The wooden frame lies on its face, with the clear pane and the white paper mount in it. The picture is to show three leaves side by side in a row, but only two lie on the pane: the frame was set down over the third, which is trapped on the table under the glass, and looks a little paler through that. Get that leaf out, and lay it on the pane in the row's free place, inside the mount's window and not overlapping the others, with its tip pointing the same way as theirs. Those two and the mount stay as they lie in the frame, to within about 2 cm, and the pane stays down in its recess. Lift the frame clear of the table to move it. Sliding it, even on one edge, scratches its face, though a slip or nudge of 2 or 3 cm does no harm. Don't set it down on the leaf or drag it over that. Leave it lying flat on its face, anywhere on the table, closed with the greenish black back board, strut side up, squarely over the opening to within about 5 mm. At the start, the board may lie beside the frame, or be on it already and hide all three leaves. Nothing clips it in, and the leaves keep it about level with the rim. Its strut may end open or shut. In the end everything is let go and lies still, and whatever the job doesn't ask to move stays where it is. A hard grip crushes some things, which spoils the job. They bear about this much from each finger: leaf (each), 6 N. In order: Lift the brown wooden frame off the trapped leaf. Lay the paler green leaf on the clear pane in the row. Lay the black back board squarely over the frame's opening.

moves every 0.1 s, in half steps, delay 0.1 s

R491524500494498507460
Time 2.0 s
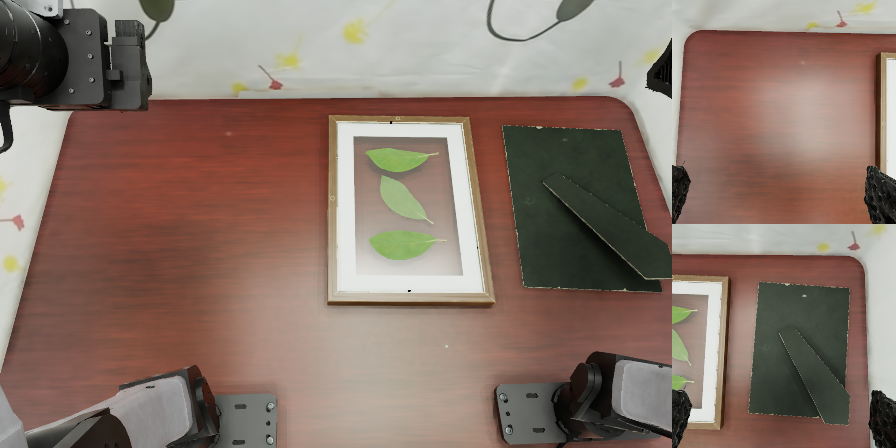C566 R595589330498587549600501502094 L454587324499587549600499504094

R483548501489496514460
R466590503480492527460
R453612509478490539475
R444628513477490546485
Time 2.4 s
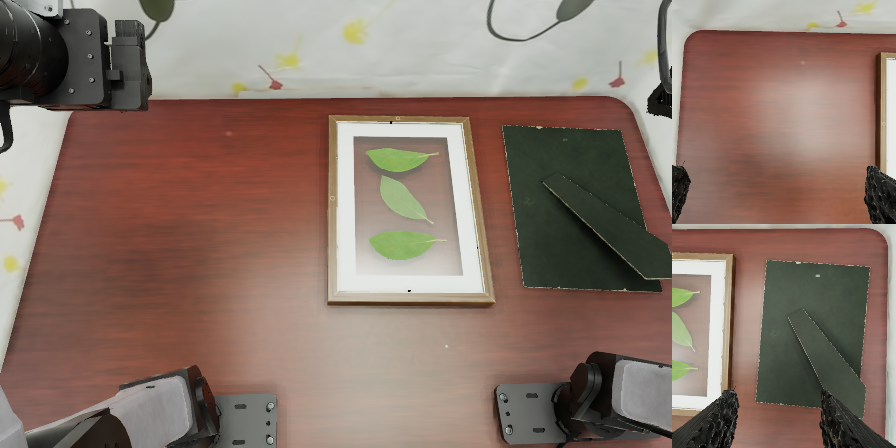C566 R592599329492592539600508504039 L454587324499587549600499504094

R440630517477490550500
R438626522478490552500
R438624522478490552500
R438624522479490554500
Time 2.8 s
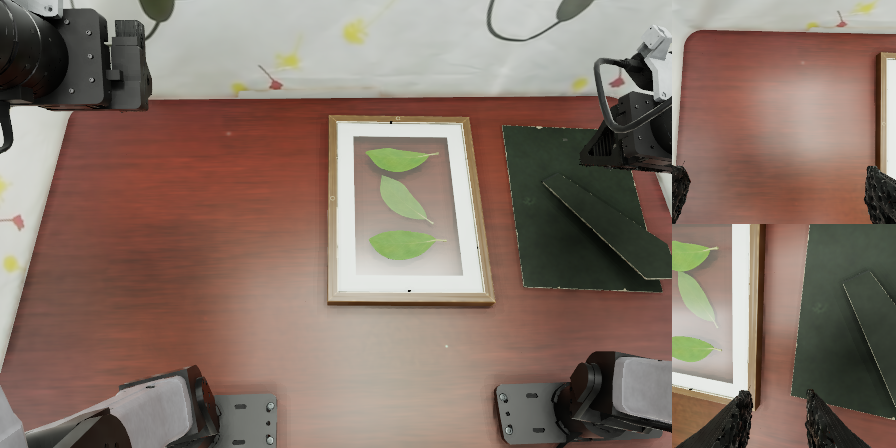C566 R583626328467593517594533503031 L454587324499587549600499504094

R436624519479490554500
R440612519482490550500
R444600517486490546500
R454566515494492538500
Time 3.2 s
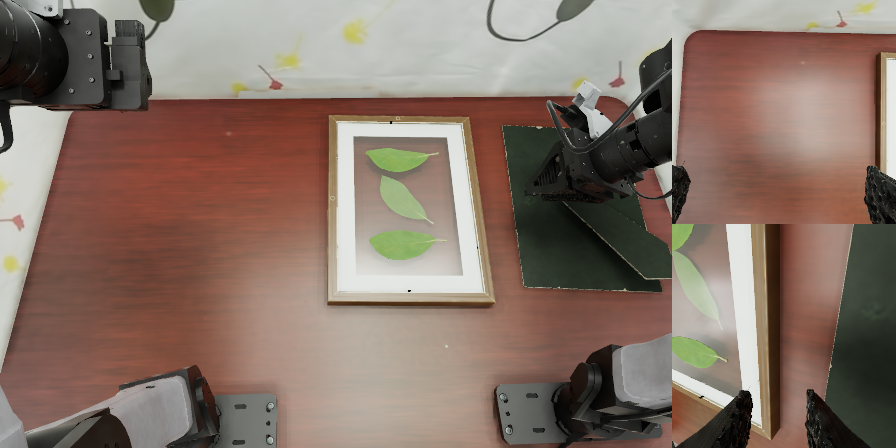C566 R577646329449586502586551499031 L454587324499587549600499504094

R461540511496492530500
R471512509501494522500
R478498504503496516500
R481492502502496514500
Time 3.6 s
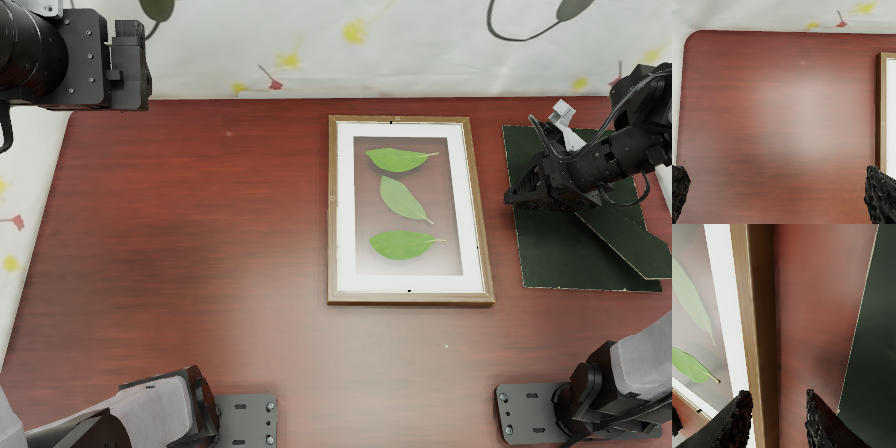C566 R574655331440580499580560498031 L454587324499587549600499504094

R483492497501496513500
R484492494499496512500
R484492494499498512500
R486494493498498510500
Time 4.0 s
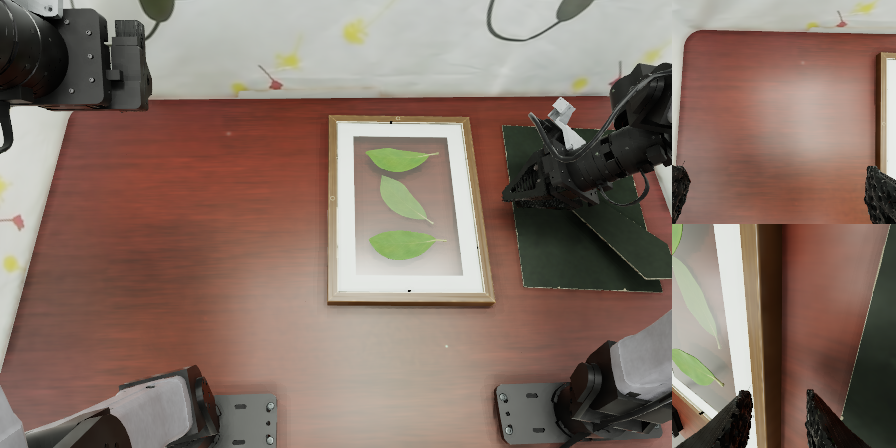C566 R573654332439579500579561500031 L454587324499587549600499504094

R490496493496498506500
R494498492
R496498491
R497498493
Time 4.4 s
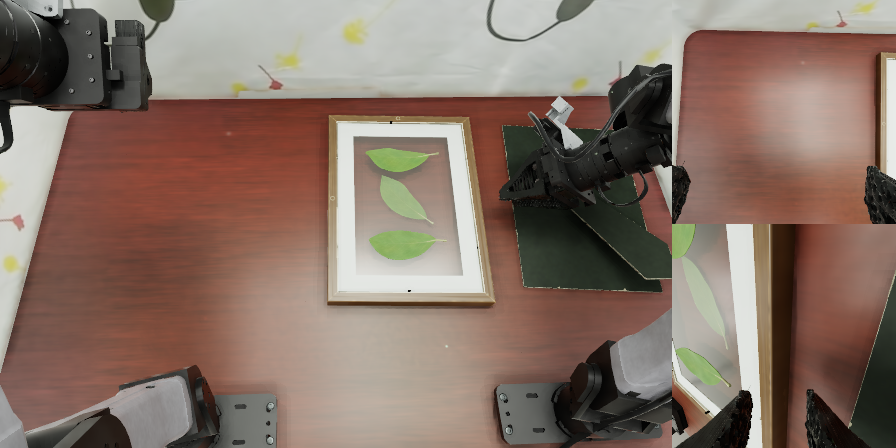C566 R572654332436577500577564500031 L454587324499587549600499504094

R497498493
R497498495
R498498496
hold
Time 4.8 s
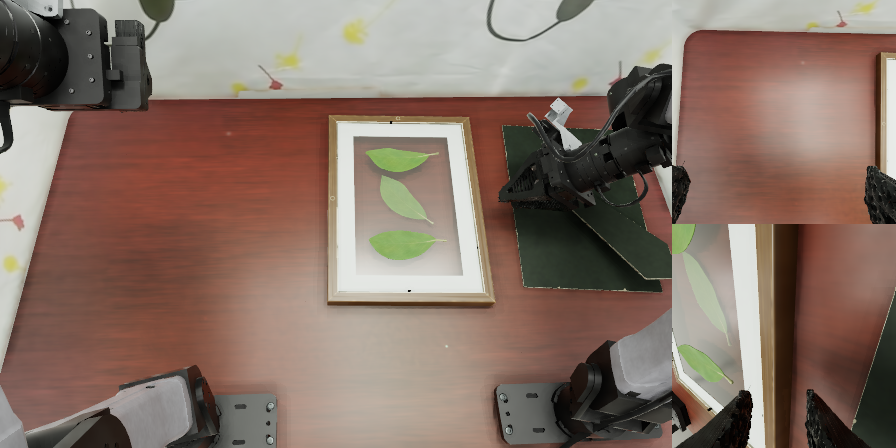C566 R571654331436577498577564500031 L454587324499587549600499504094

hold
hold
hold
R486514502
R473524504
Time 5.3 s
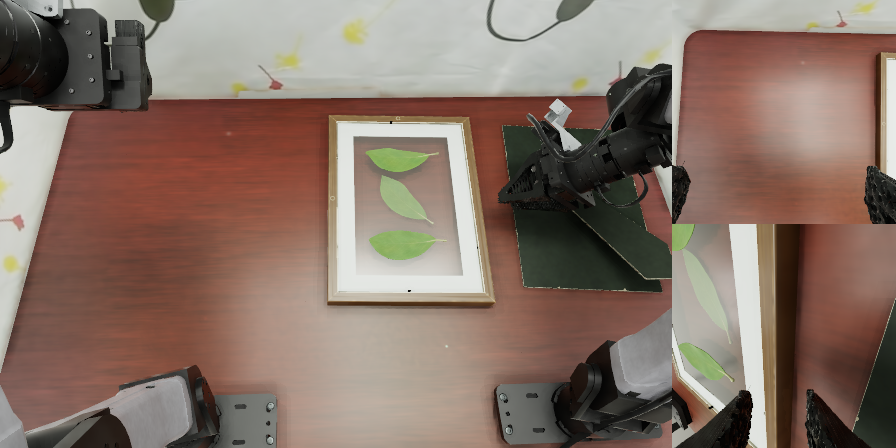C566 R571654330436576497577564500031 L454587324499587549600499504094

R473528504
R478534506
R484534512504506500500
R484534514504506500500
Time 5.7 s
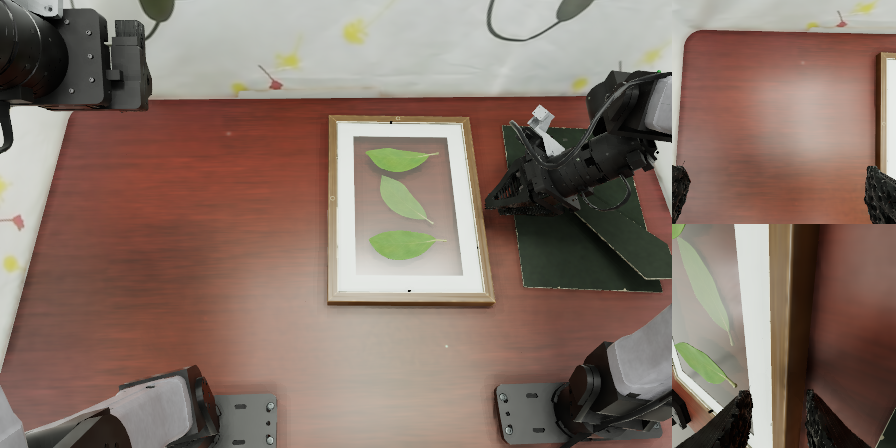C566 R566657329436577494577564500031 L454587324499587549600499504094

R485530516506506499500
R487528515506506499500
R489526514507506501500
R492522515507506501500
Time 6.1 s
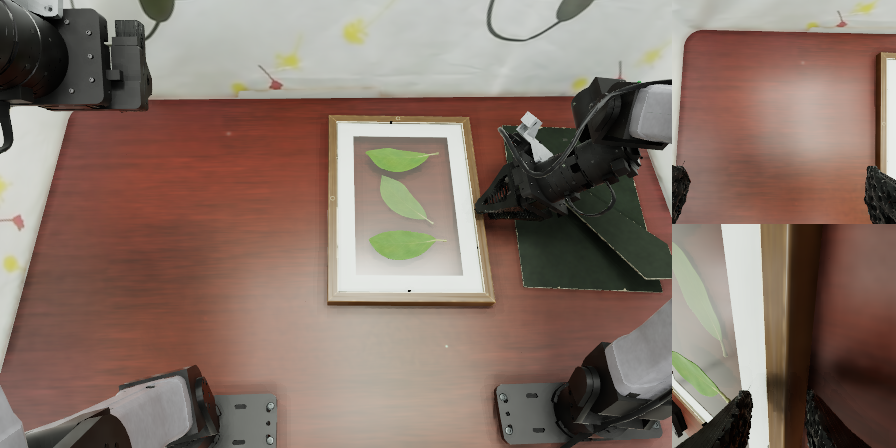C566 R564660329436577495577564500031 L454587324499587549600499504094

R491522513505506502500
R489522514505504502500
R493518512504504500500
R496514511504504500500
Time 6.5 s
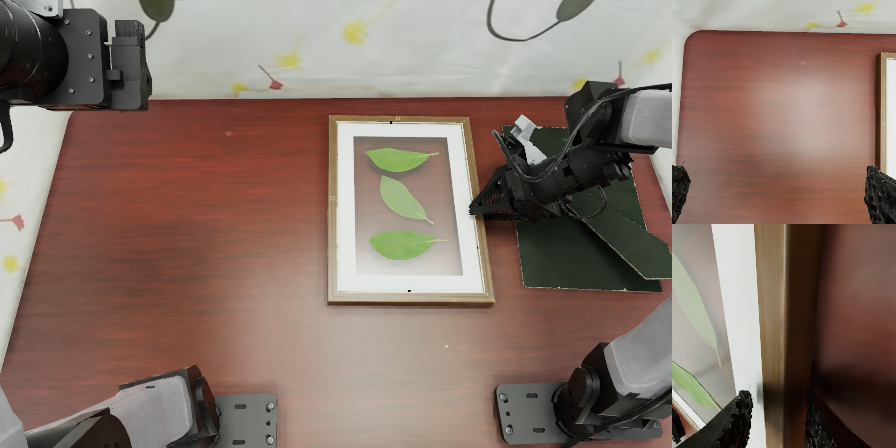C566 R563662329436577495577564499031 L454587324499587549600499504094

R498510510506504499500
R500510509504504500500
R500510509504504500500
R500508509504504500500
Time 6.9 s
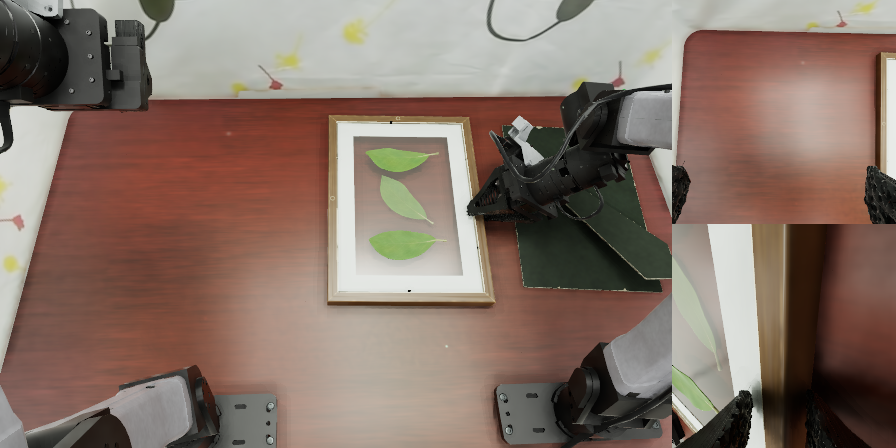C566 R562662330436577496577564499031 L454587324499587549600499504094

R500508509504504500500
R501506506
R503506505
R504506503
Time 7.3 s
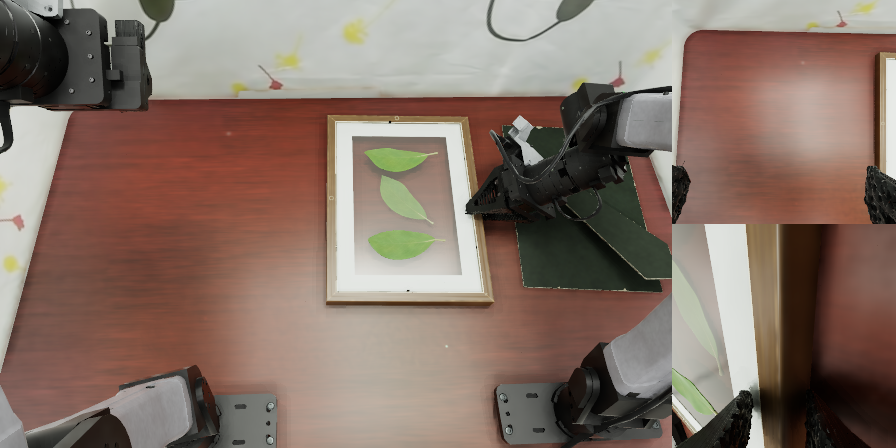C566 R562663330435576497576565498030 L454587324499587549600499504094

R504506500
R504506500
R504506500
R506506499
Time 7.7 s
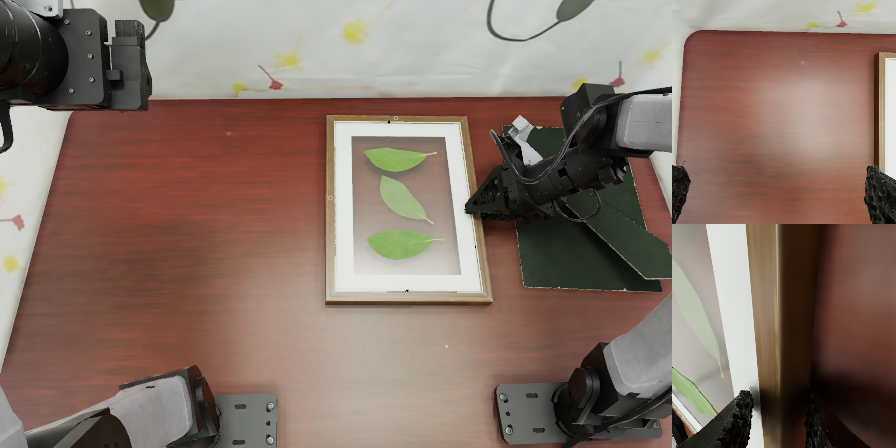C566 R562663330435576497576565498030 L454587324499587549600499504094

R506506499
R506506499
R504506500
R504504500503498496479
R504502500503498496479
R504502500500498496486
R506504499499498494488
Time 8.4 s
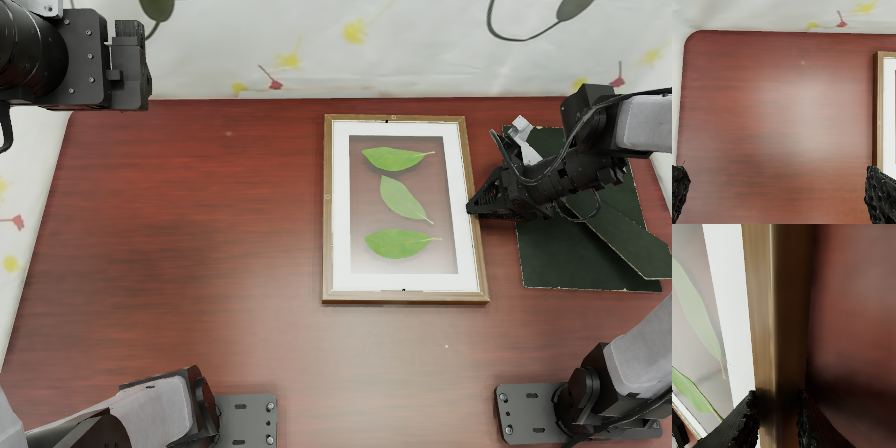C566 R561662331434575498575566498022 L454587324499587549600499504094

R506504499499498494488
R506504499500498496488
R506504499
R507504501
R505504502
R505502502
R505502502
R505502502
R505502502
R505502502
R504502503
R505502502
R504502503
R504494503
R503486501
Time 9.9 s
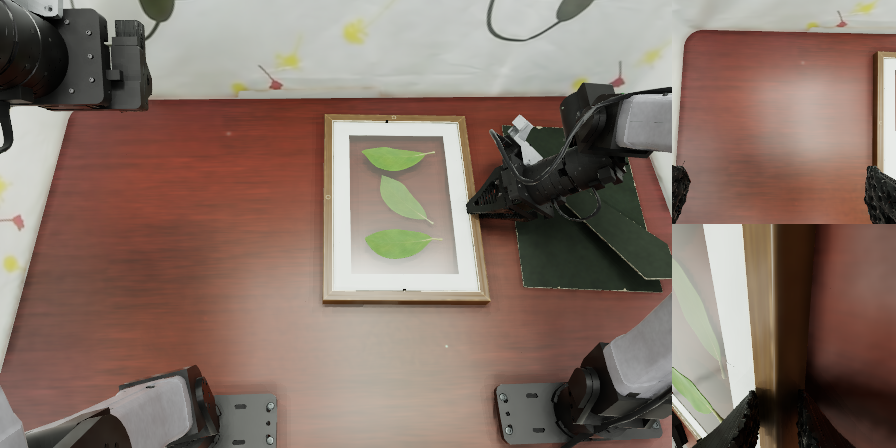C566 R562662331435576498576565499022 L454587324499587549600499504094

R503472501
R500456500
R497442499
R494430496500504504490
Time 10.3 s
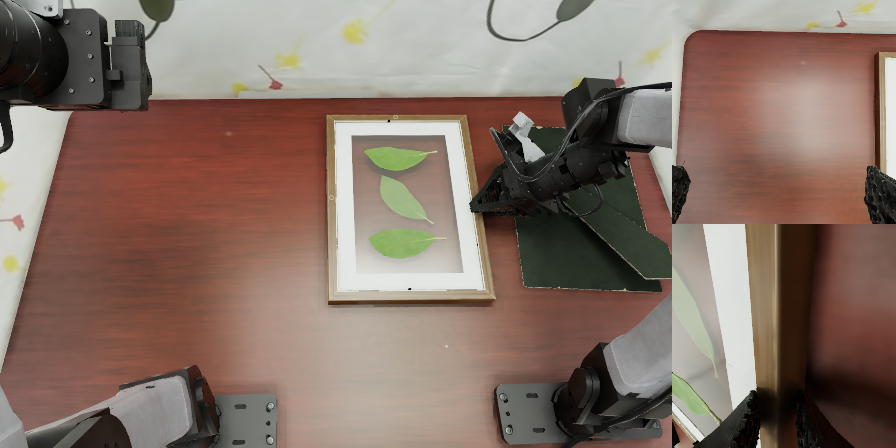C566 R563662331438579497579562501021 L454587324499587549600499504094

R486424493500504509490
R481420491500506513490
R475430494498506519490
R471436494499506522490
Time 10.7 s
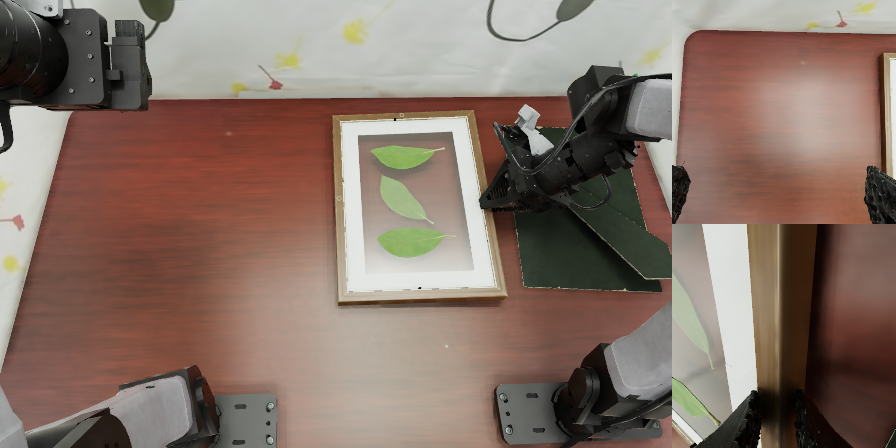C566 R566659332444583497583556502020 L454587324499587549600499504094

R468440493498506525490
R468442493498506525490
R466442494498506525490
R468442493498506525490
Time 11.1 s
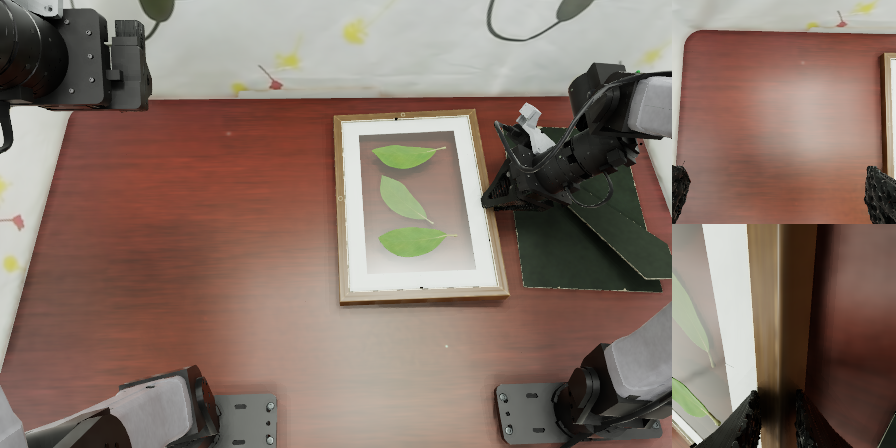C566 R566659332445583496583555502020 L454587324499587549600499504094

R467446496500506524490
R469454499500506524490
R468466502498506525490
R470478503498504523490
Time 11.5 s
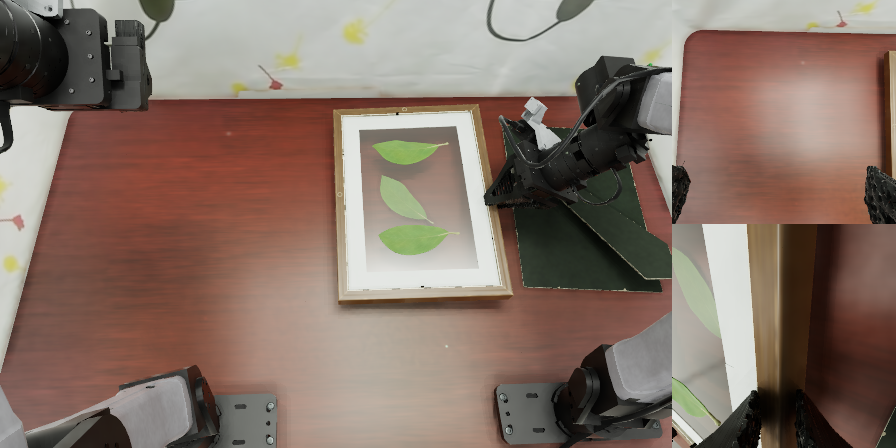C566 R565654331443582497582557501020 L454587324499587549600499504094

R475484503500504520490
R479488503500502515490
R486492504501502513490
R490496502502500508490
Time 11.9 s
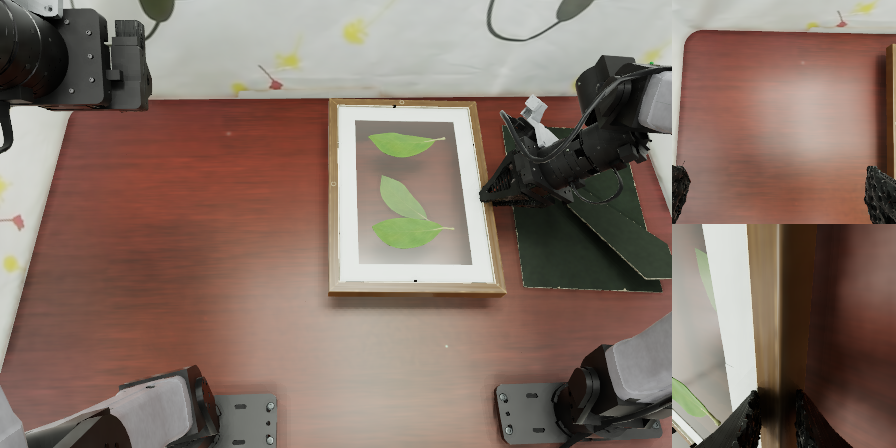C566 R563652331438578497578562499020 L454587324499587549600499504094

R495498503
hold
R501504502
R503504501
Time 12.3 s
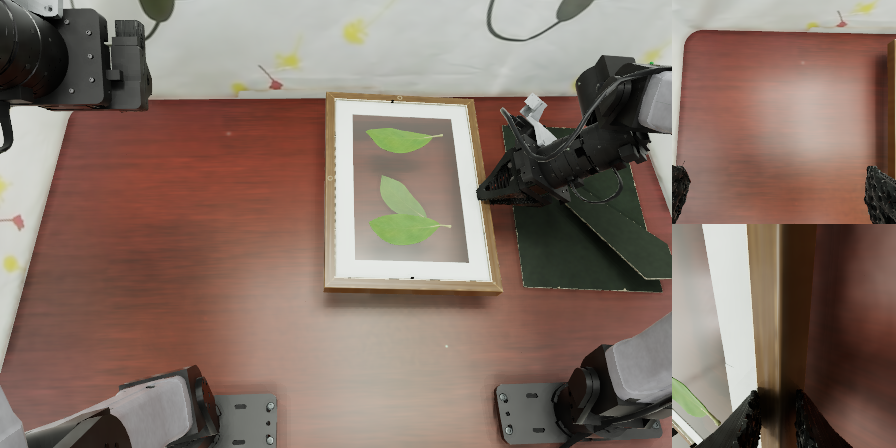C566 R562651331436577498577564499020 L454587324499587549600499504094

R503504501
R503504501
R503504501
R503504501
R503504501
R501504502
R496504497501494497490
R491504495501490497490
R475504489501480497490
R459504484500472496490
R444504480499462494490
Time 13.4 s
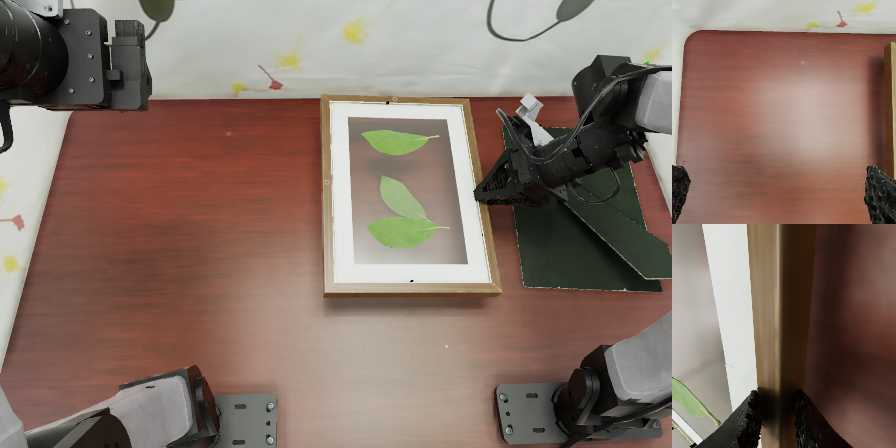C566 R560651330436577496577564503020 L454587324499587549600499504094

R438506476497458493490
R440508471494456492490
R443508467493456490490
R445508466493456490490
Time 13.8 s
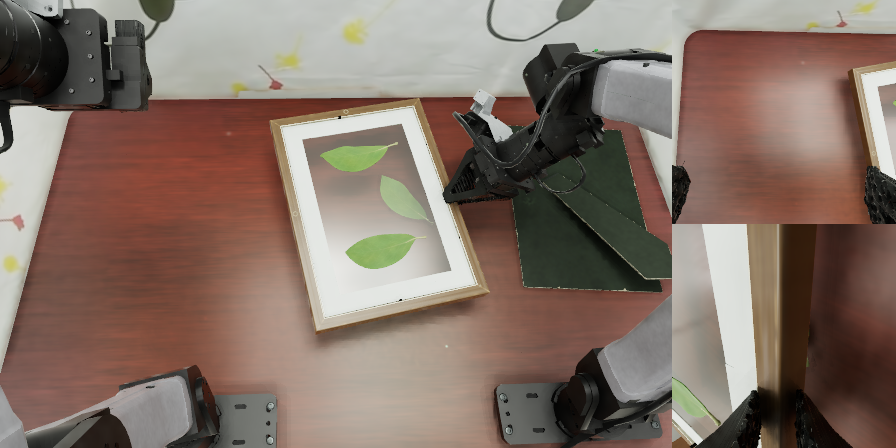C566 R547650329439577483573564524020 L454587324499587549600499504094

R446508465492456488490
R446510465492454488490
R447510463491454486490
R454510467494458487490
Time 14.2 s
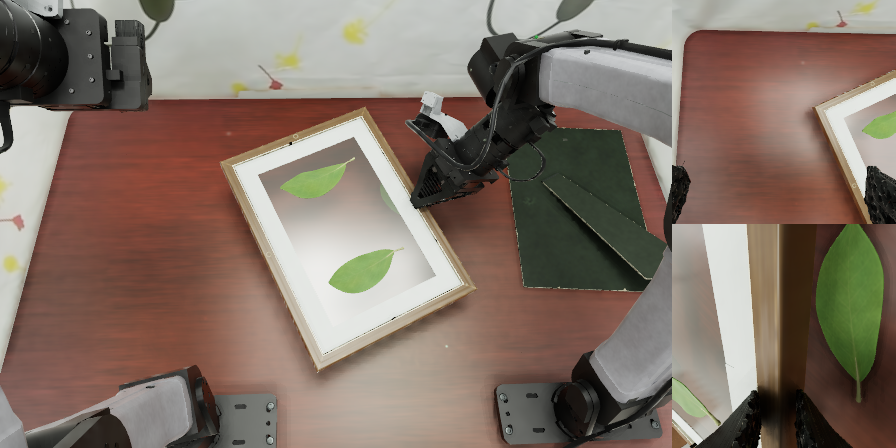C566 R537650327444578473567562540020 L454587325499587549600499504094

R459510468494464487490
R474516477495474489490
R484526485495482489490
R501540484492490488490
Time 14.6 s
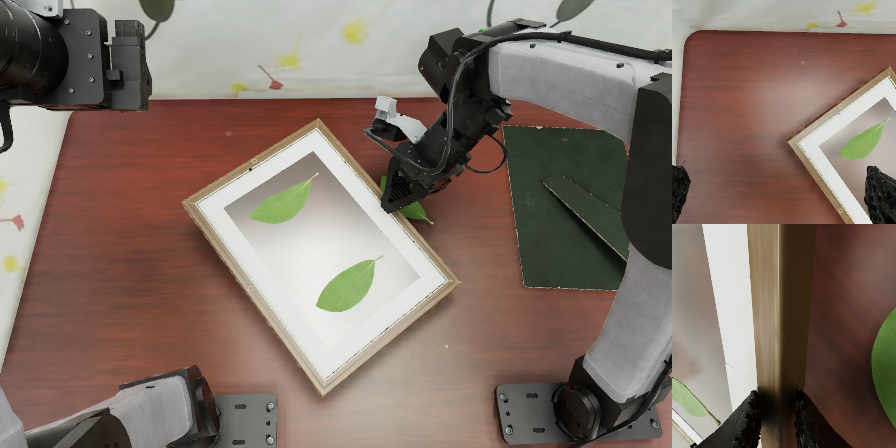C566 R528650325450579465559561552020 L454587325499587549600499504094

R511552482490494487490
R512556483492496488490
R511560486495496489490
R511558486495496489490
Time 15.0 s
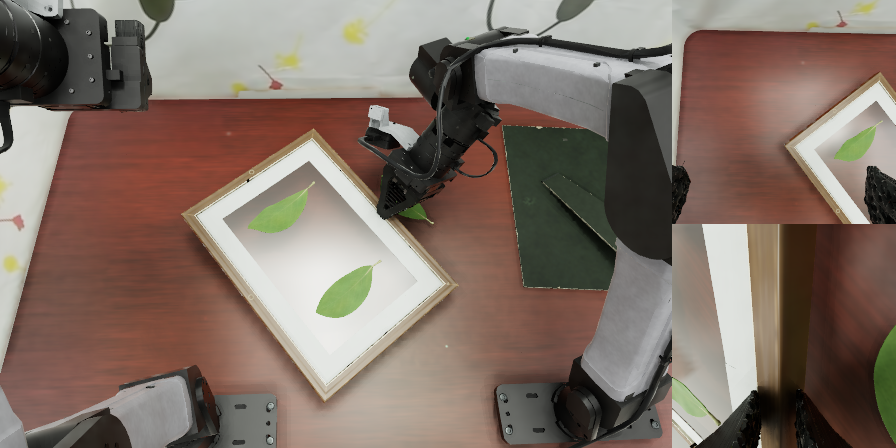C566 R527655325451579462559561552020 L454587325499587549600499504094

R509552487496496491490
R509544487498496490490
R511538486496496491490
R510534484496496491490
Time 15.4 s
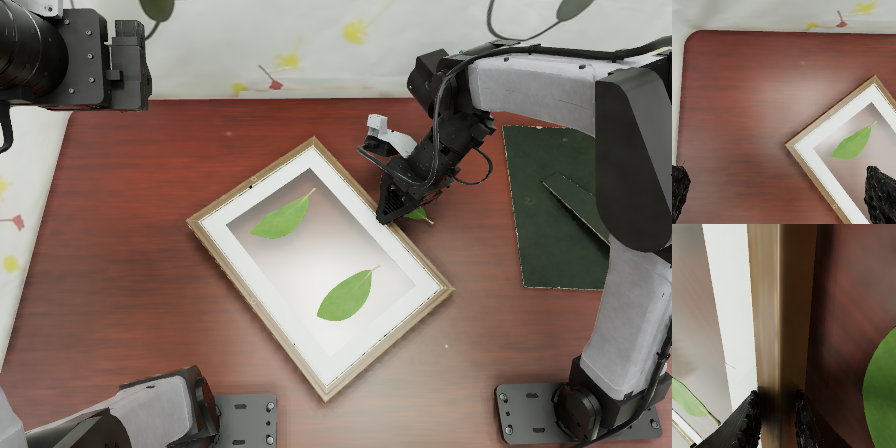C566 R527659325452579463559561552020 L454587325499587549600499504094

R510530484496496491490
R512528483495496489490
R512526483493496490490
R511526482493496490490
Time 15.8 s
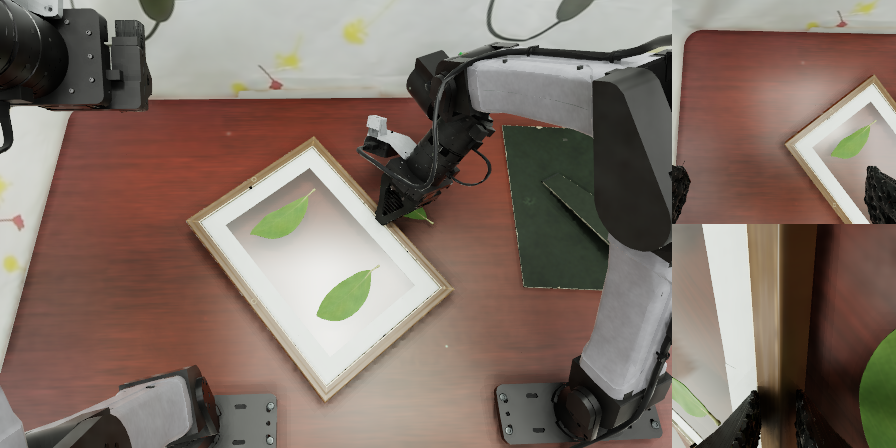C566 R527660325452579463559561553020 L454587325499587549600499504094

R511526482493496490490
R510520484496496491490
R509514487497496493490
R509512491497498495490
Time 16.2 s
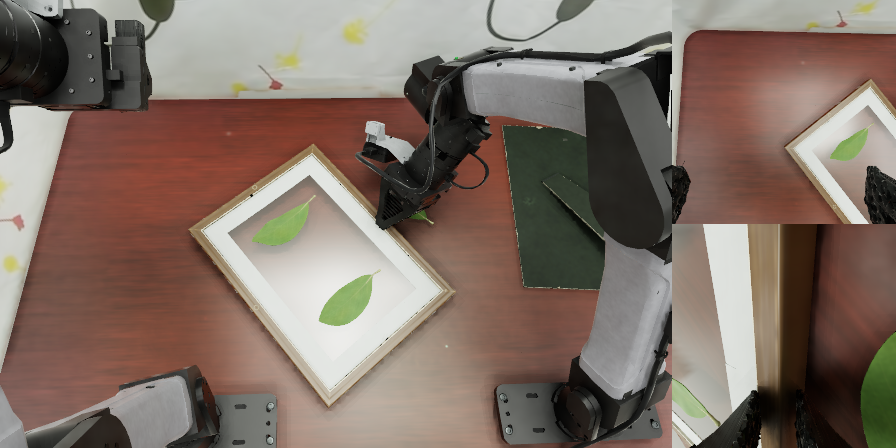C566 R527662324454580461560560552020 L454587325499587549600499504094

R508508494
R507506497
R506506495
R507506497
R507506497
R507506497
R507506497
R506506495
R506506495
R507506497
R507504497
R507502497498500496514
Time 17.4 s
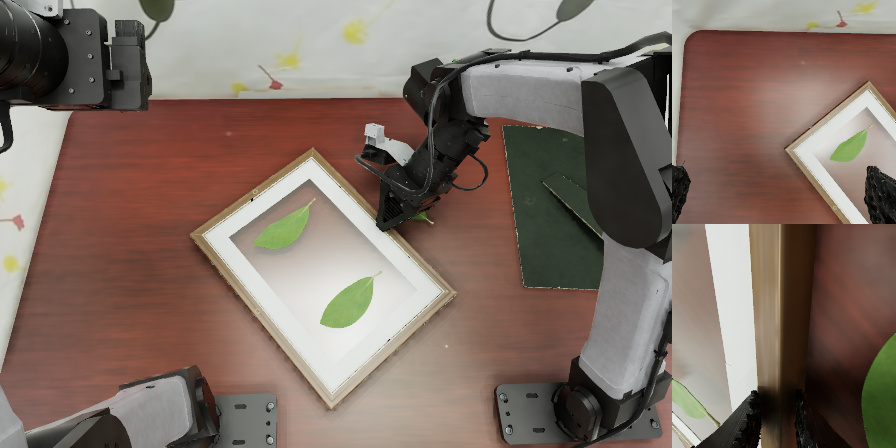C566 R528662324454580461560560552020 L454587325499587549600499504094

R505498496498500496509
R506486499498500496505
R506472508
R510452513
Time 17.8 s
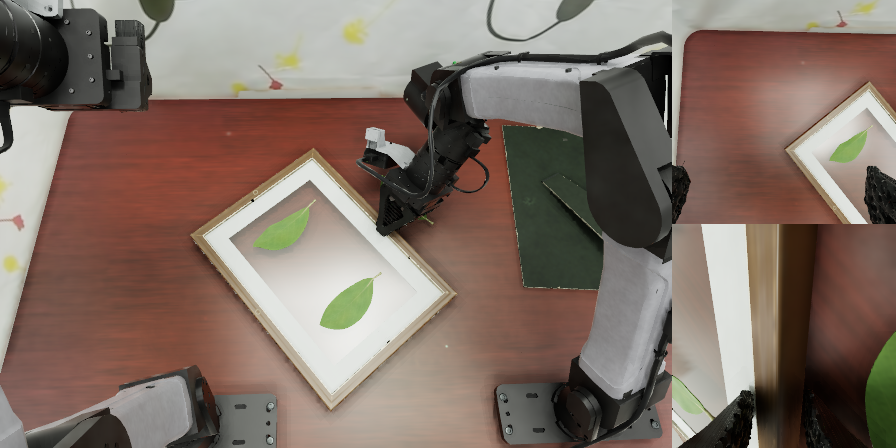C566 R529663322456579458560561552029 L454587325499587549600499504094

R507432521
R501418530508504503500
R498410534511506504500
R501416550527508487500
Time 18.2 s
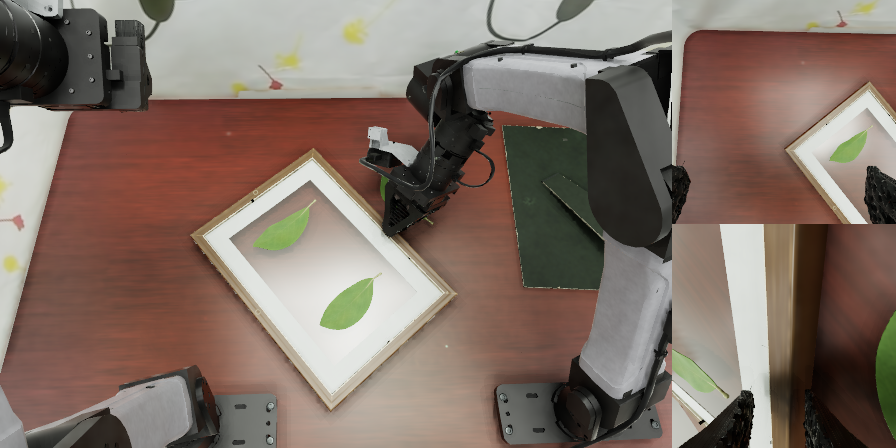C566 R531658321459579455561561551029 L454587325499587549600499504094

R505418568543510469500
R507428587559512455500
R506440594565514445500
R508452589561516447500
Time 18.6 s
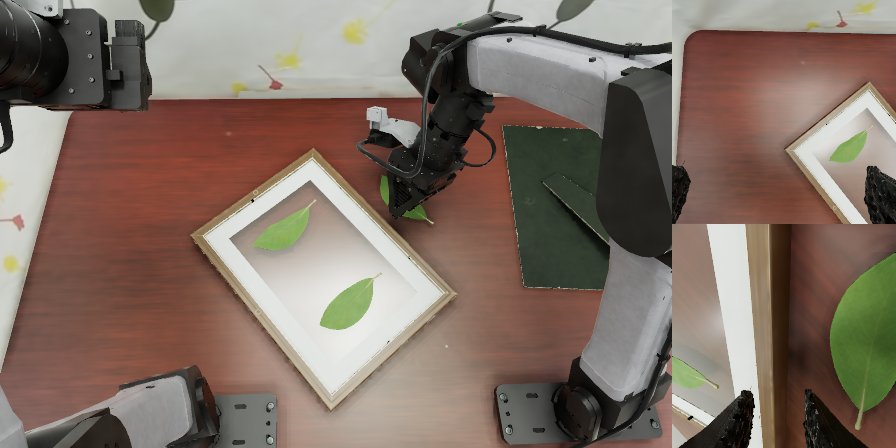C566 R533654328476592469570538561029 L454587325499587549600499504094

R510458592560520450500
R509456586553520462500
R503458578545520474500
R496462562536516488500
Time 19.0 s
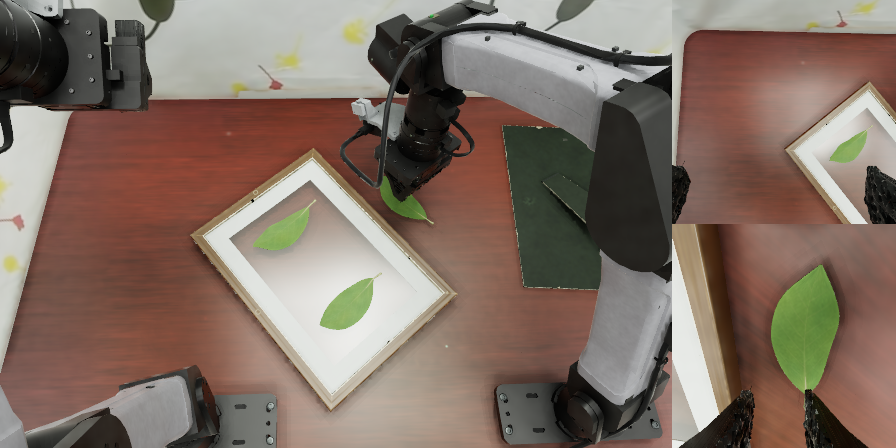C566 R536653335499599487576509564029 L454587325499587549600499504094

R490466549527514496500
R485468543523512502500
R479468541522512505500
R478466539520512506500
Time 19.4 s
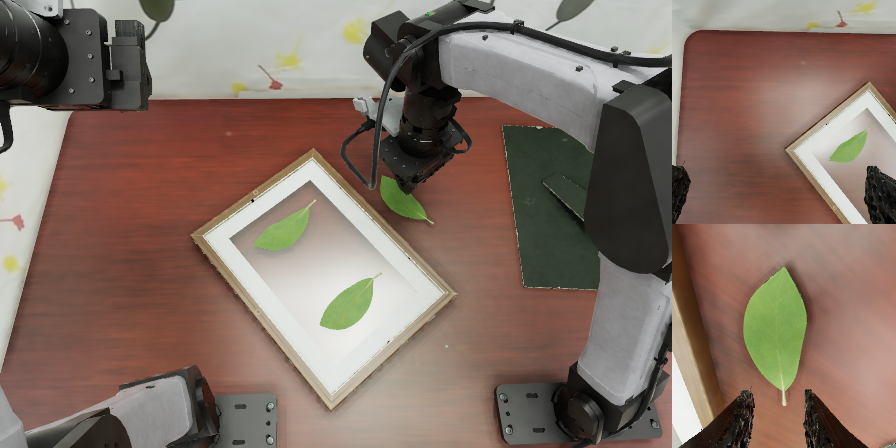C566 R537653336504599490577503564029 L454587325499587549600499504094

R476468538520512506500
R478470532519510507500
R484480523514506507500
R490486516510504507500
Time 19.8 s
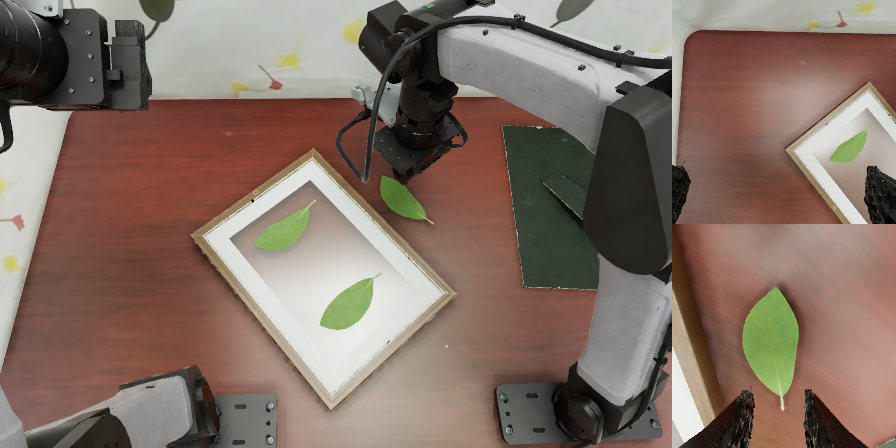C566 R535651339503600495580501560029 L454587325499587549600499504094

R493486514507502506500
R493486510506500504500
R497486508504500505500
R498488505
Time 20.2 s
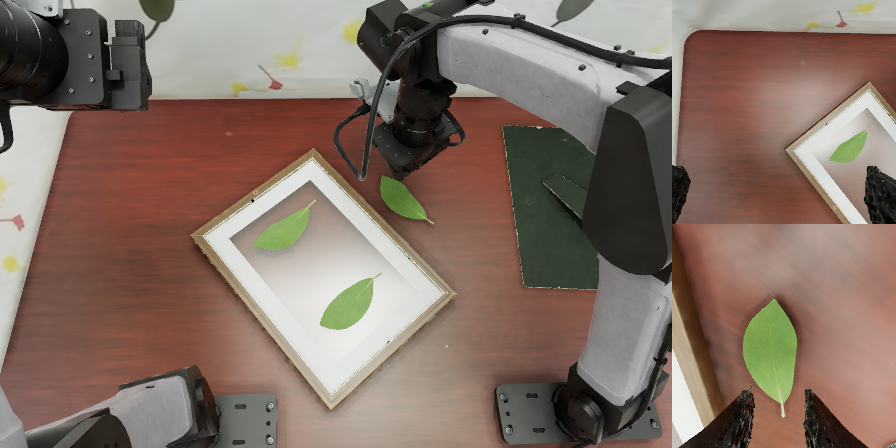C566 R535650341502600497580500560029 L454587325499587549600499504094

R499490503
R500494500
hold
hold
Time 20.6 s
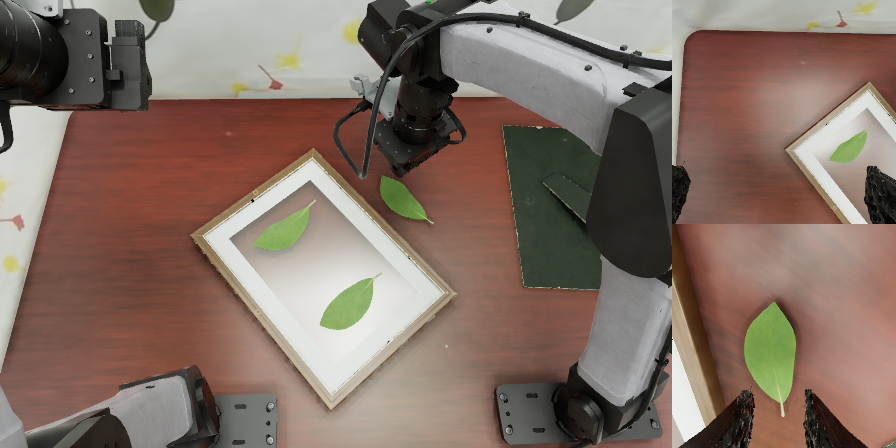C566 R534649341501600499580500560029 L454587325499587549600499504094

hold
hold
hold
R494520501504502503531
R488538503507504506531
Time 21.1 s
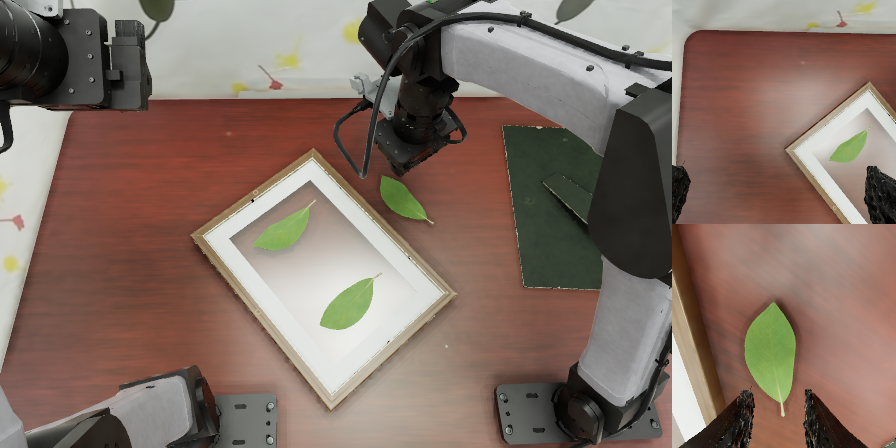C566 R534649341500600499580500560043 L454587325499587549600499504094

R491568491506506504516
R495588480501506502500
R500582476497504499500
R501566478494502496500
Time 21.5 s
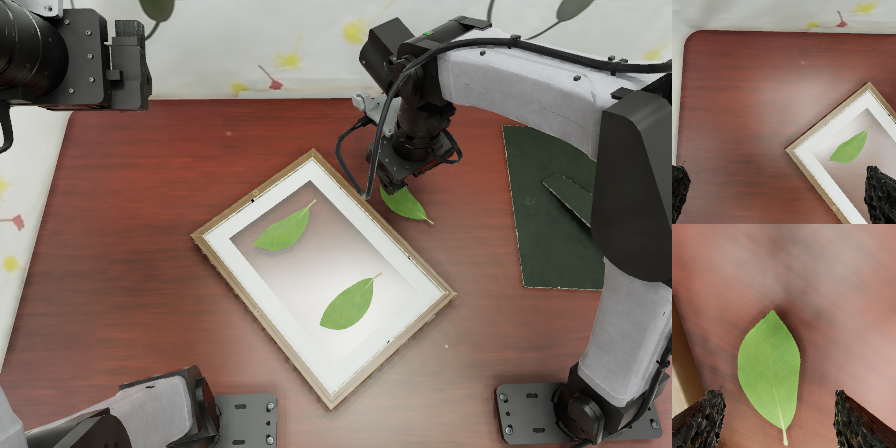C566 R535659339500600500581500558059 L454587325499587549600499504094

R500552487
R499548487494500496500
R501550484493500494500
R504550480491500495500
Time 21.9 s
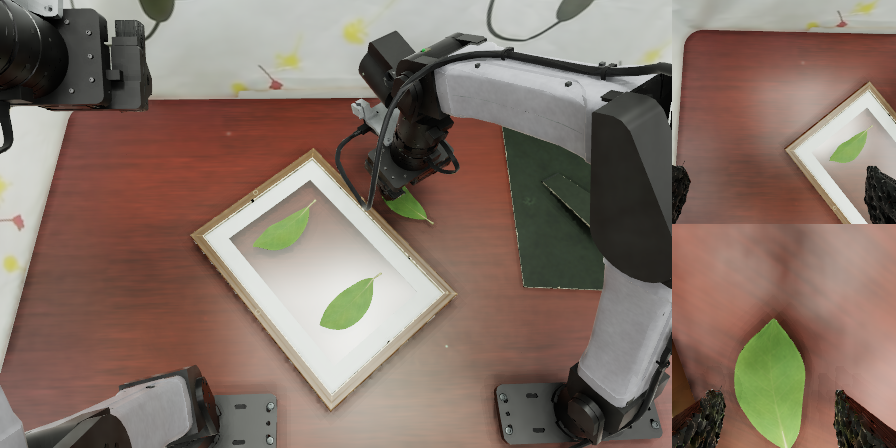C566 R534661340498600503582500558059 L454587325499587549600499504094

R506546480490500493500
R506544480490500493500
R506540480490500493500
R506540480488500493500
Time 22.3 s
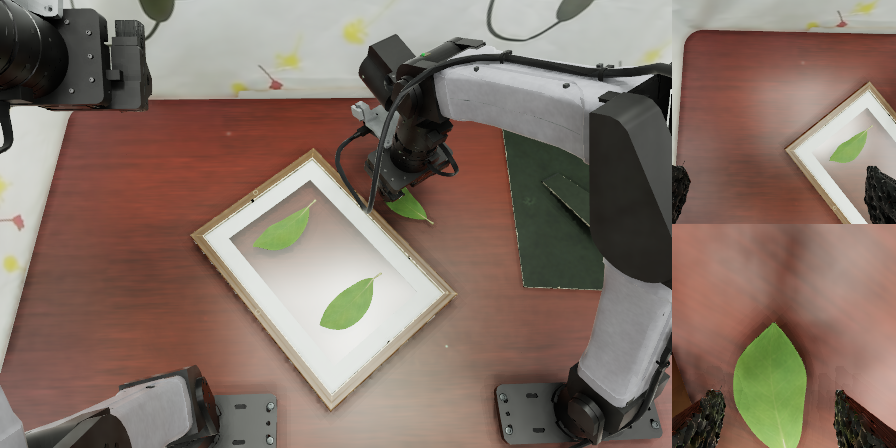C566 R534661340498600503582500558059 L454587325499587549600499504094

R507540477488500493500
R506536480490500493500
R504522485494500496500
R502508495
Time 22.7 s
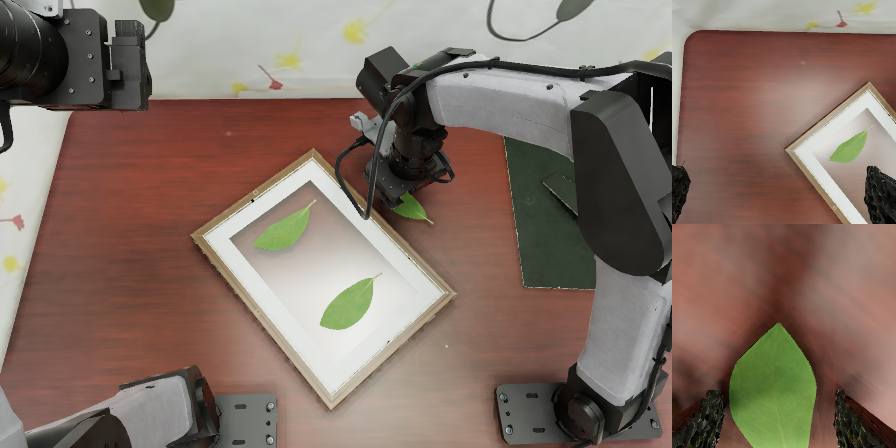C566 R535665338500600500581500558059 L454587325499587549600499504094

R502508495
R502508495
R502508495
R502508495
R502508495
R502508495
R501508493
R502508495
R502508495
R496504497497500499482
R492498502497500499482
R493498503497500499490
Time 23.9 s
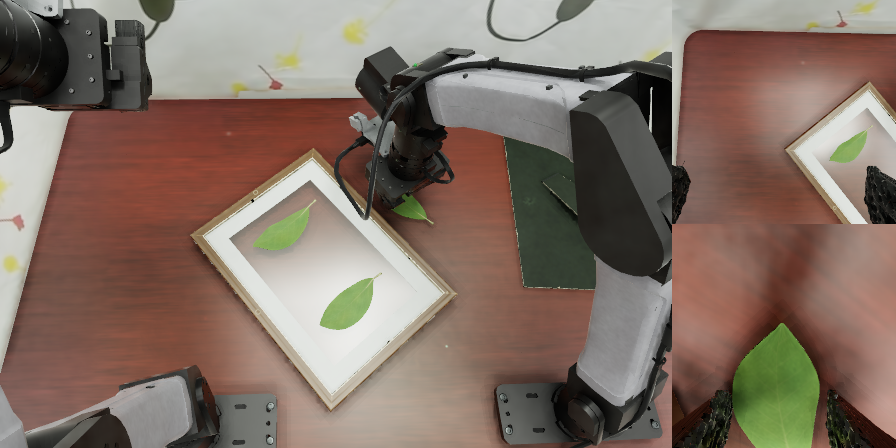C566 R534665338500600500581500558047 L454587325499587549600499504094

R496498506
R499490503
R499482503
R499470503
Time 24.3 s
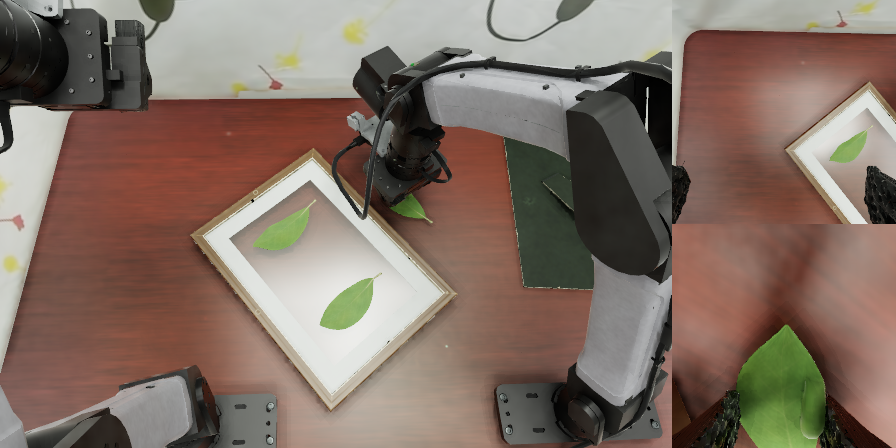C566 R533665338499600500581501558042 L454587325499587549600499504094

R501460502
R503442496
R506426493
R506410493
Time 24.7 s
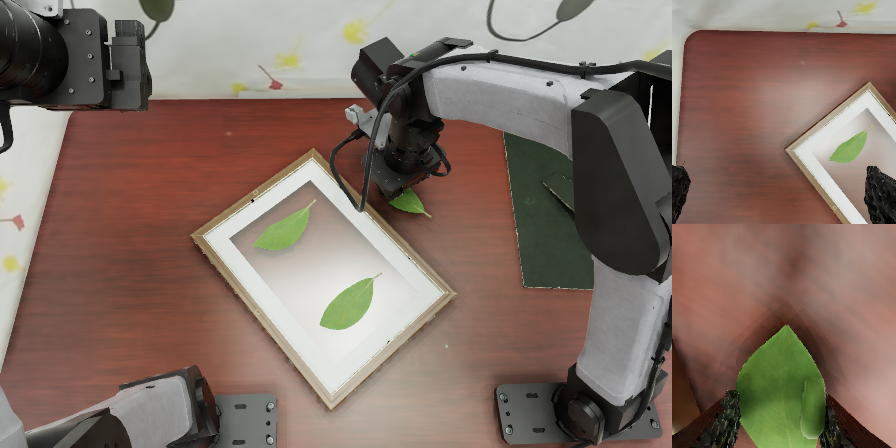C566 R533662339499600500581501558042 L454587325499587549600499504094

R507400492
R509416491
R512434488
R512450488
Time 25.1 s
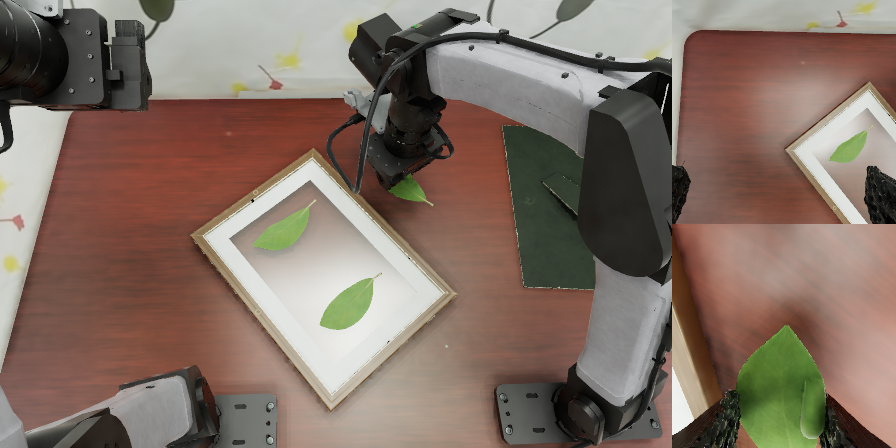C566 R532654340500600498581501558042 L454587325499587549600499504094

R509456491
R508456494
R505456497
R504462498
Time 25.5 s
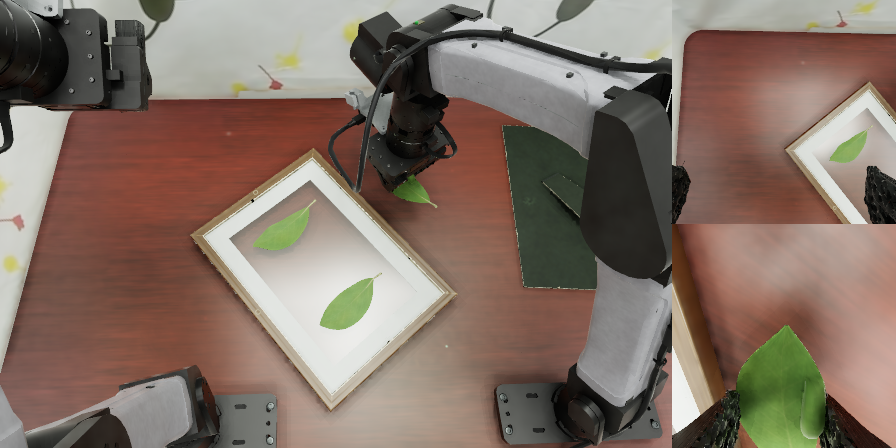C566 R533653338501600497581501558042 L454587325499587549600499504094

R504474500
R505490497
R504502498
R503504501
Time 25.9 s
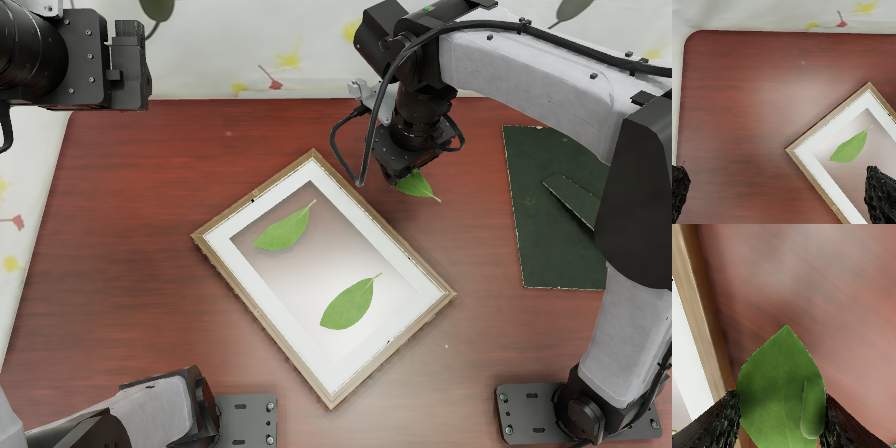C566 R533648338500600498581501558042 L454587325499587549600499504094

R502504504
R500504504
R502504504
R502504504
R500504504
R499504503
R499504503
R499504503
R496498497499492498500
R494494492499484498500
R483490482499464498500
R473488466499448498500
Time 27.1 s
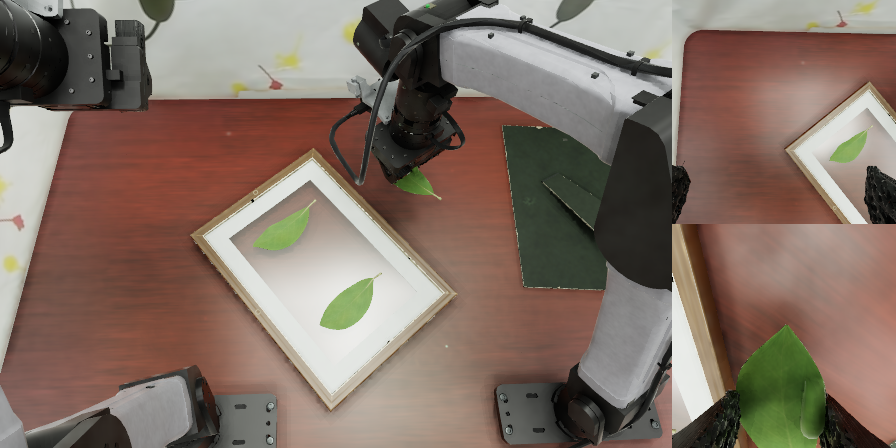C566 R533648338500600499579500561042 L454587325499587549600499504094

R457490450499426498500
R449492442500414500500
R448494436500406500500
R448494431500404500500
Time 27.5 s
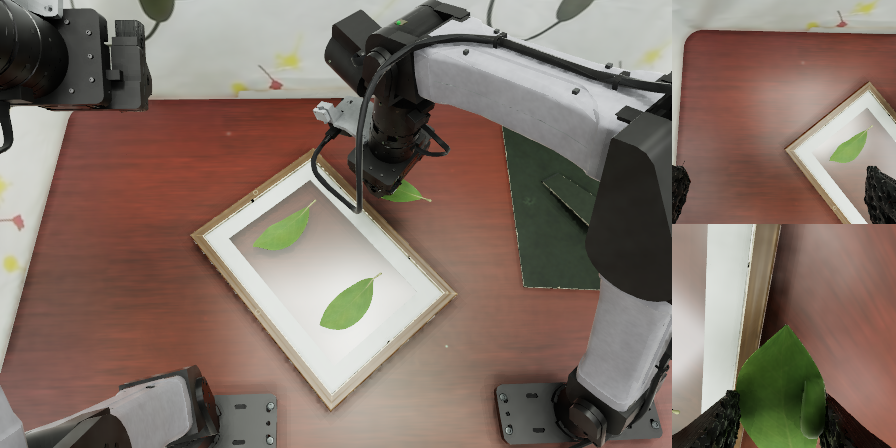C566 R525647333501600499556500583042 L454587325499587549600499504094

R452496430499402498500
R451500428497402499500
R454502429497402499500
R454502429497402499500
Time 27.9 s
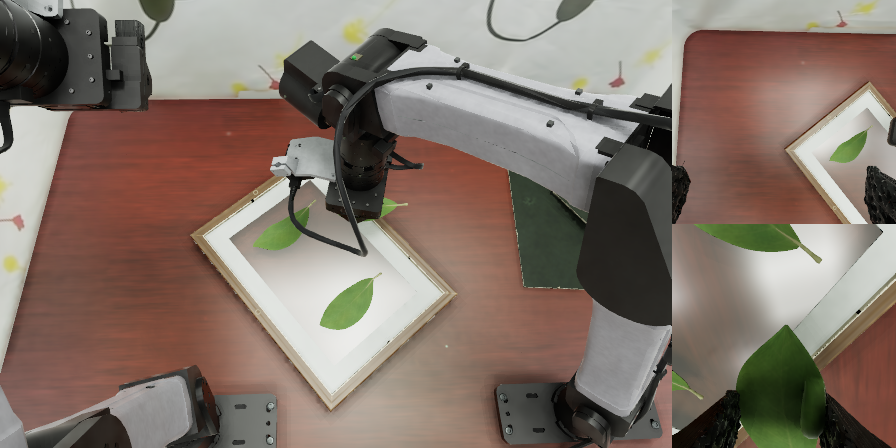C566 R515647322501600500507500600042 L454587325499587549600499504094

R452502430497402499500
R450504431497404499500
R452510439499414498500
R451516448500422500500
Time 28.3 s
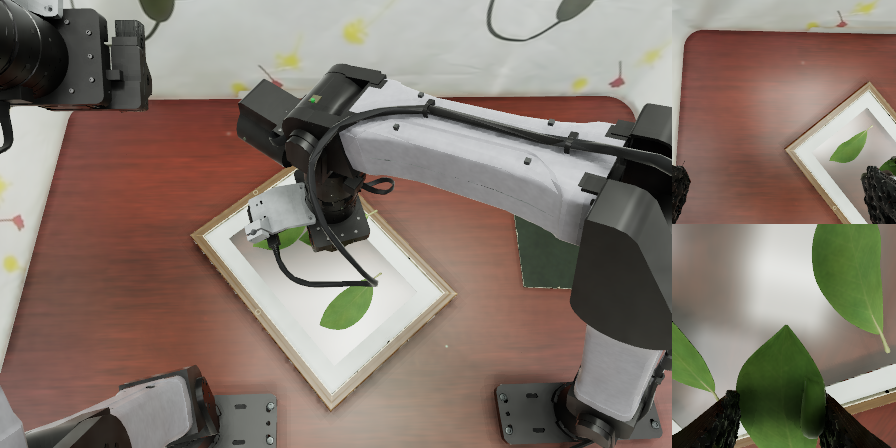C566 R506647312500600501463499593042 L454587325499587549600499504094

R463526462499444498500
R469534477498460501500
R483548488497478499500
R492558493496488497500
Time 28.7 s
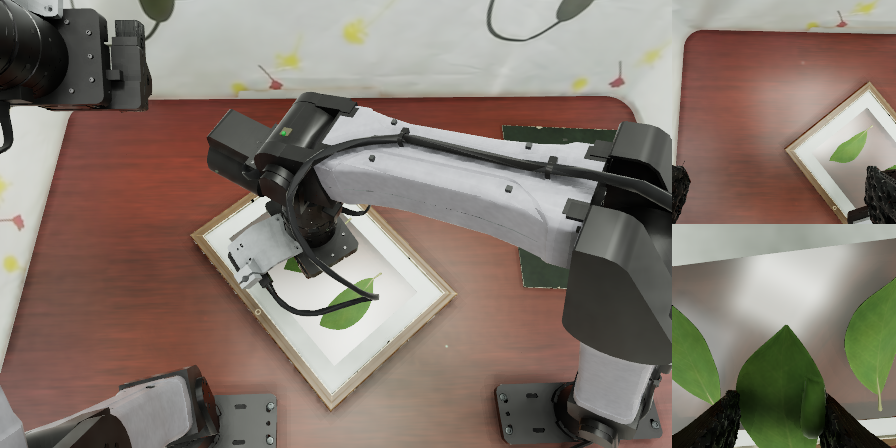C566 R502648307500600501444499583042 L454587325499587549600499504094

R496568491496492497500
R499574489496492495500
R498568490496492497500
R494558492497492499500
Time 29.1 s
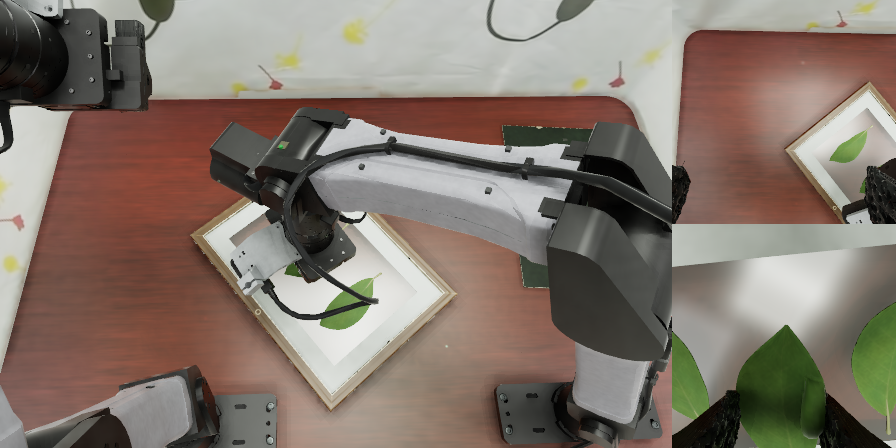C566 R502654307501600501443500582042 L454587325499587549600499504094

R494550492497492499500
R495544489497492499500
R499540487496492497500
R500536487496494497500
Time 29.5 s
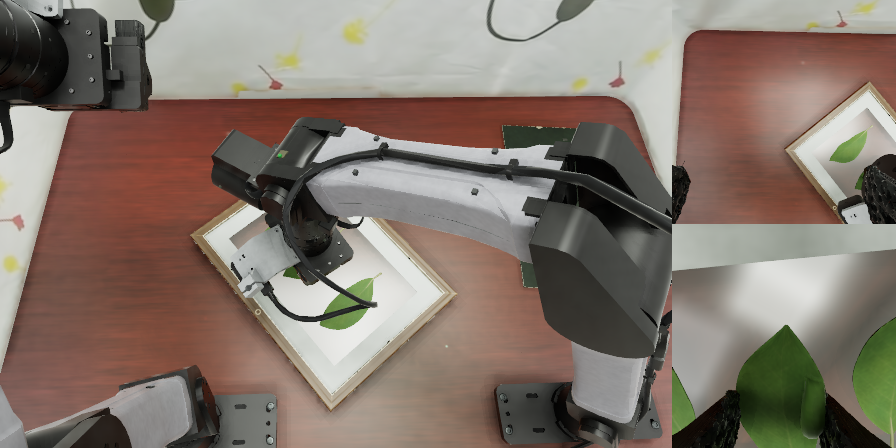C566 R501656308500600501443499582042 L454587325499587549600499504094

R501534488496494497500
R503534488496494495500
R503532488496494495500
R501528488496494497500
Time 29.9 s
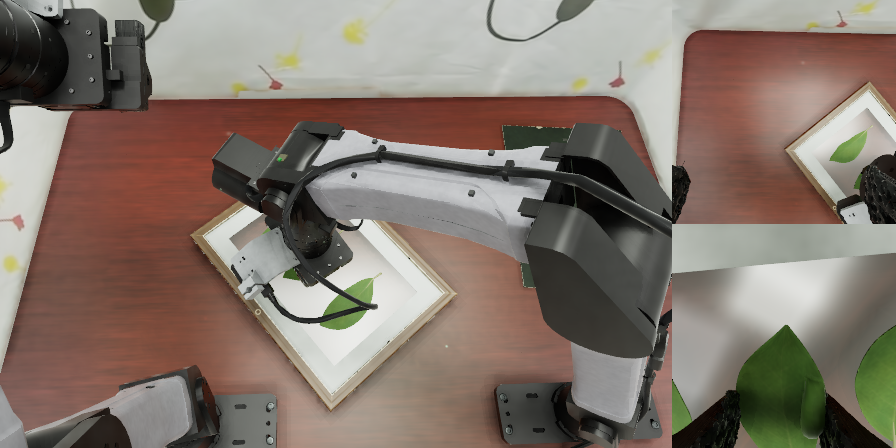C566 R501658307501600501442499582042 L454587325499587549600499504094

R500516491
R498504496
hold
hold
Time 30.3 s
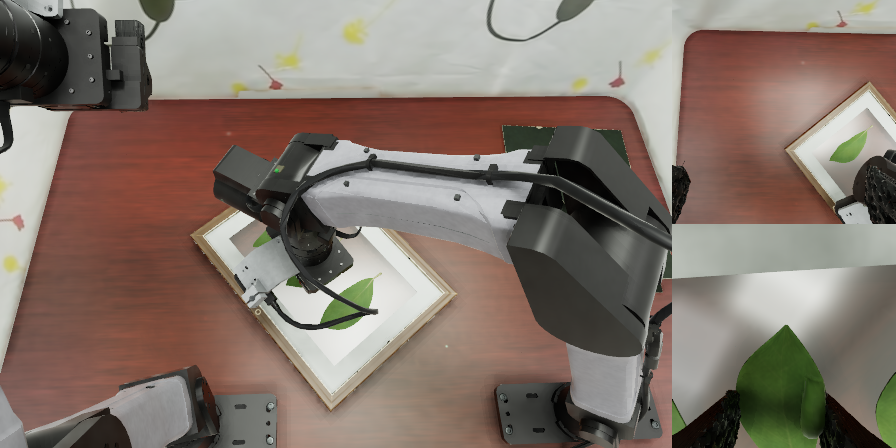C566 R502661306502600500441501580042 L454587325499587549600499504094

R498500501498500501511
R499500498498500501511
R501500497497500499506
hold
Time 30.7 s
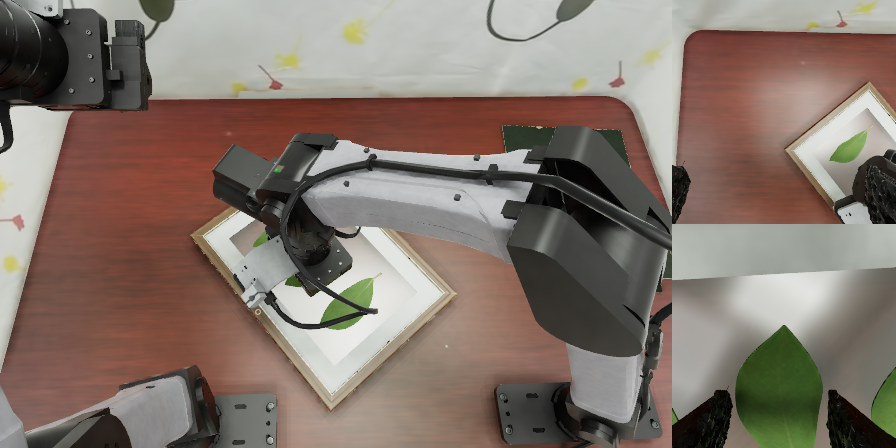C566 R501661306502600501440500580052 L454587325499587549600499504094

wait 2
R501492497
R501486497
R502468499
R502448499
R526420503499510503500
R552402507497522504500
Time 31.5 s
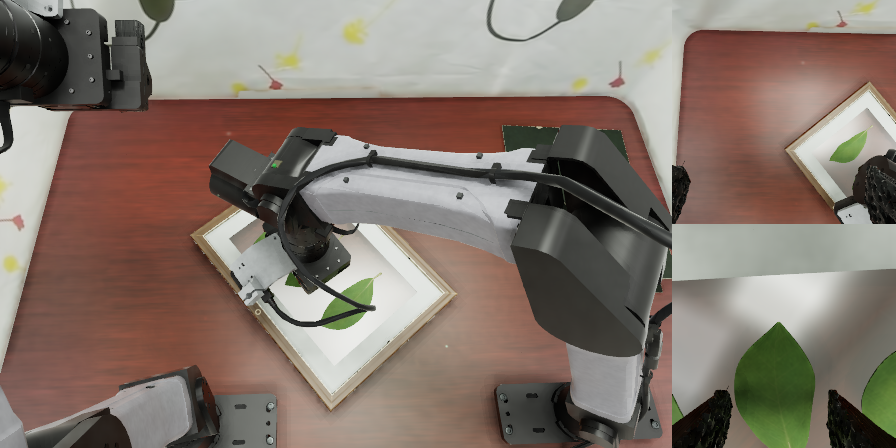C566 R501658307501600501440500580052 L454587325499587549600499504094

R602410516495542509500
R644424530494562516500
R670450533492572517500
R658464537494576520500
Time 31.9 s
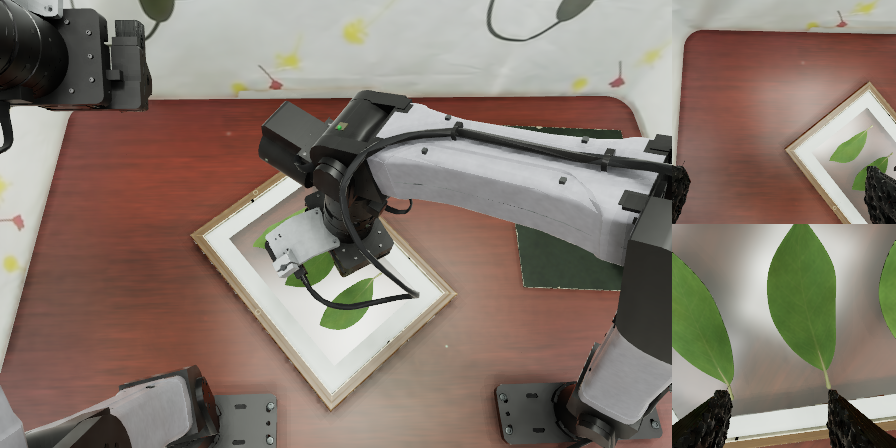C566 R521648310498600497461502592052 L454587325499587549600499504094

R639468539497574526500
R631470540500574529500
R632470542503574530500
R632470542506572528500
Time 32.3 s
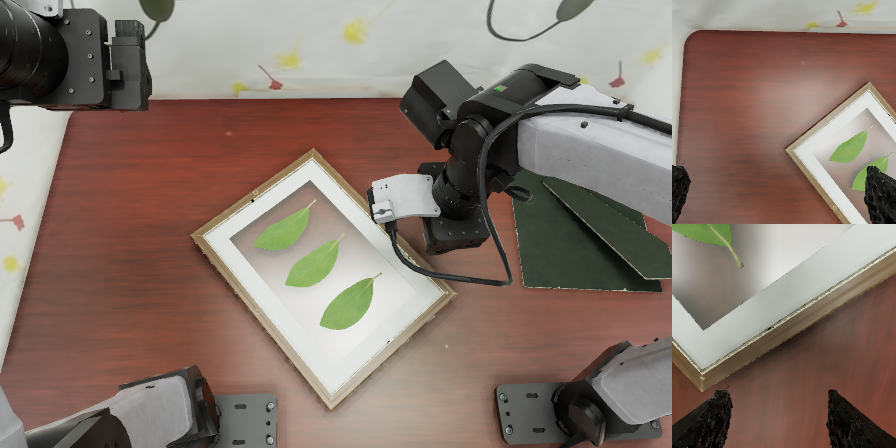C566 R547646315488599496500504600052 L454587325499587549600499504094

R633472544511570528500
R633472544514566526500
R635474543518564525500
R635474543519560522500
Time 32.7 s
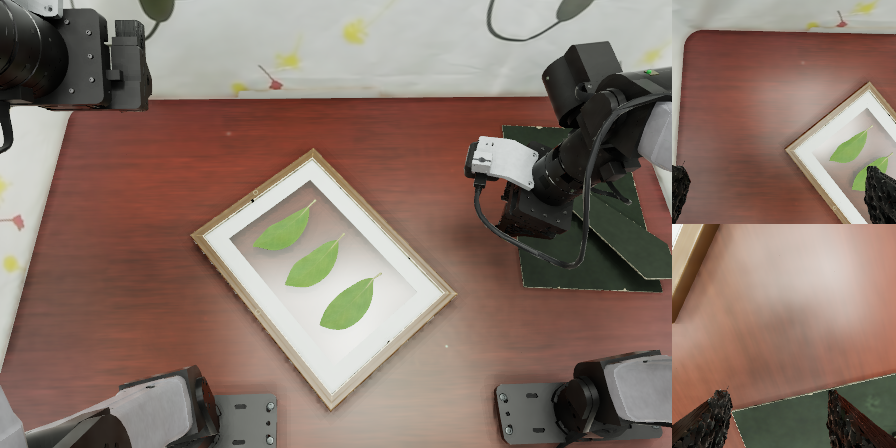C566 R569644321479598504537504593052 L454587325499587549600499504094

R636474545521560521500
R636472545523560520500
R626472547524554518500
R617472552522548514500
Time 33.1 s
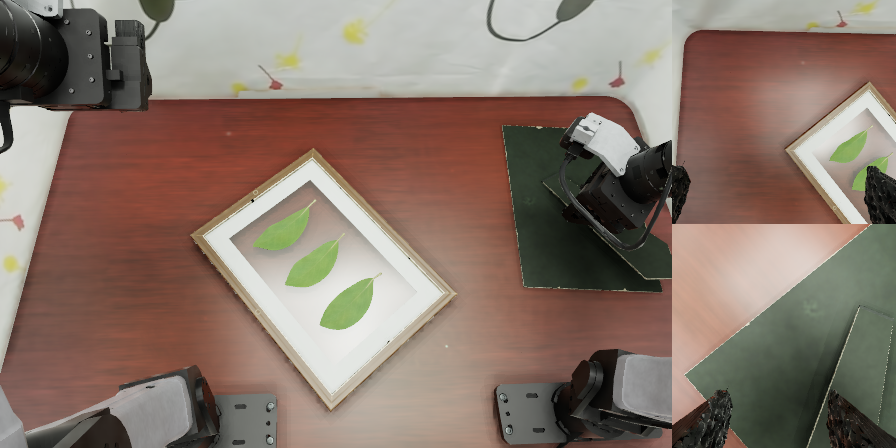C566 R596643325473595519572506569052 L454587325499587549600499504094

R585472549520534510500
R560472543519524507500
R530474532517514503500
R518476525514508502500
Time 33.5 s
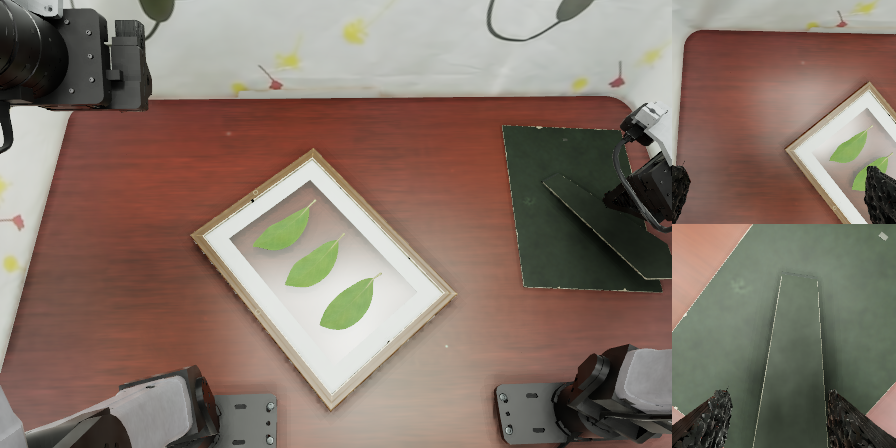C566 R607643329473593527581507559052 L454587325499587549600499504094

R512478521512506501500
R511478519512506501500
R513480518511506499500
R513480518511506499500
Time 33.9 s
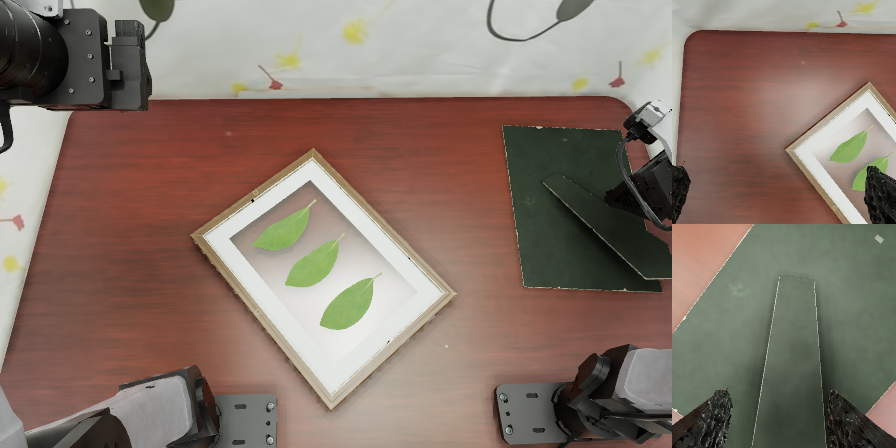C566 R607642329472592528581507558052 L454587325499587549600499504094

R511482515508506498500
R507486510506504499500
R503490505
R501494502
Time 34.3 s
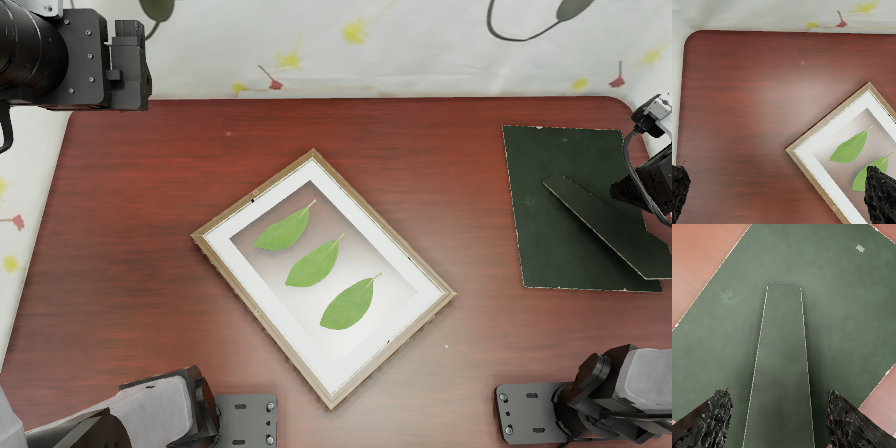C566 R608641331473591531582505557052 L454587325499587549600499504094

R501494502
R500494500
R500496500
R500496500
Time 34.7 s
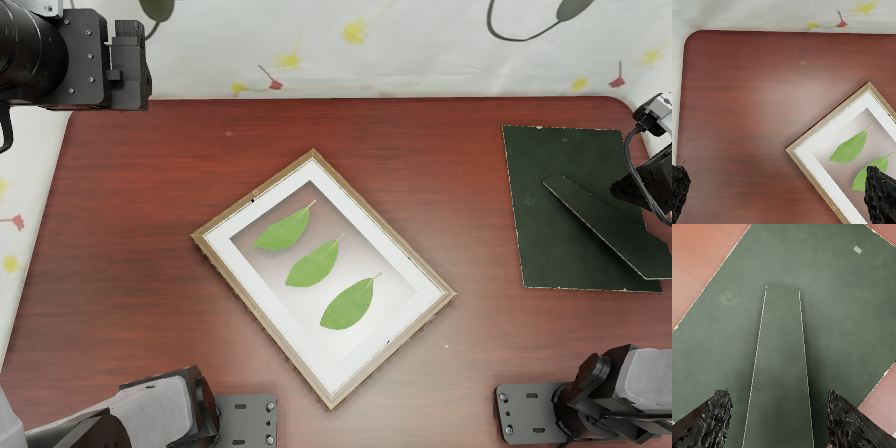C566 R608641331473591531582505557052 L454587325499587549600499504094

R500496500
hold
hold
hold
hold
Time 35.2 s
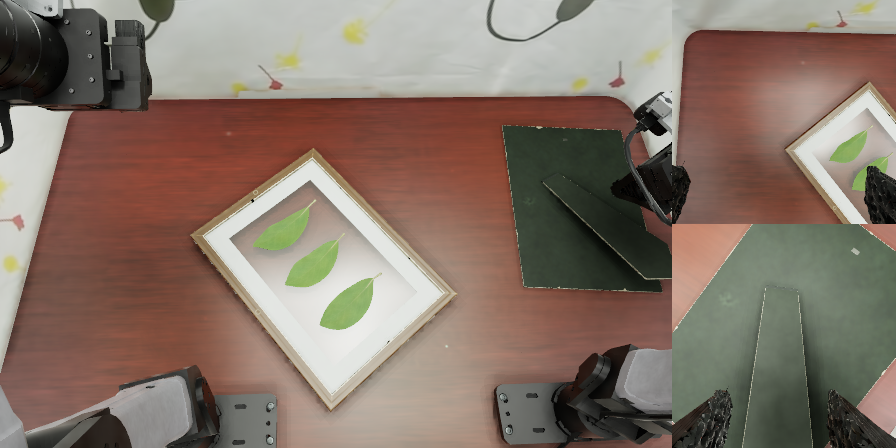C566 R608640331473591532582504557052 L454587325499587549600499504094

hold
R504514505504500498523
R510526511506500495523
R510552507506500495512
R505576497
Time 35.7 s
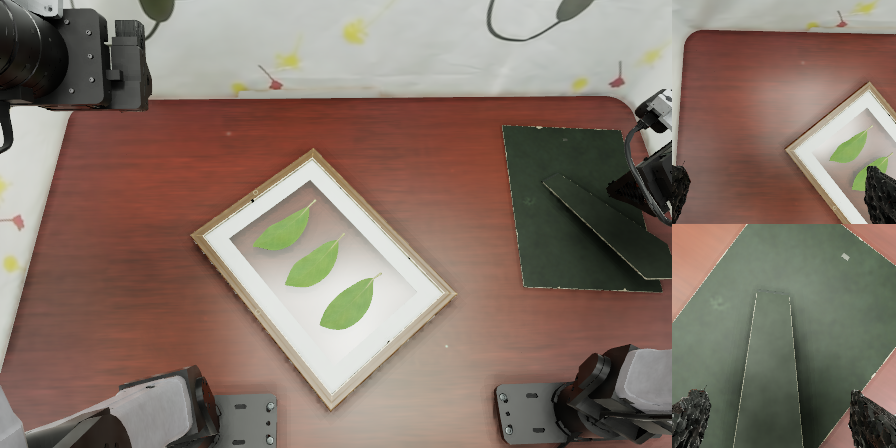C566 R609641333475590535582500557074 L454587325499587549600499504094

R502590490
R503594492
R498590486493500503500
R493584479489500505500
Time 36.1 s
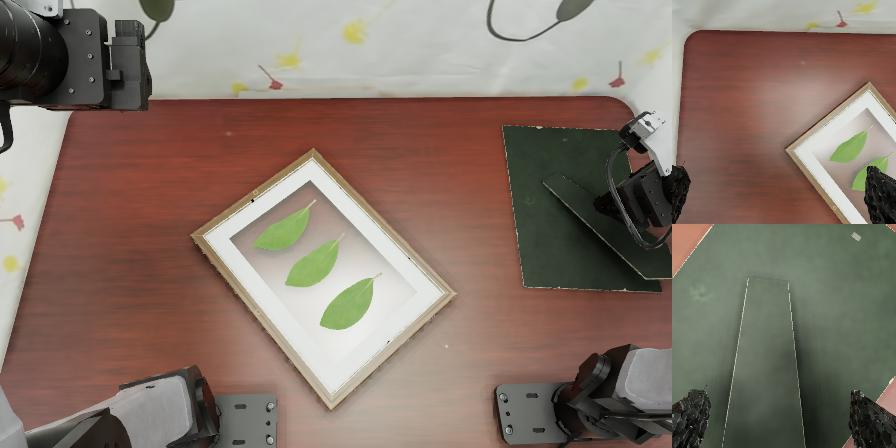C566 R609652332476590536583500556074 L454587325499587549600499504094

R492564484491500504500
R493554485491500504500
R494544487493500503500
R493542485491498504500
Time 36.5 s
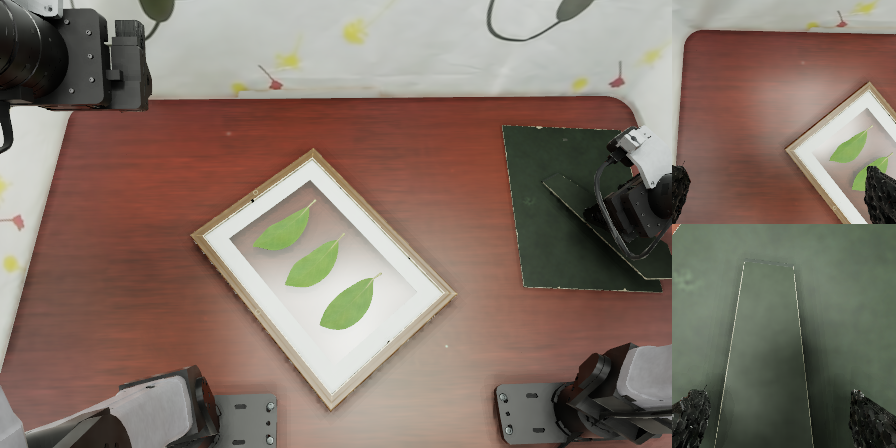C566 R609657332476590535583500556074 L454587325499587549600499504094

R492538482491498504500
R491536480490500507500
R489532481492500506500
R488532479490500507500
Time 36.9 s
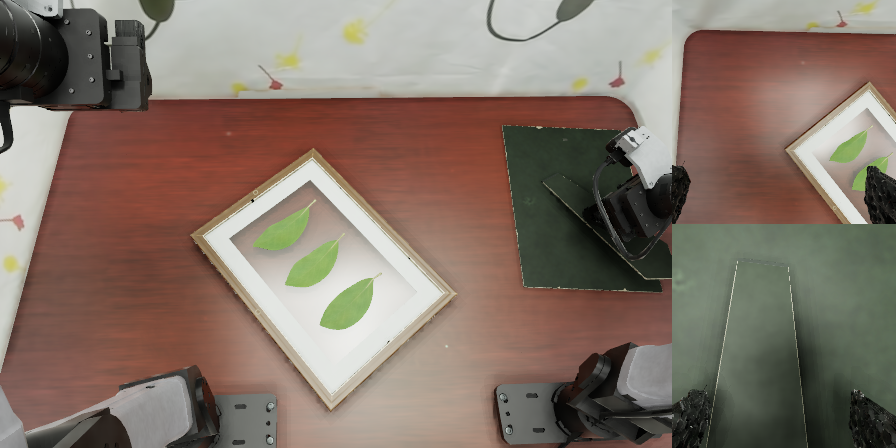C566 R610658332476590536583499556074 L454587325499587549600499504094

R488532479490498507500
R488532479490498507500
R489528481491500504500
R492516488495498503500
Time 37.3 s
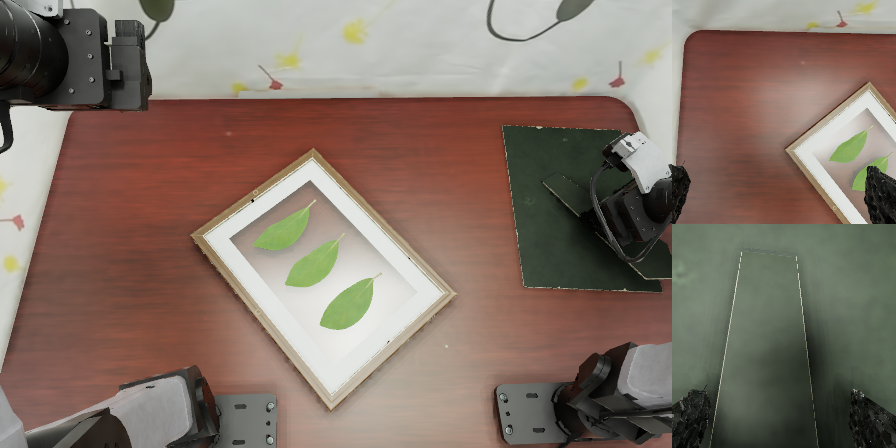C566 R608661330474591532583504556074 L454587325499587549600499504094

R498504496
hold
hold
hold
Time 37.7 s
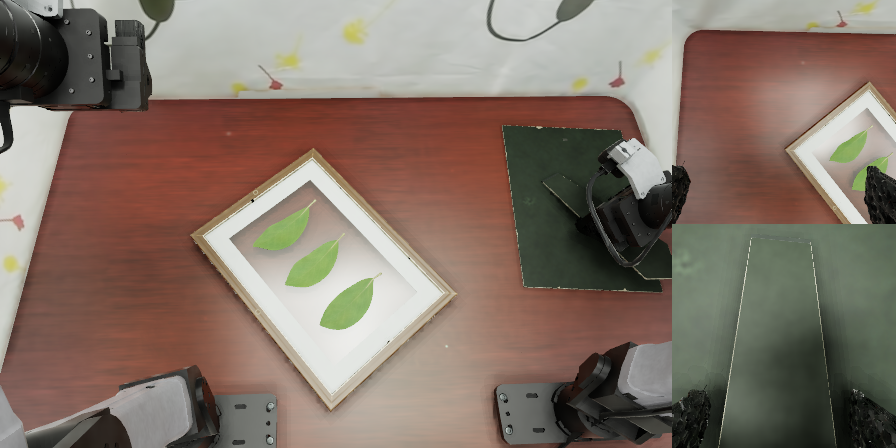C566 R608662329474591532583505556074 L454587325499587549600499504094

hold
R501498502500500500466
R501498502500500500466
R501498502500500500482
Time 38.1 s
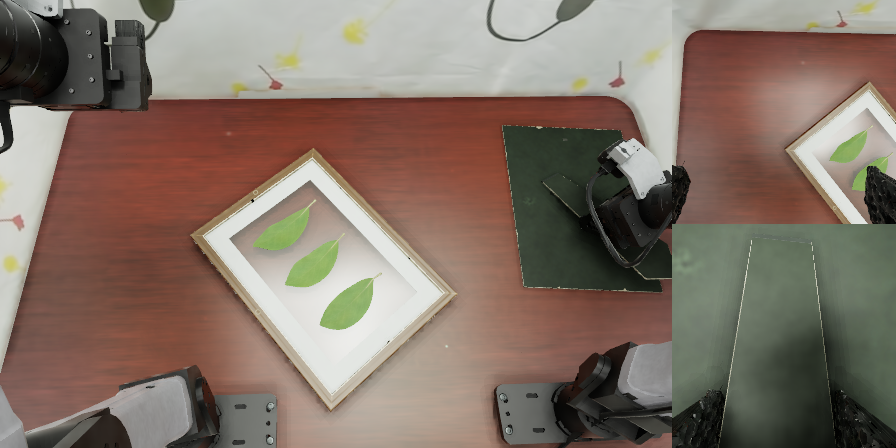C566 R608662329474591532583504556053 L454587325499587549600499504094

R501498502500500500488
R501498502500500500488
R502498504500500500488
R500496487487504495490
R499494470472506493490
R499484465461508487490
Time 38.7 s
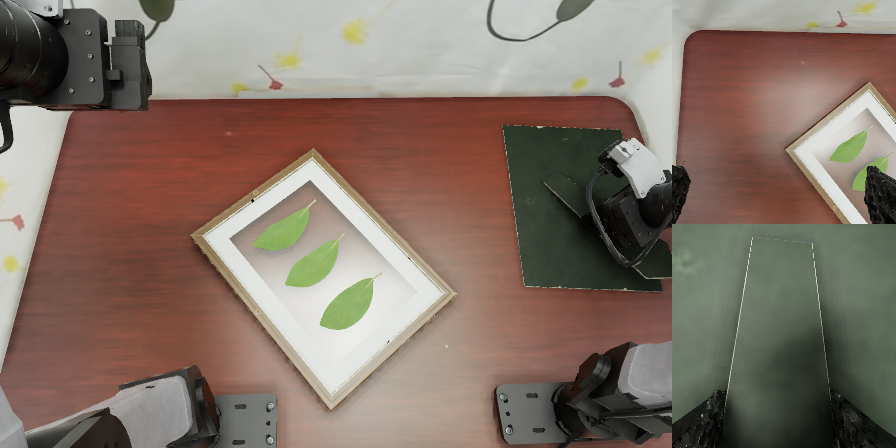C566 R608662329474592531583505556053 L454587325499587549600499504094

R498476463452508483490
R495474469452506483490
R495474471454506482490
R495476471454506482490
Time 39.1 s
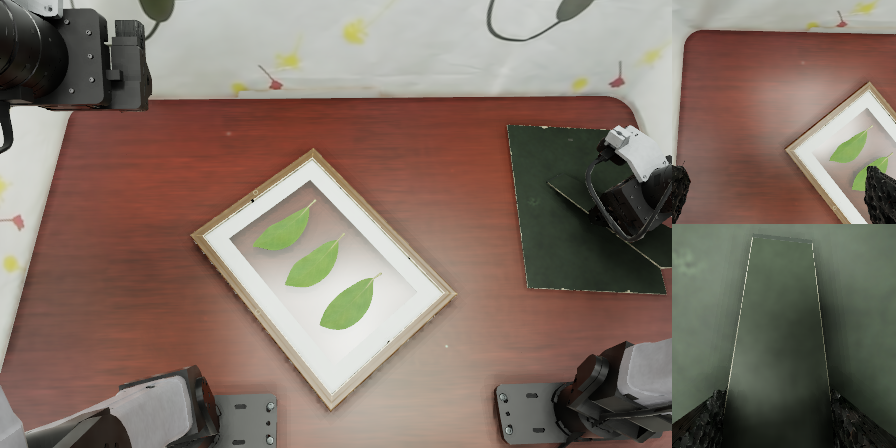C566 R609657330483597515583506555053 L454587325499587549600499504094

R494474472453506480490
R492472473453506480490
R494472472455506479490
R490472474456504481490
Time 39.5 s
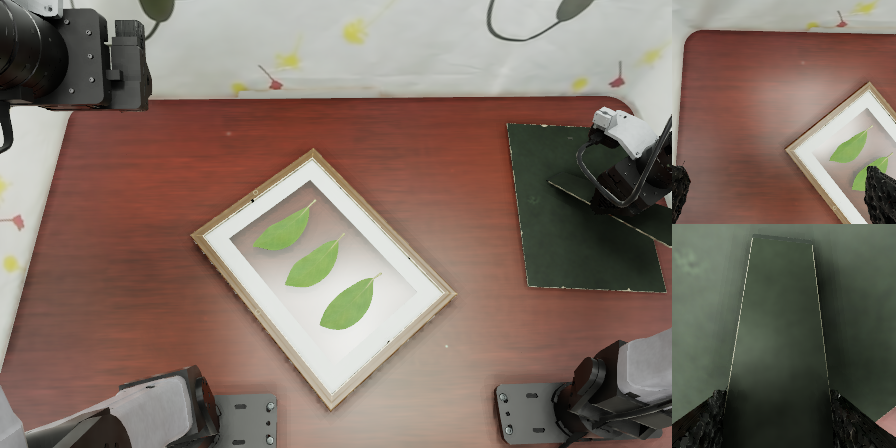C566 R608653331490599501584508554053 L454587325499587549600499504094

R488472475457502483490
R486454474466500489490
R487436468476500496490
R491422467485502496490
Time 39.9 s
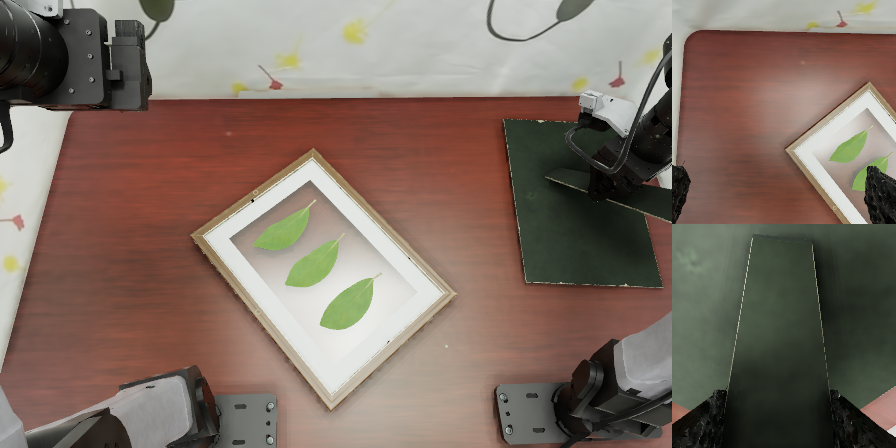C566 R607649334494599490583511554053 L454587325499587549600499504094

R493416470489504494490
R458428467495498494490
R421438464498492492490
R384454450498484492490
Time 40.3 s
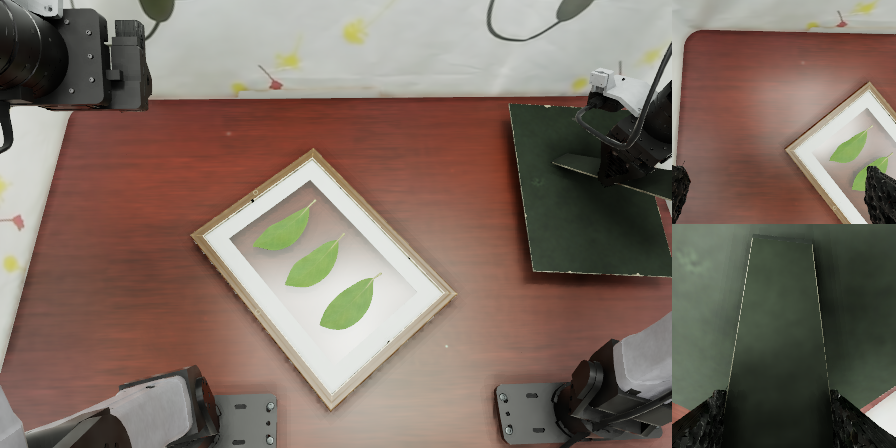C566 R602640336495599491582509556053 L454587325499587549600499504094

R369468437497482493490
R371482426492484493490
R377488425490486493490
R379488426493484494490
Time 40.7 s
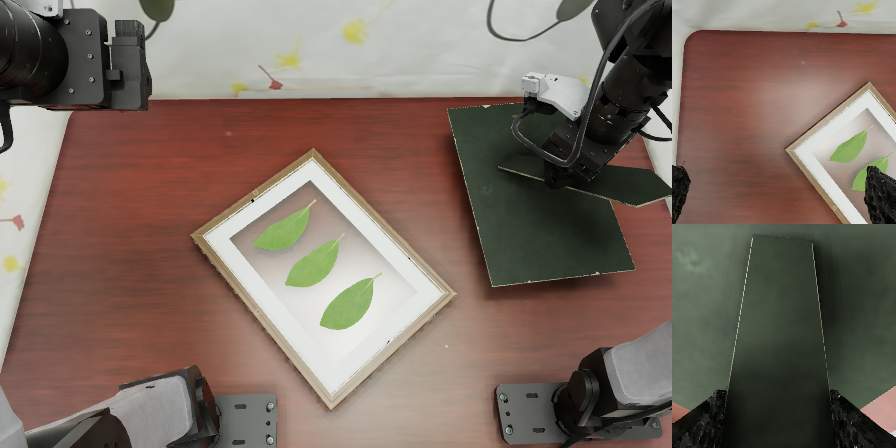C566 R579637331498600491572508569053 L454587325499587549600499504094

R380486428493484494490
R383484429495484494490
R384484431496482495490
R386484432495482494490
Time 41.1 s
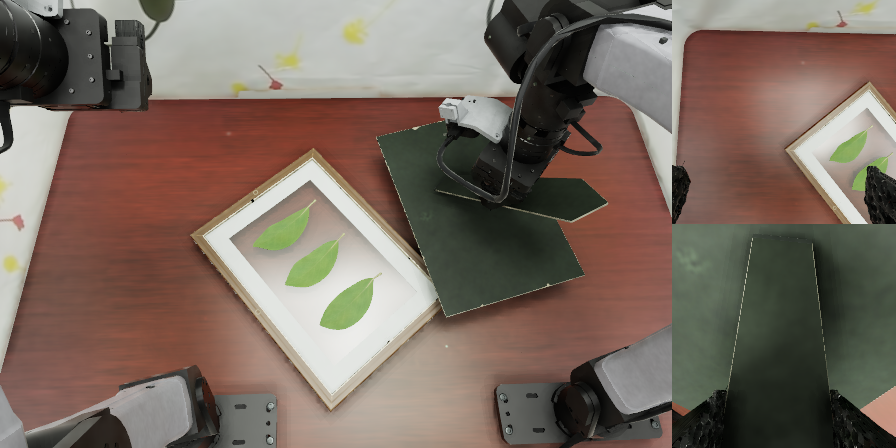C566 R557637323500600491559508580053 L454587325499587549600499504094

R387484438495480494490
R386486445495480494490
R390492443494480492490
R393494442493478490490
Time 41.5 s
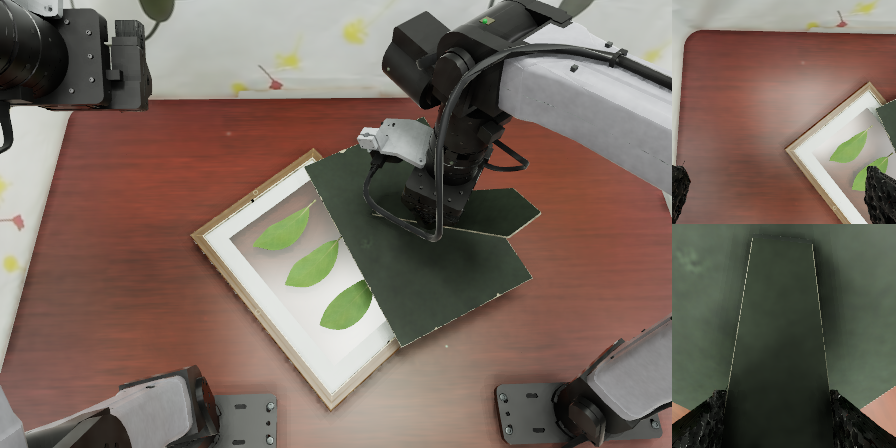C566 R535636316501600491544507589053 L454587325499587549600499504094

R393492442493476490490
R403492448495478489490
R416492453496480491490
R440494466498488492490
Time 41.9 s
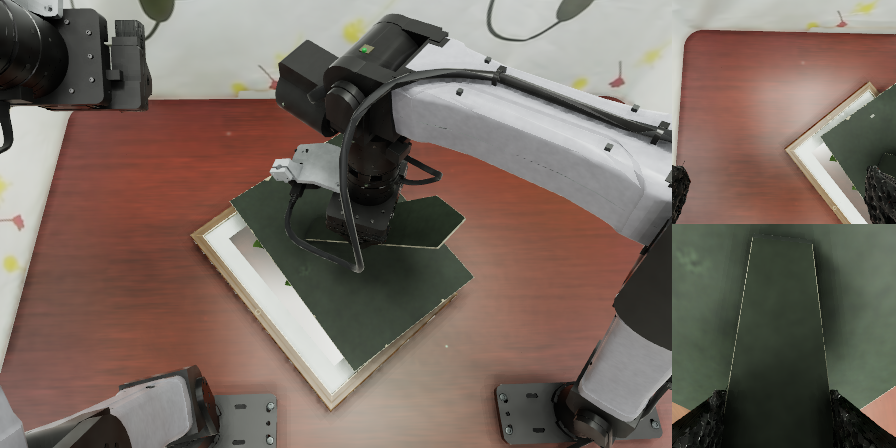C566 R514636311502600491528508596053 L454587325499587549600499504094

R457494478500492496490
R490504483
R513514481499502494490
R520522482498502492490
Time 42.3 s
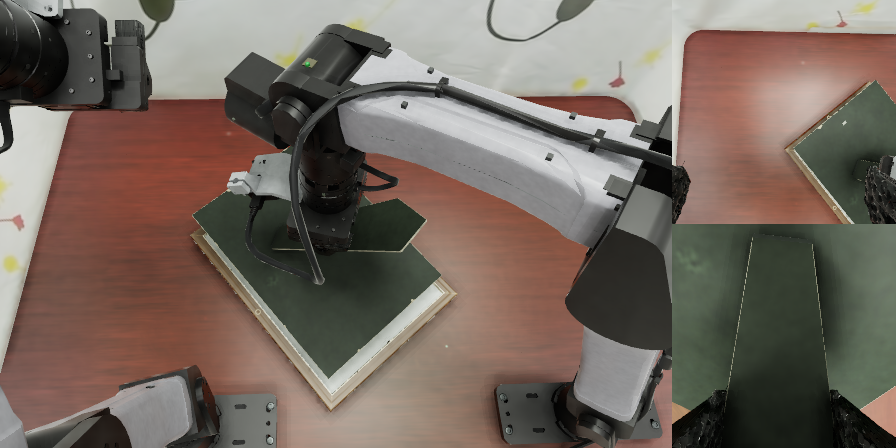C566 R508637309502600492524508597053 L454587325499587549600499504094

R517526483499502494490
R505514491
R501510493
R501502493
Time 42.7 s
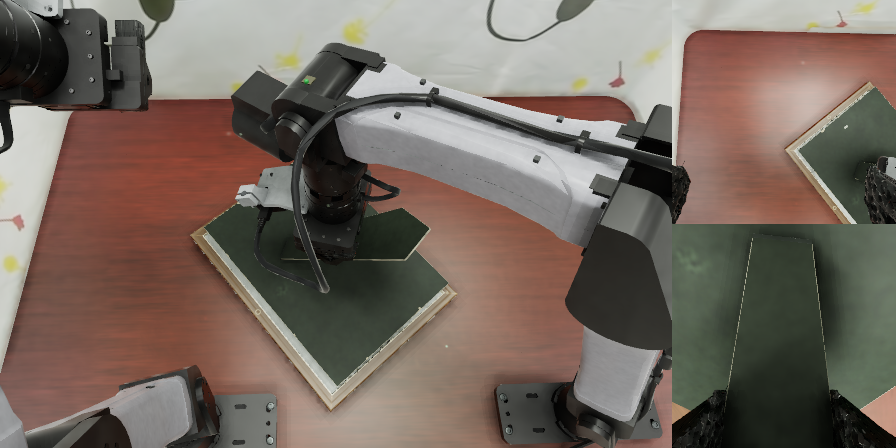C566 R510641308505599490524509597053 L454587325499587549600499504094

R503500492
R505496491
R505496491
R507496490
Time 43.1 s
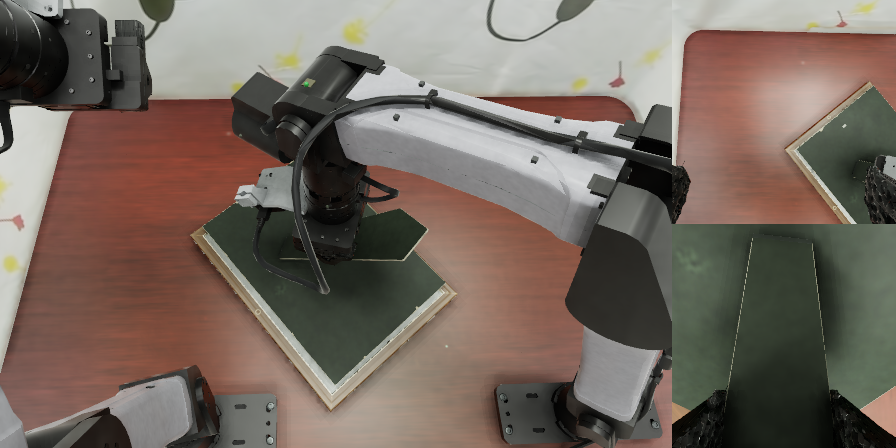C566 R509642308504599490524508597053 L454587325499587549600499504094

R506496489
R505494491
R502492495
R502490499
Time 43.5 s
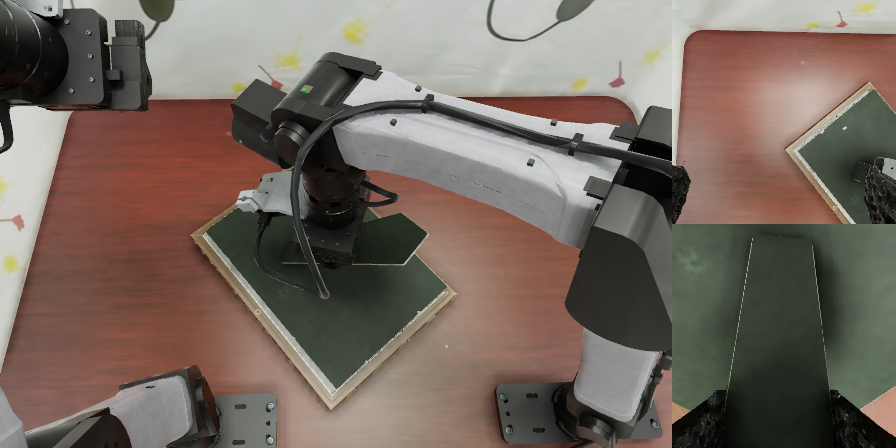C566 R510643307505599490525509597053 L454587325499587549600499504094

R503490501
R503490501
R501492502
R501496502
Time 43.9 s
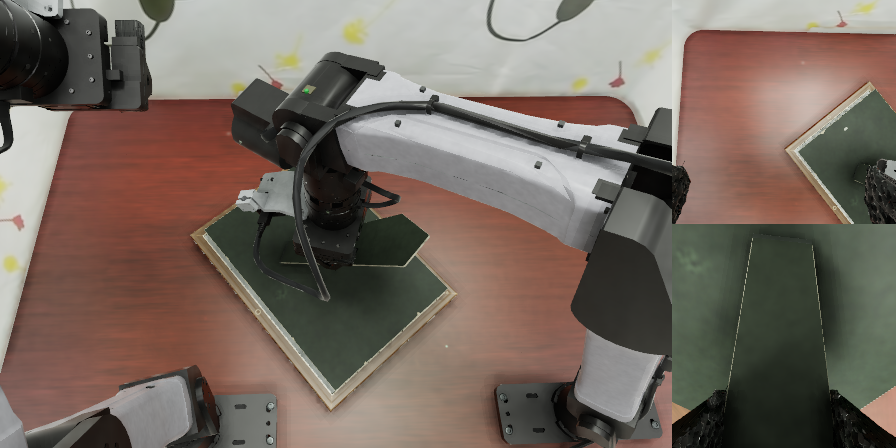C566 R510641307504599490525508596053 L454587325499587549600499504094

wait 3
R498504501
R494506501
R494512501
R495518503
R495524504
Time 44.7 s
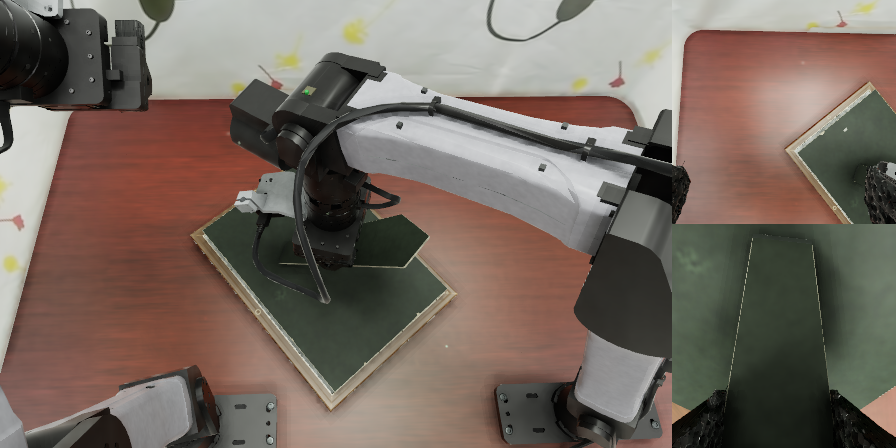C566 R509641306504600491525508597053 L454587325499587549600499504094

R497528504
R499530503
R497530504
R497528504
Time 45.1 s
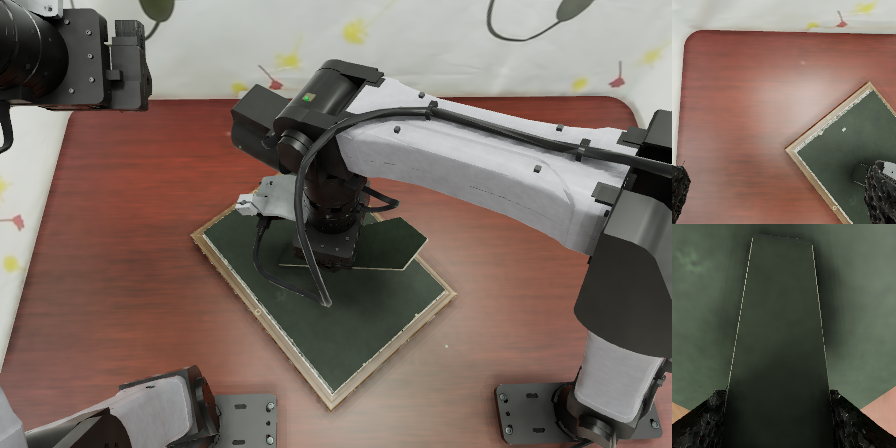C566 R509644306504600491525508597053 L454587325499587549600499504094

R497524504
R497522504
R497518504
R499518503
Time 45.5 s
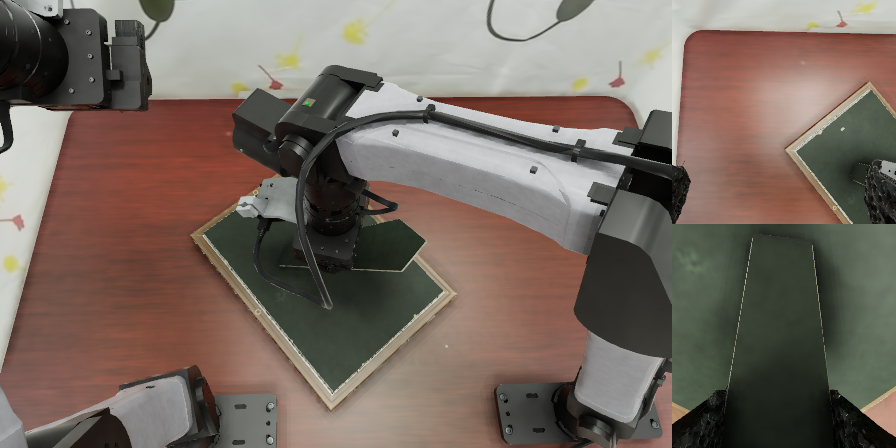C566 R509644307503600491525508597053 L454587325499587549600499504094

R499518503
R499518503
R501516502
R501516502
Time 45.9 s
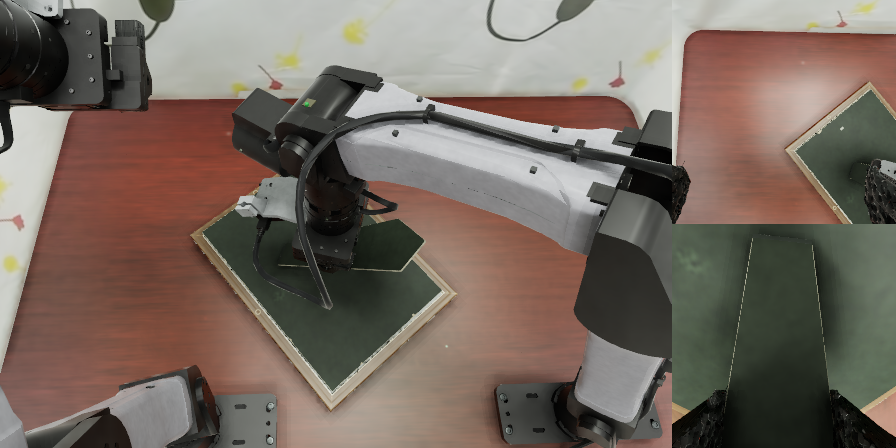C566 R509645307503600492525507597053 L454587325499587549600499504094

R502514499
R502512499
R502506499
R502504499
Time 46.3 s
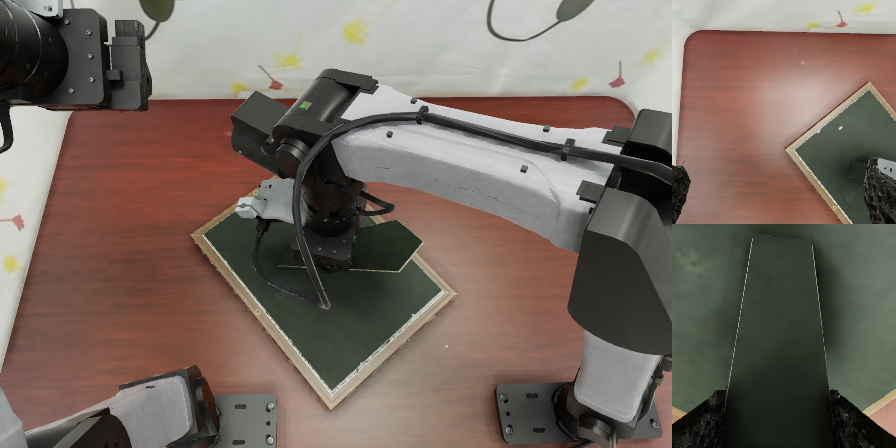C566 R509646307503600491525508597053 L454587325499587549600499504094

R502504499
R502504499
R502504499
R502504499
R502504499
R502504499
R502504499
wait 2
R502502499500502500524
R502502499500502500524
R502500499500500500517
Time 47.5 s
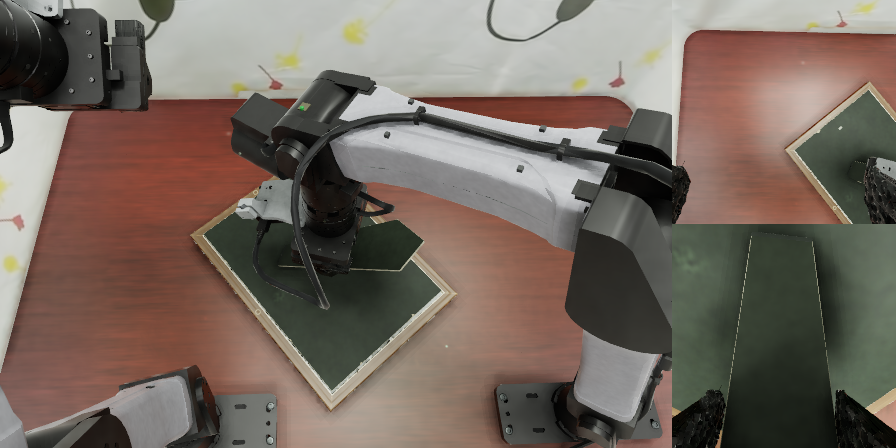C566 R509648307505599490526508596075 L454587325499587549600499504094

R496490502
R495488503
R495488503
R489480505
R482470508
R470452512503500505500
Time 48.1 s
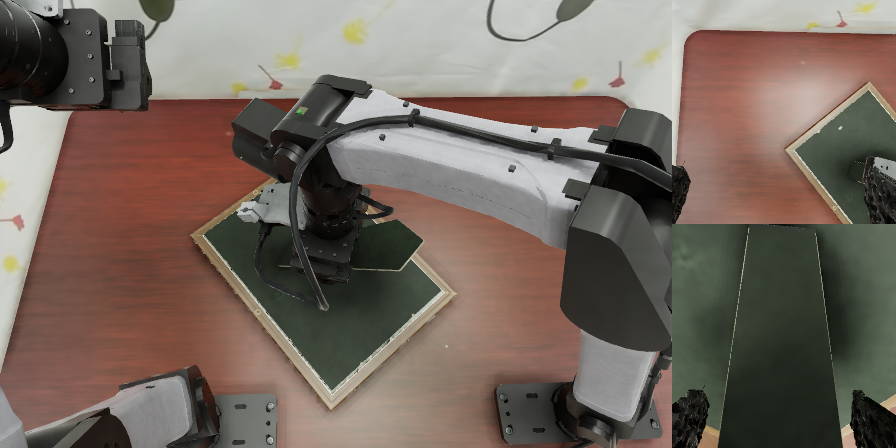C566 R508647307504600491526508596076 L454587325499587549600499504094

R466442512
R477436502498500505500
R490432493497500508500
R505420487498502514500
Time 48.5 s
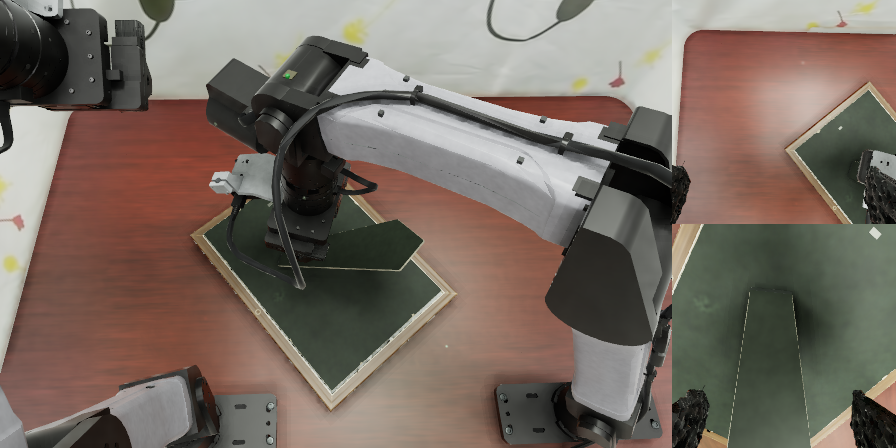C566 R501639311497600495525505597076 L454587325499587549600499504094

R505402487499502522500
R503410488499502522500
R501426488499502521500
R504452489497502512500
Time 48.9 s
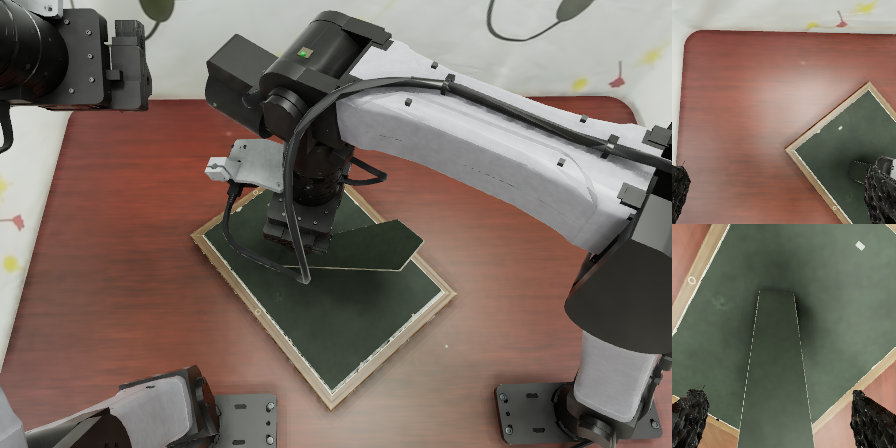C566 R501630311490599498525505597076 L454587325499587549600499504094

R506470489494502507500
R507472490494502507500
R507472490494502507500
R506472493496502506500
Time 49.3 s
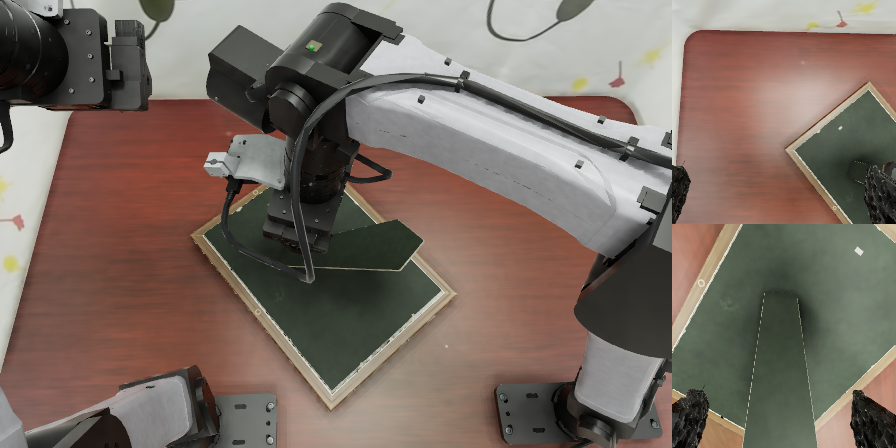C566 R501629310490599496524506597076 L454587325499587549600499504094

R505476497
R502484499
R500494500
hold
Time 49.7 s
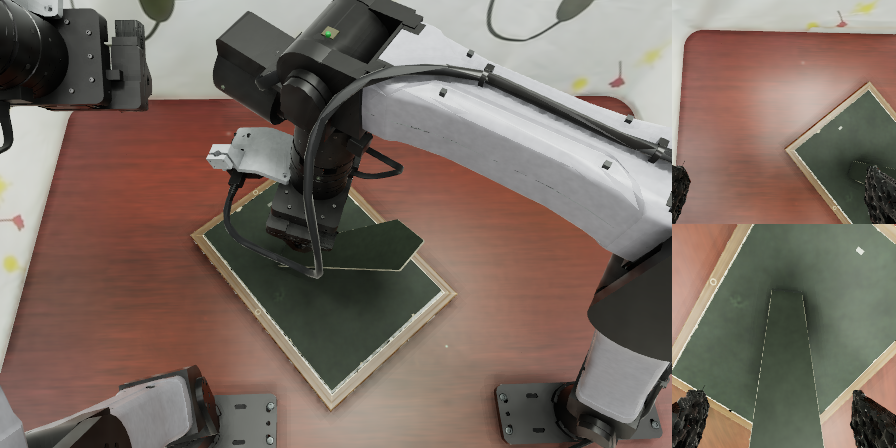C566 R502625309487599495525508596076 L454587325499587549600499504094

R499504503
R499504503
R499504503
R499504503
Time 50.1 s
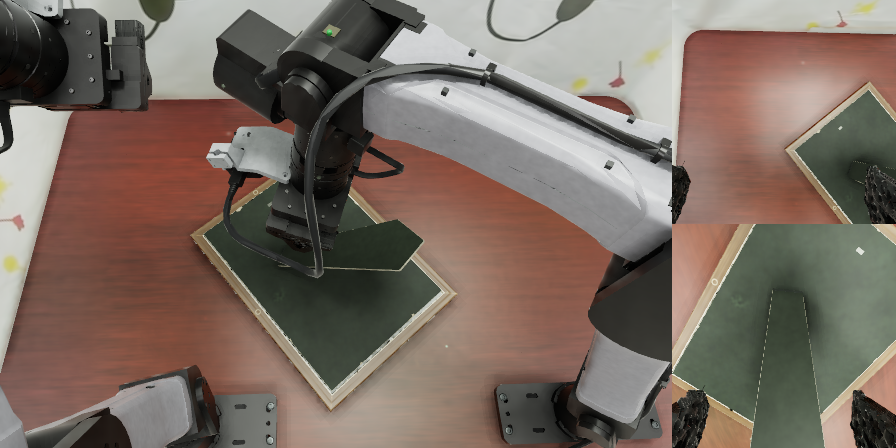C566 R502625309487599495525508596076 L454587325499587549600499504094

R499504503
R499504503
R499504503
R498504501
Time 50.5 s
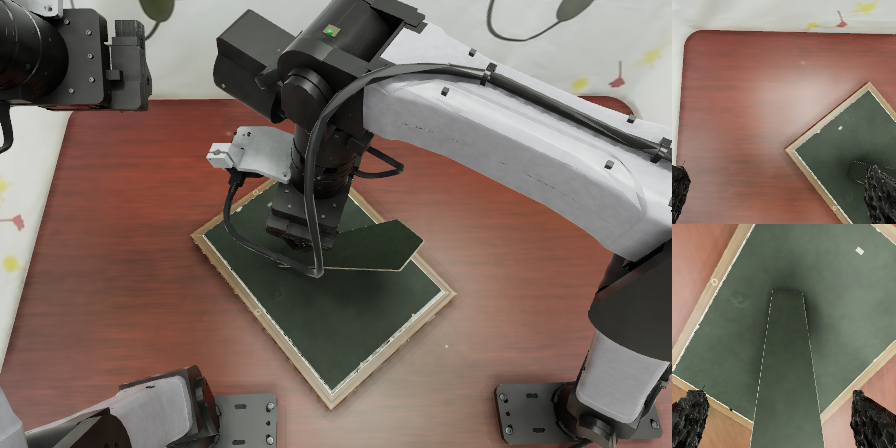C566 R502625309487599495525508596076 L454587325499587549600499504094

R498504501
R498504501
R498504501
R498504501
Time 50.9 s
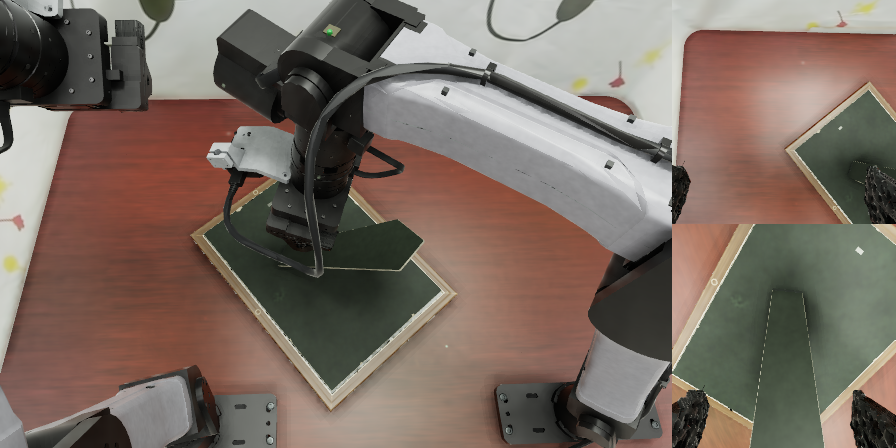C566 R502625309487599495525508596076 L454587325499587549600499504094

R498504501
R498504501
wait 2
R498504501
done
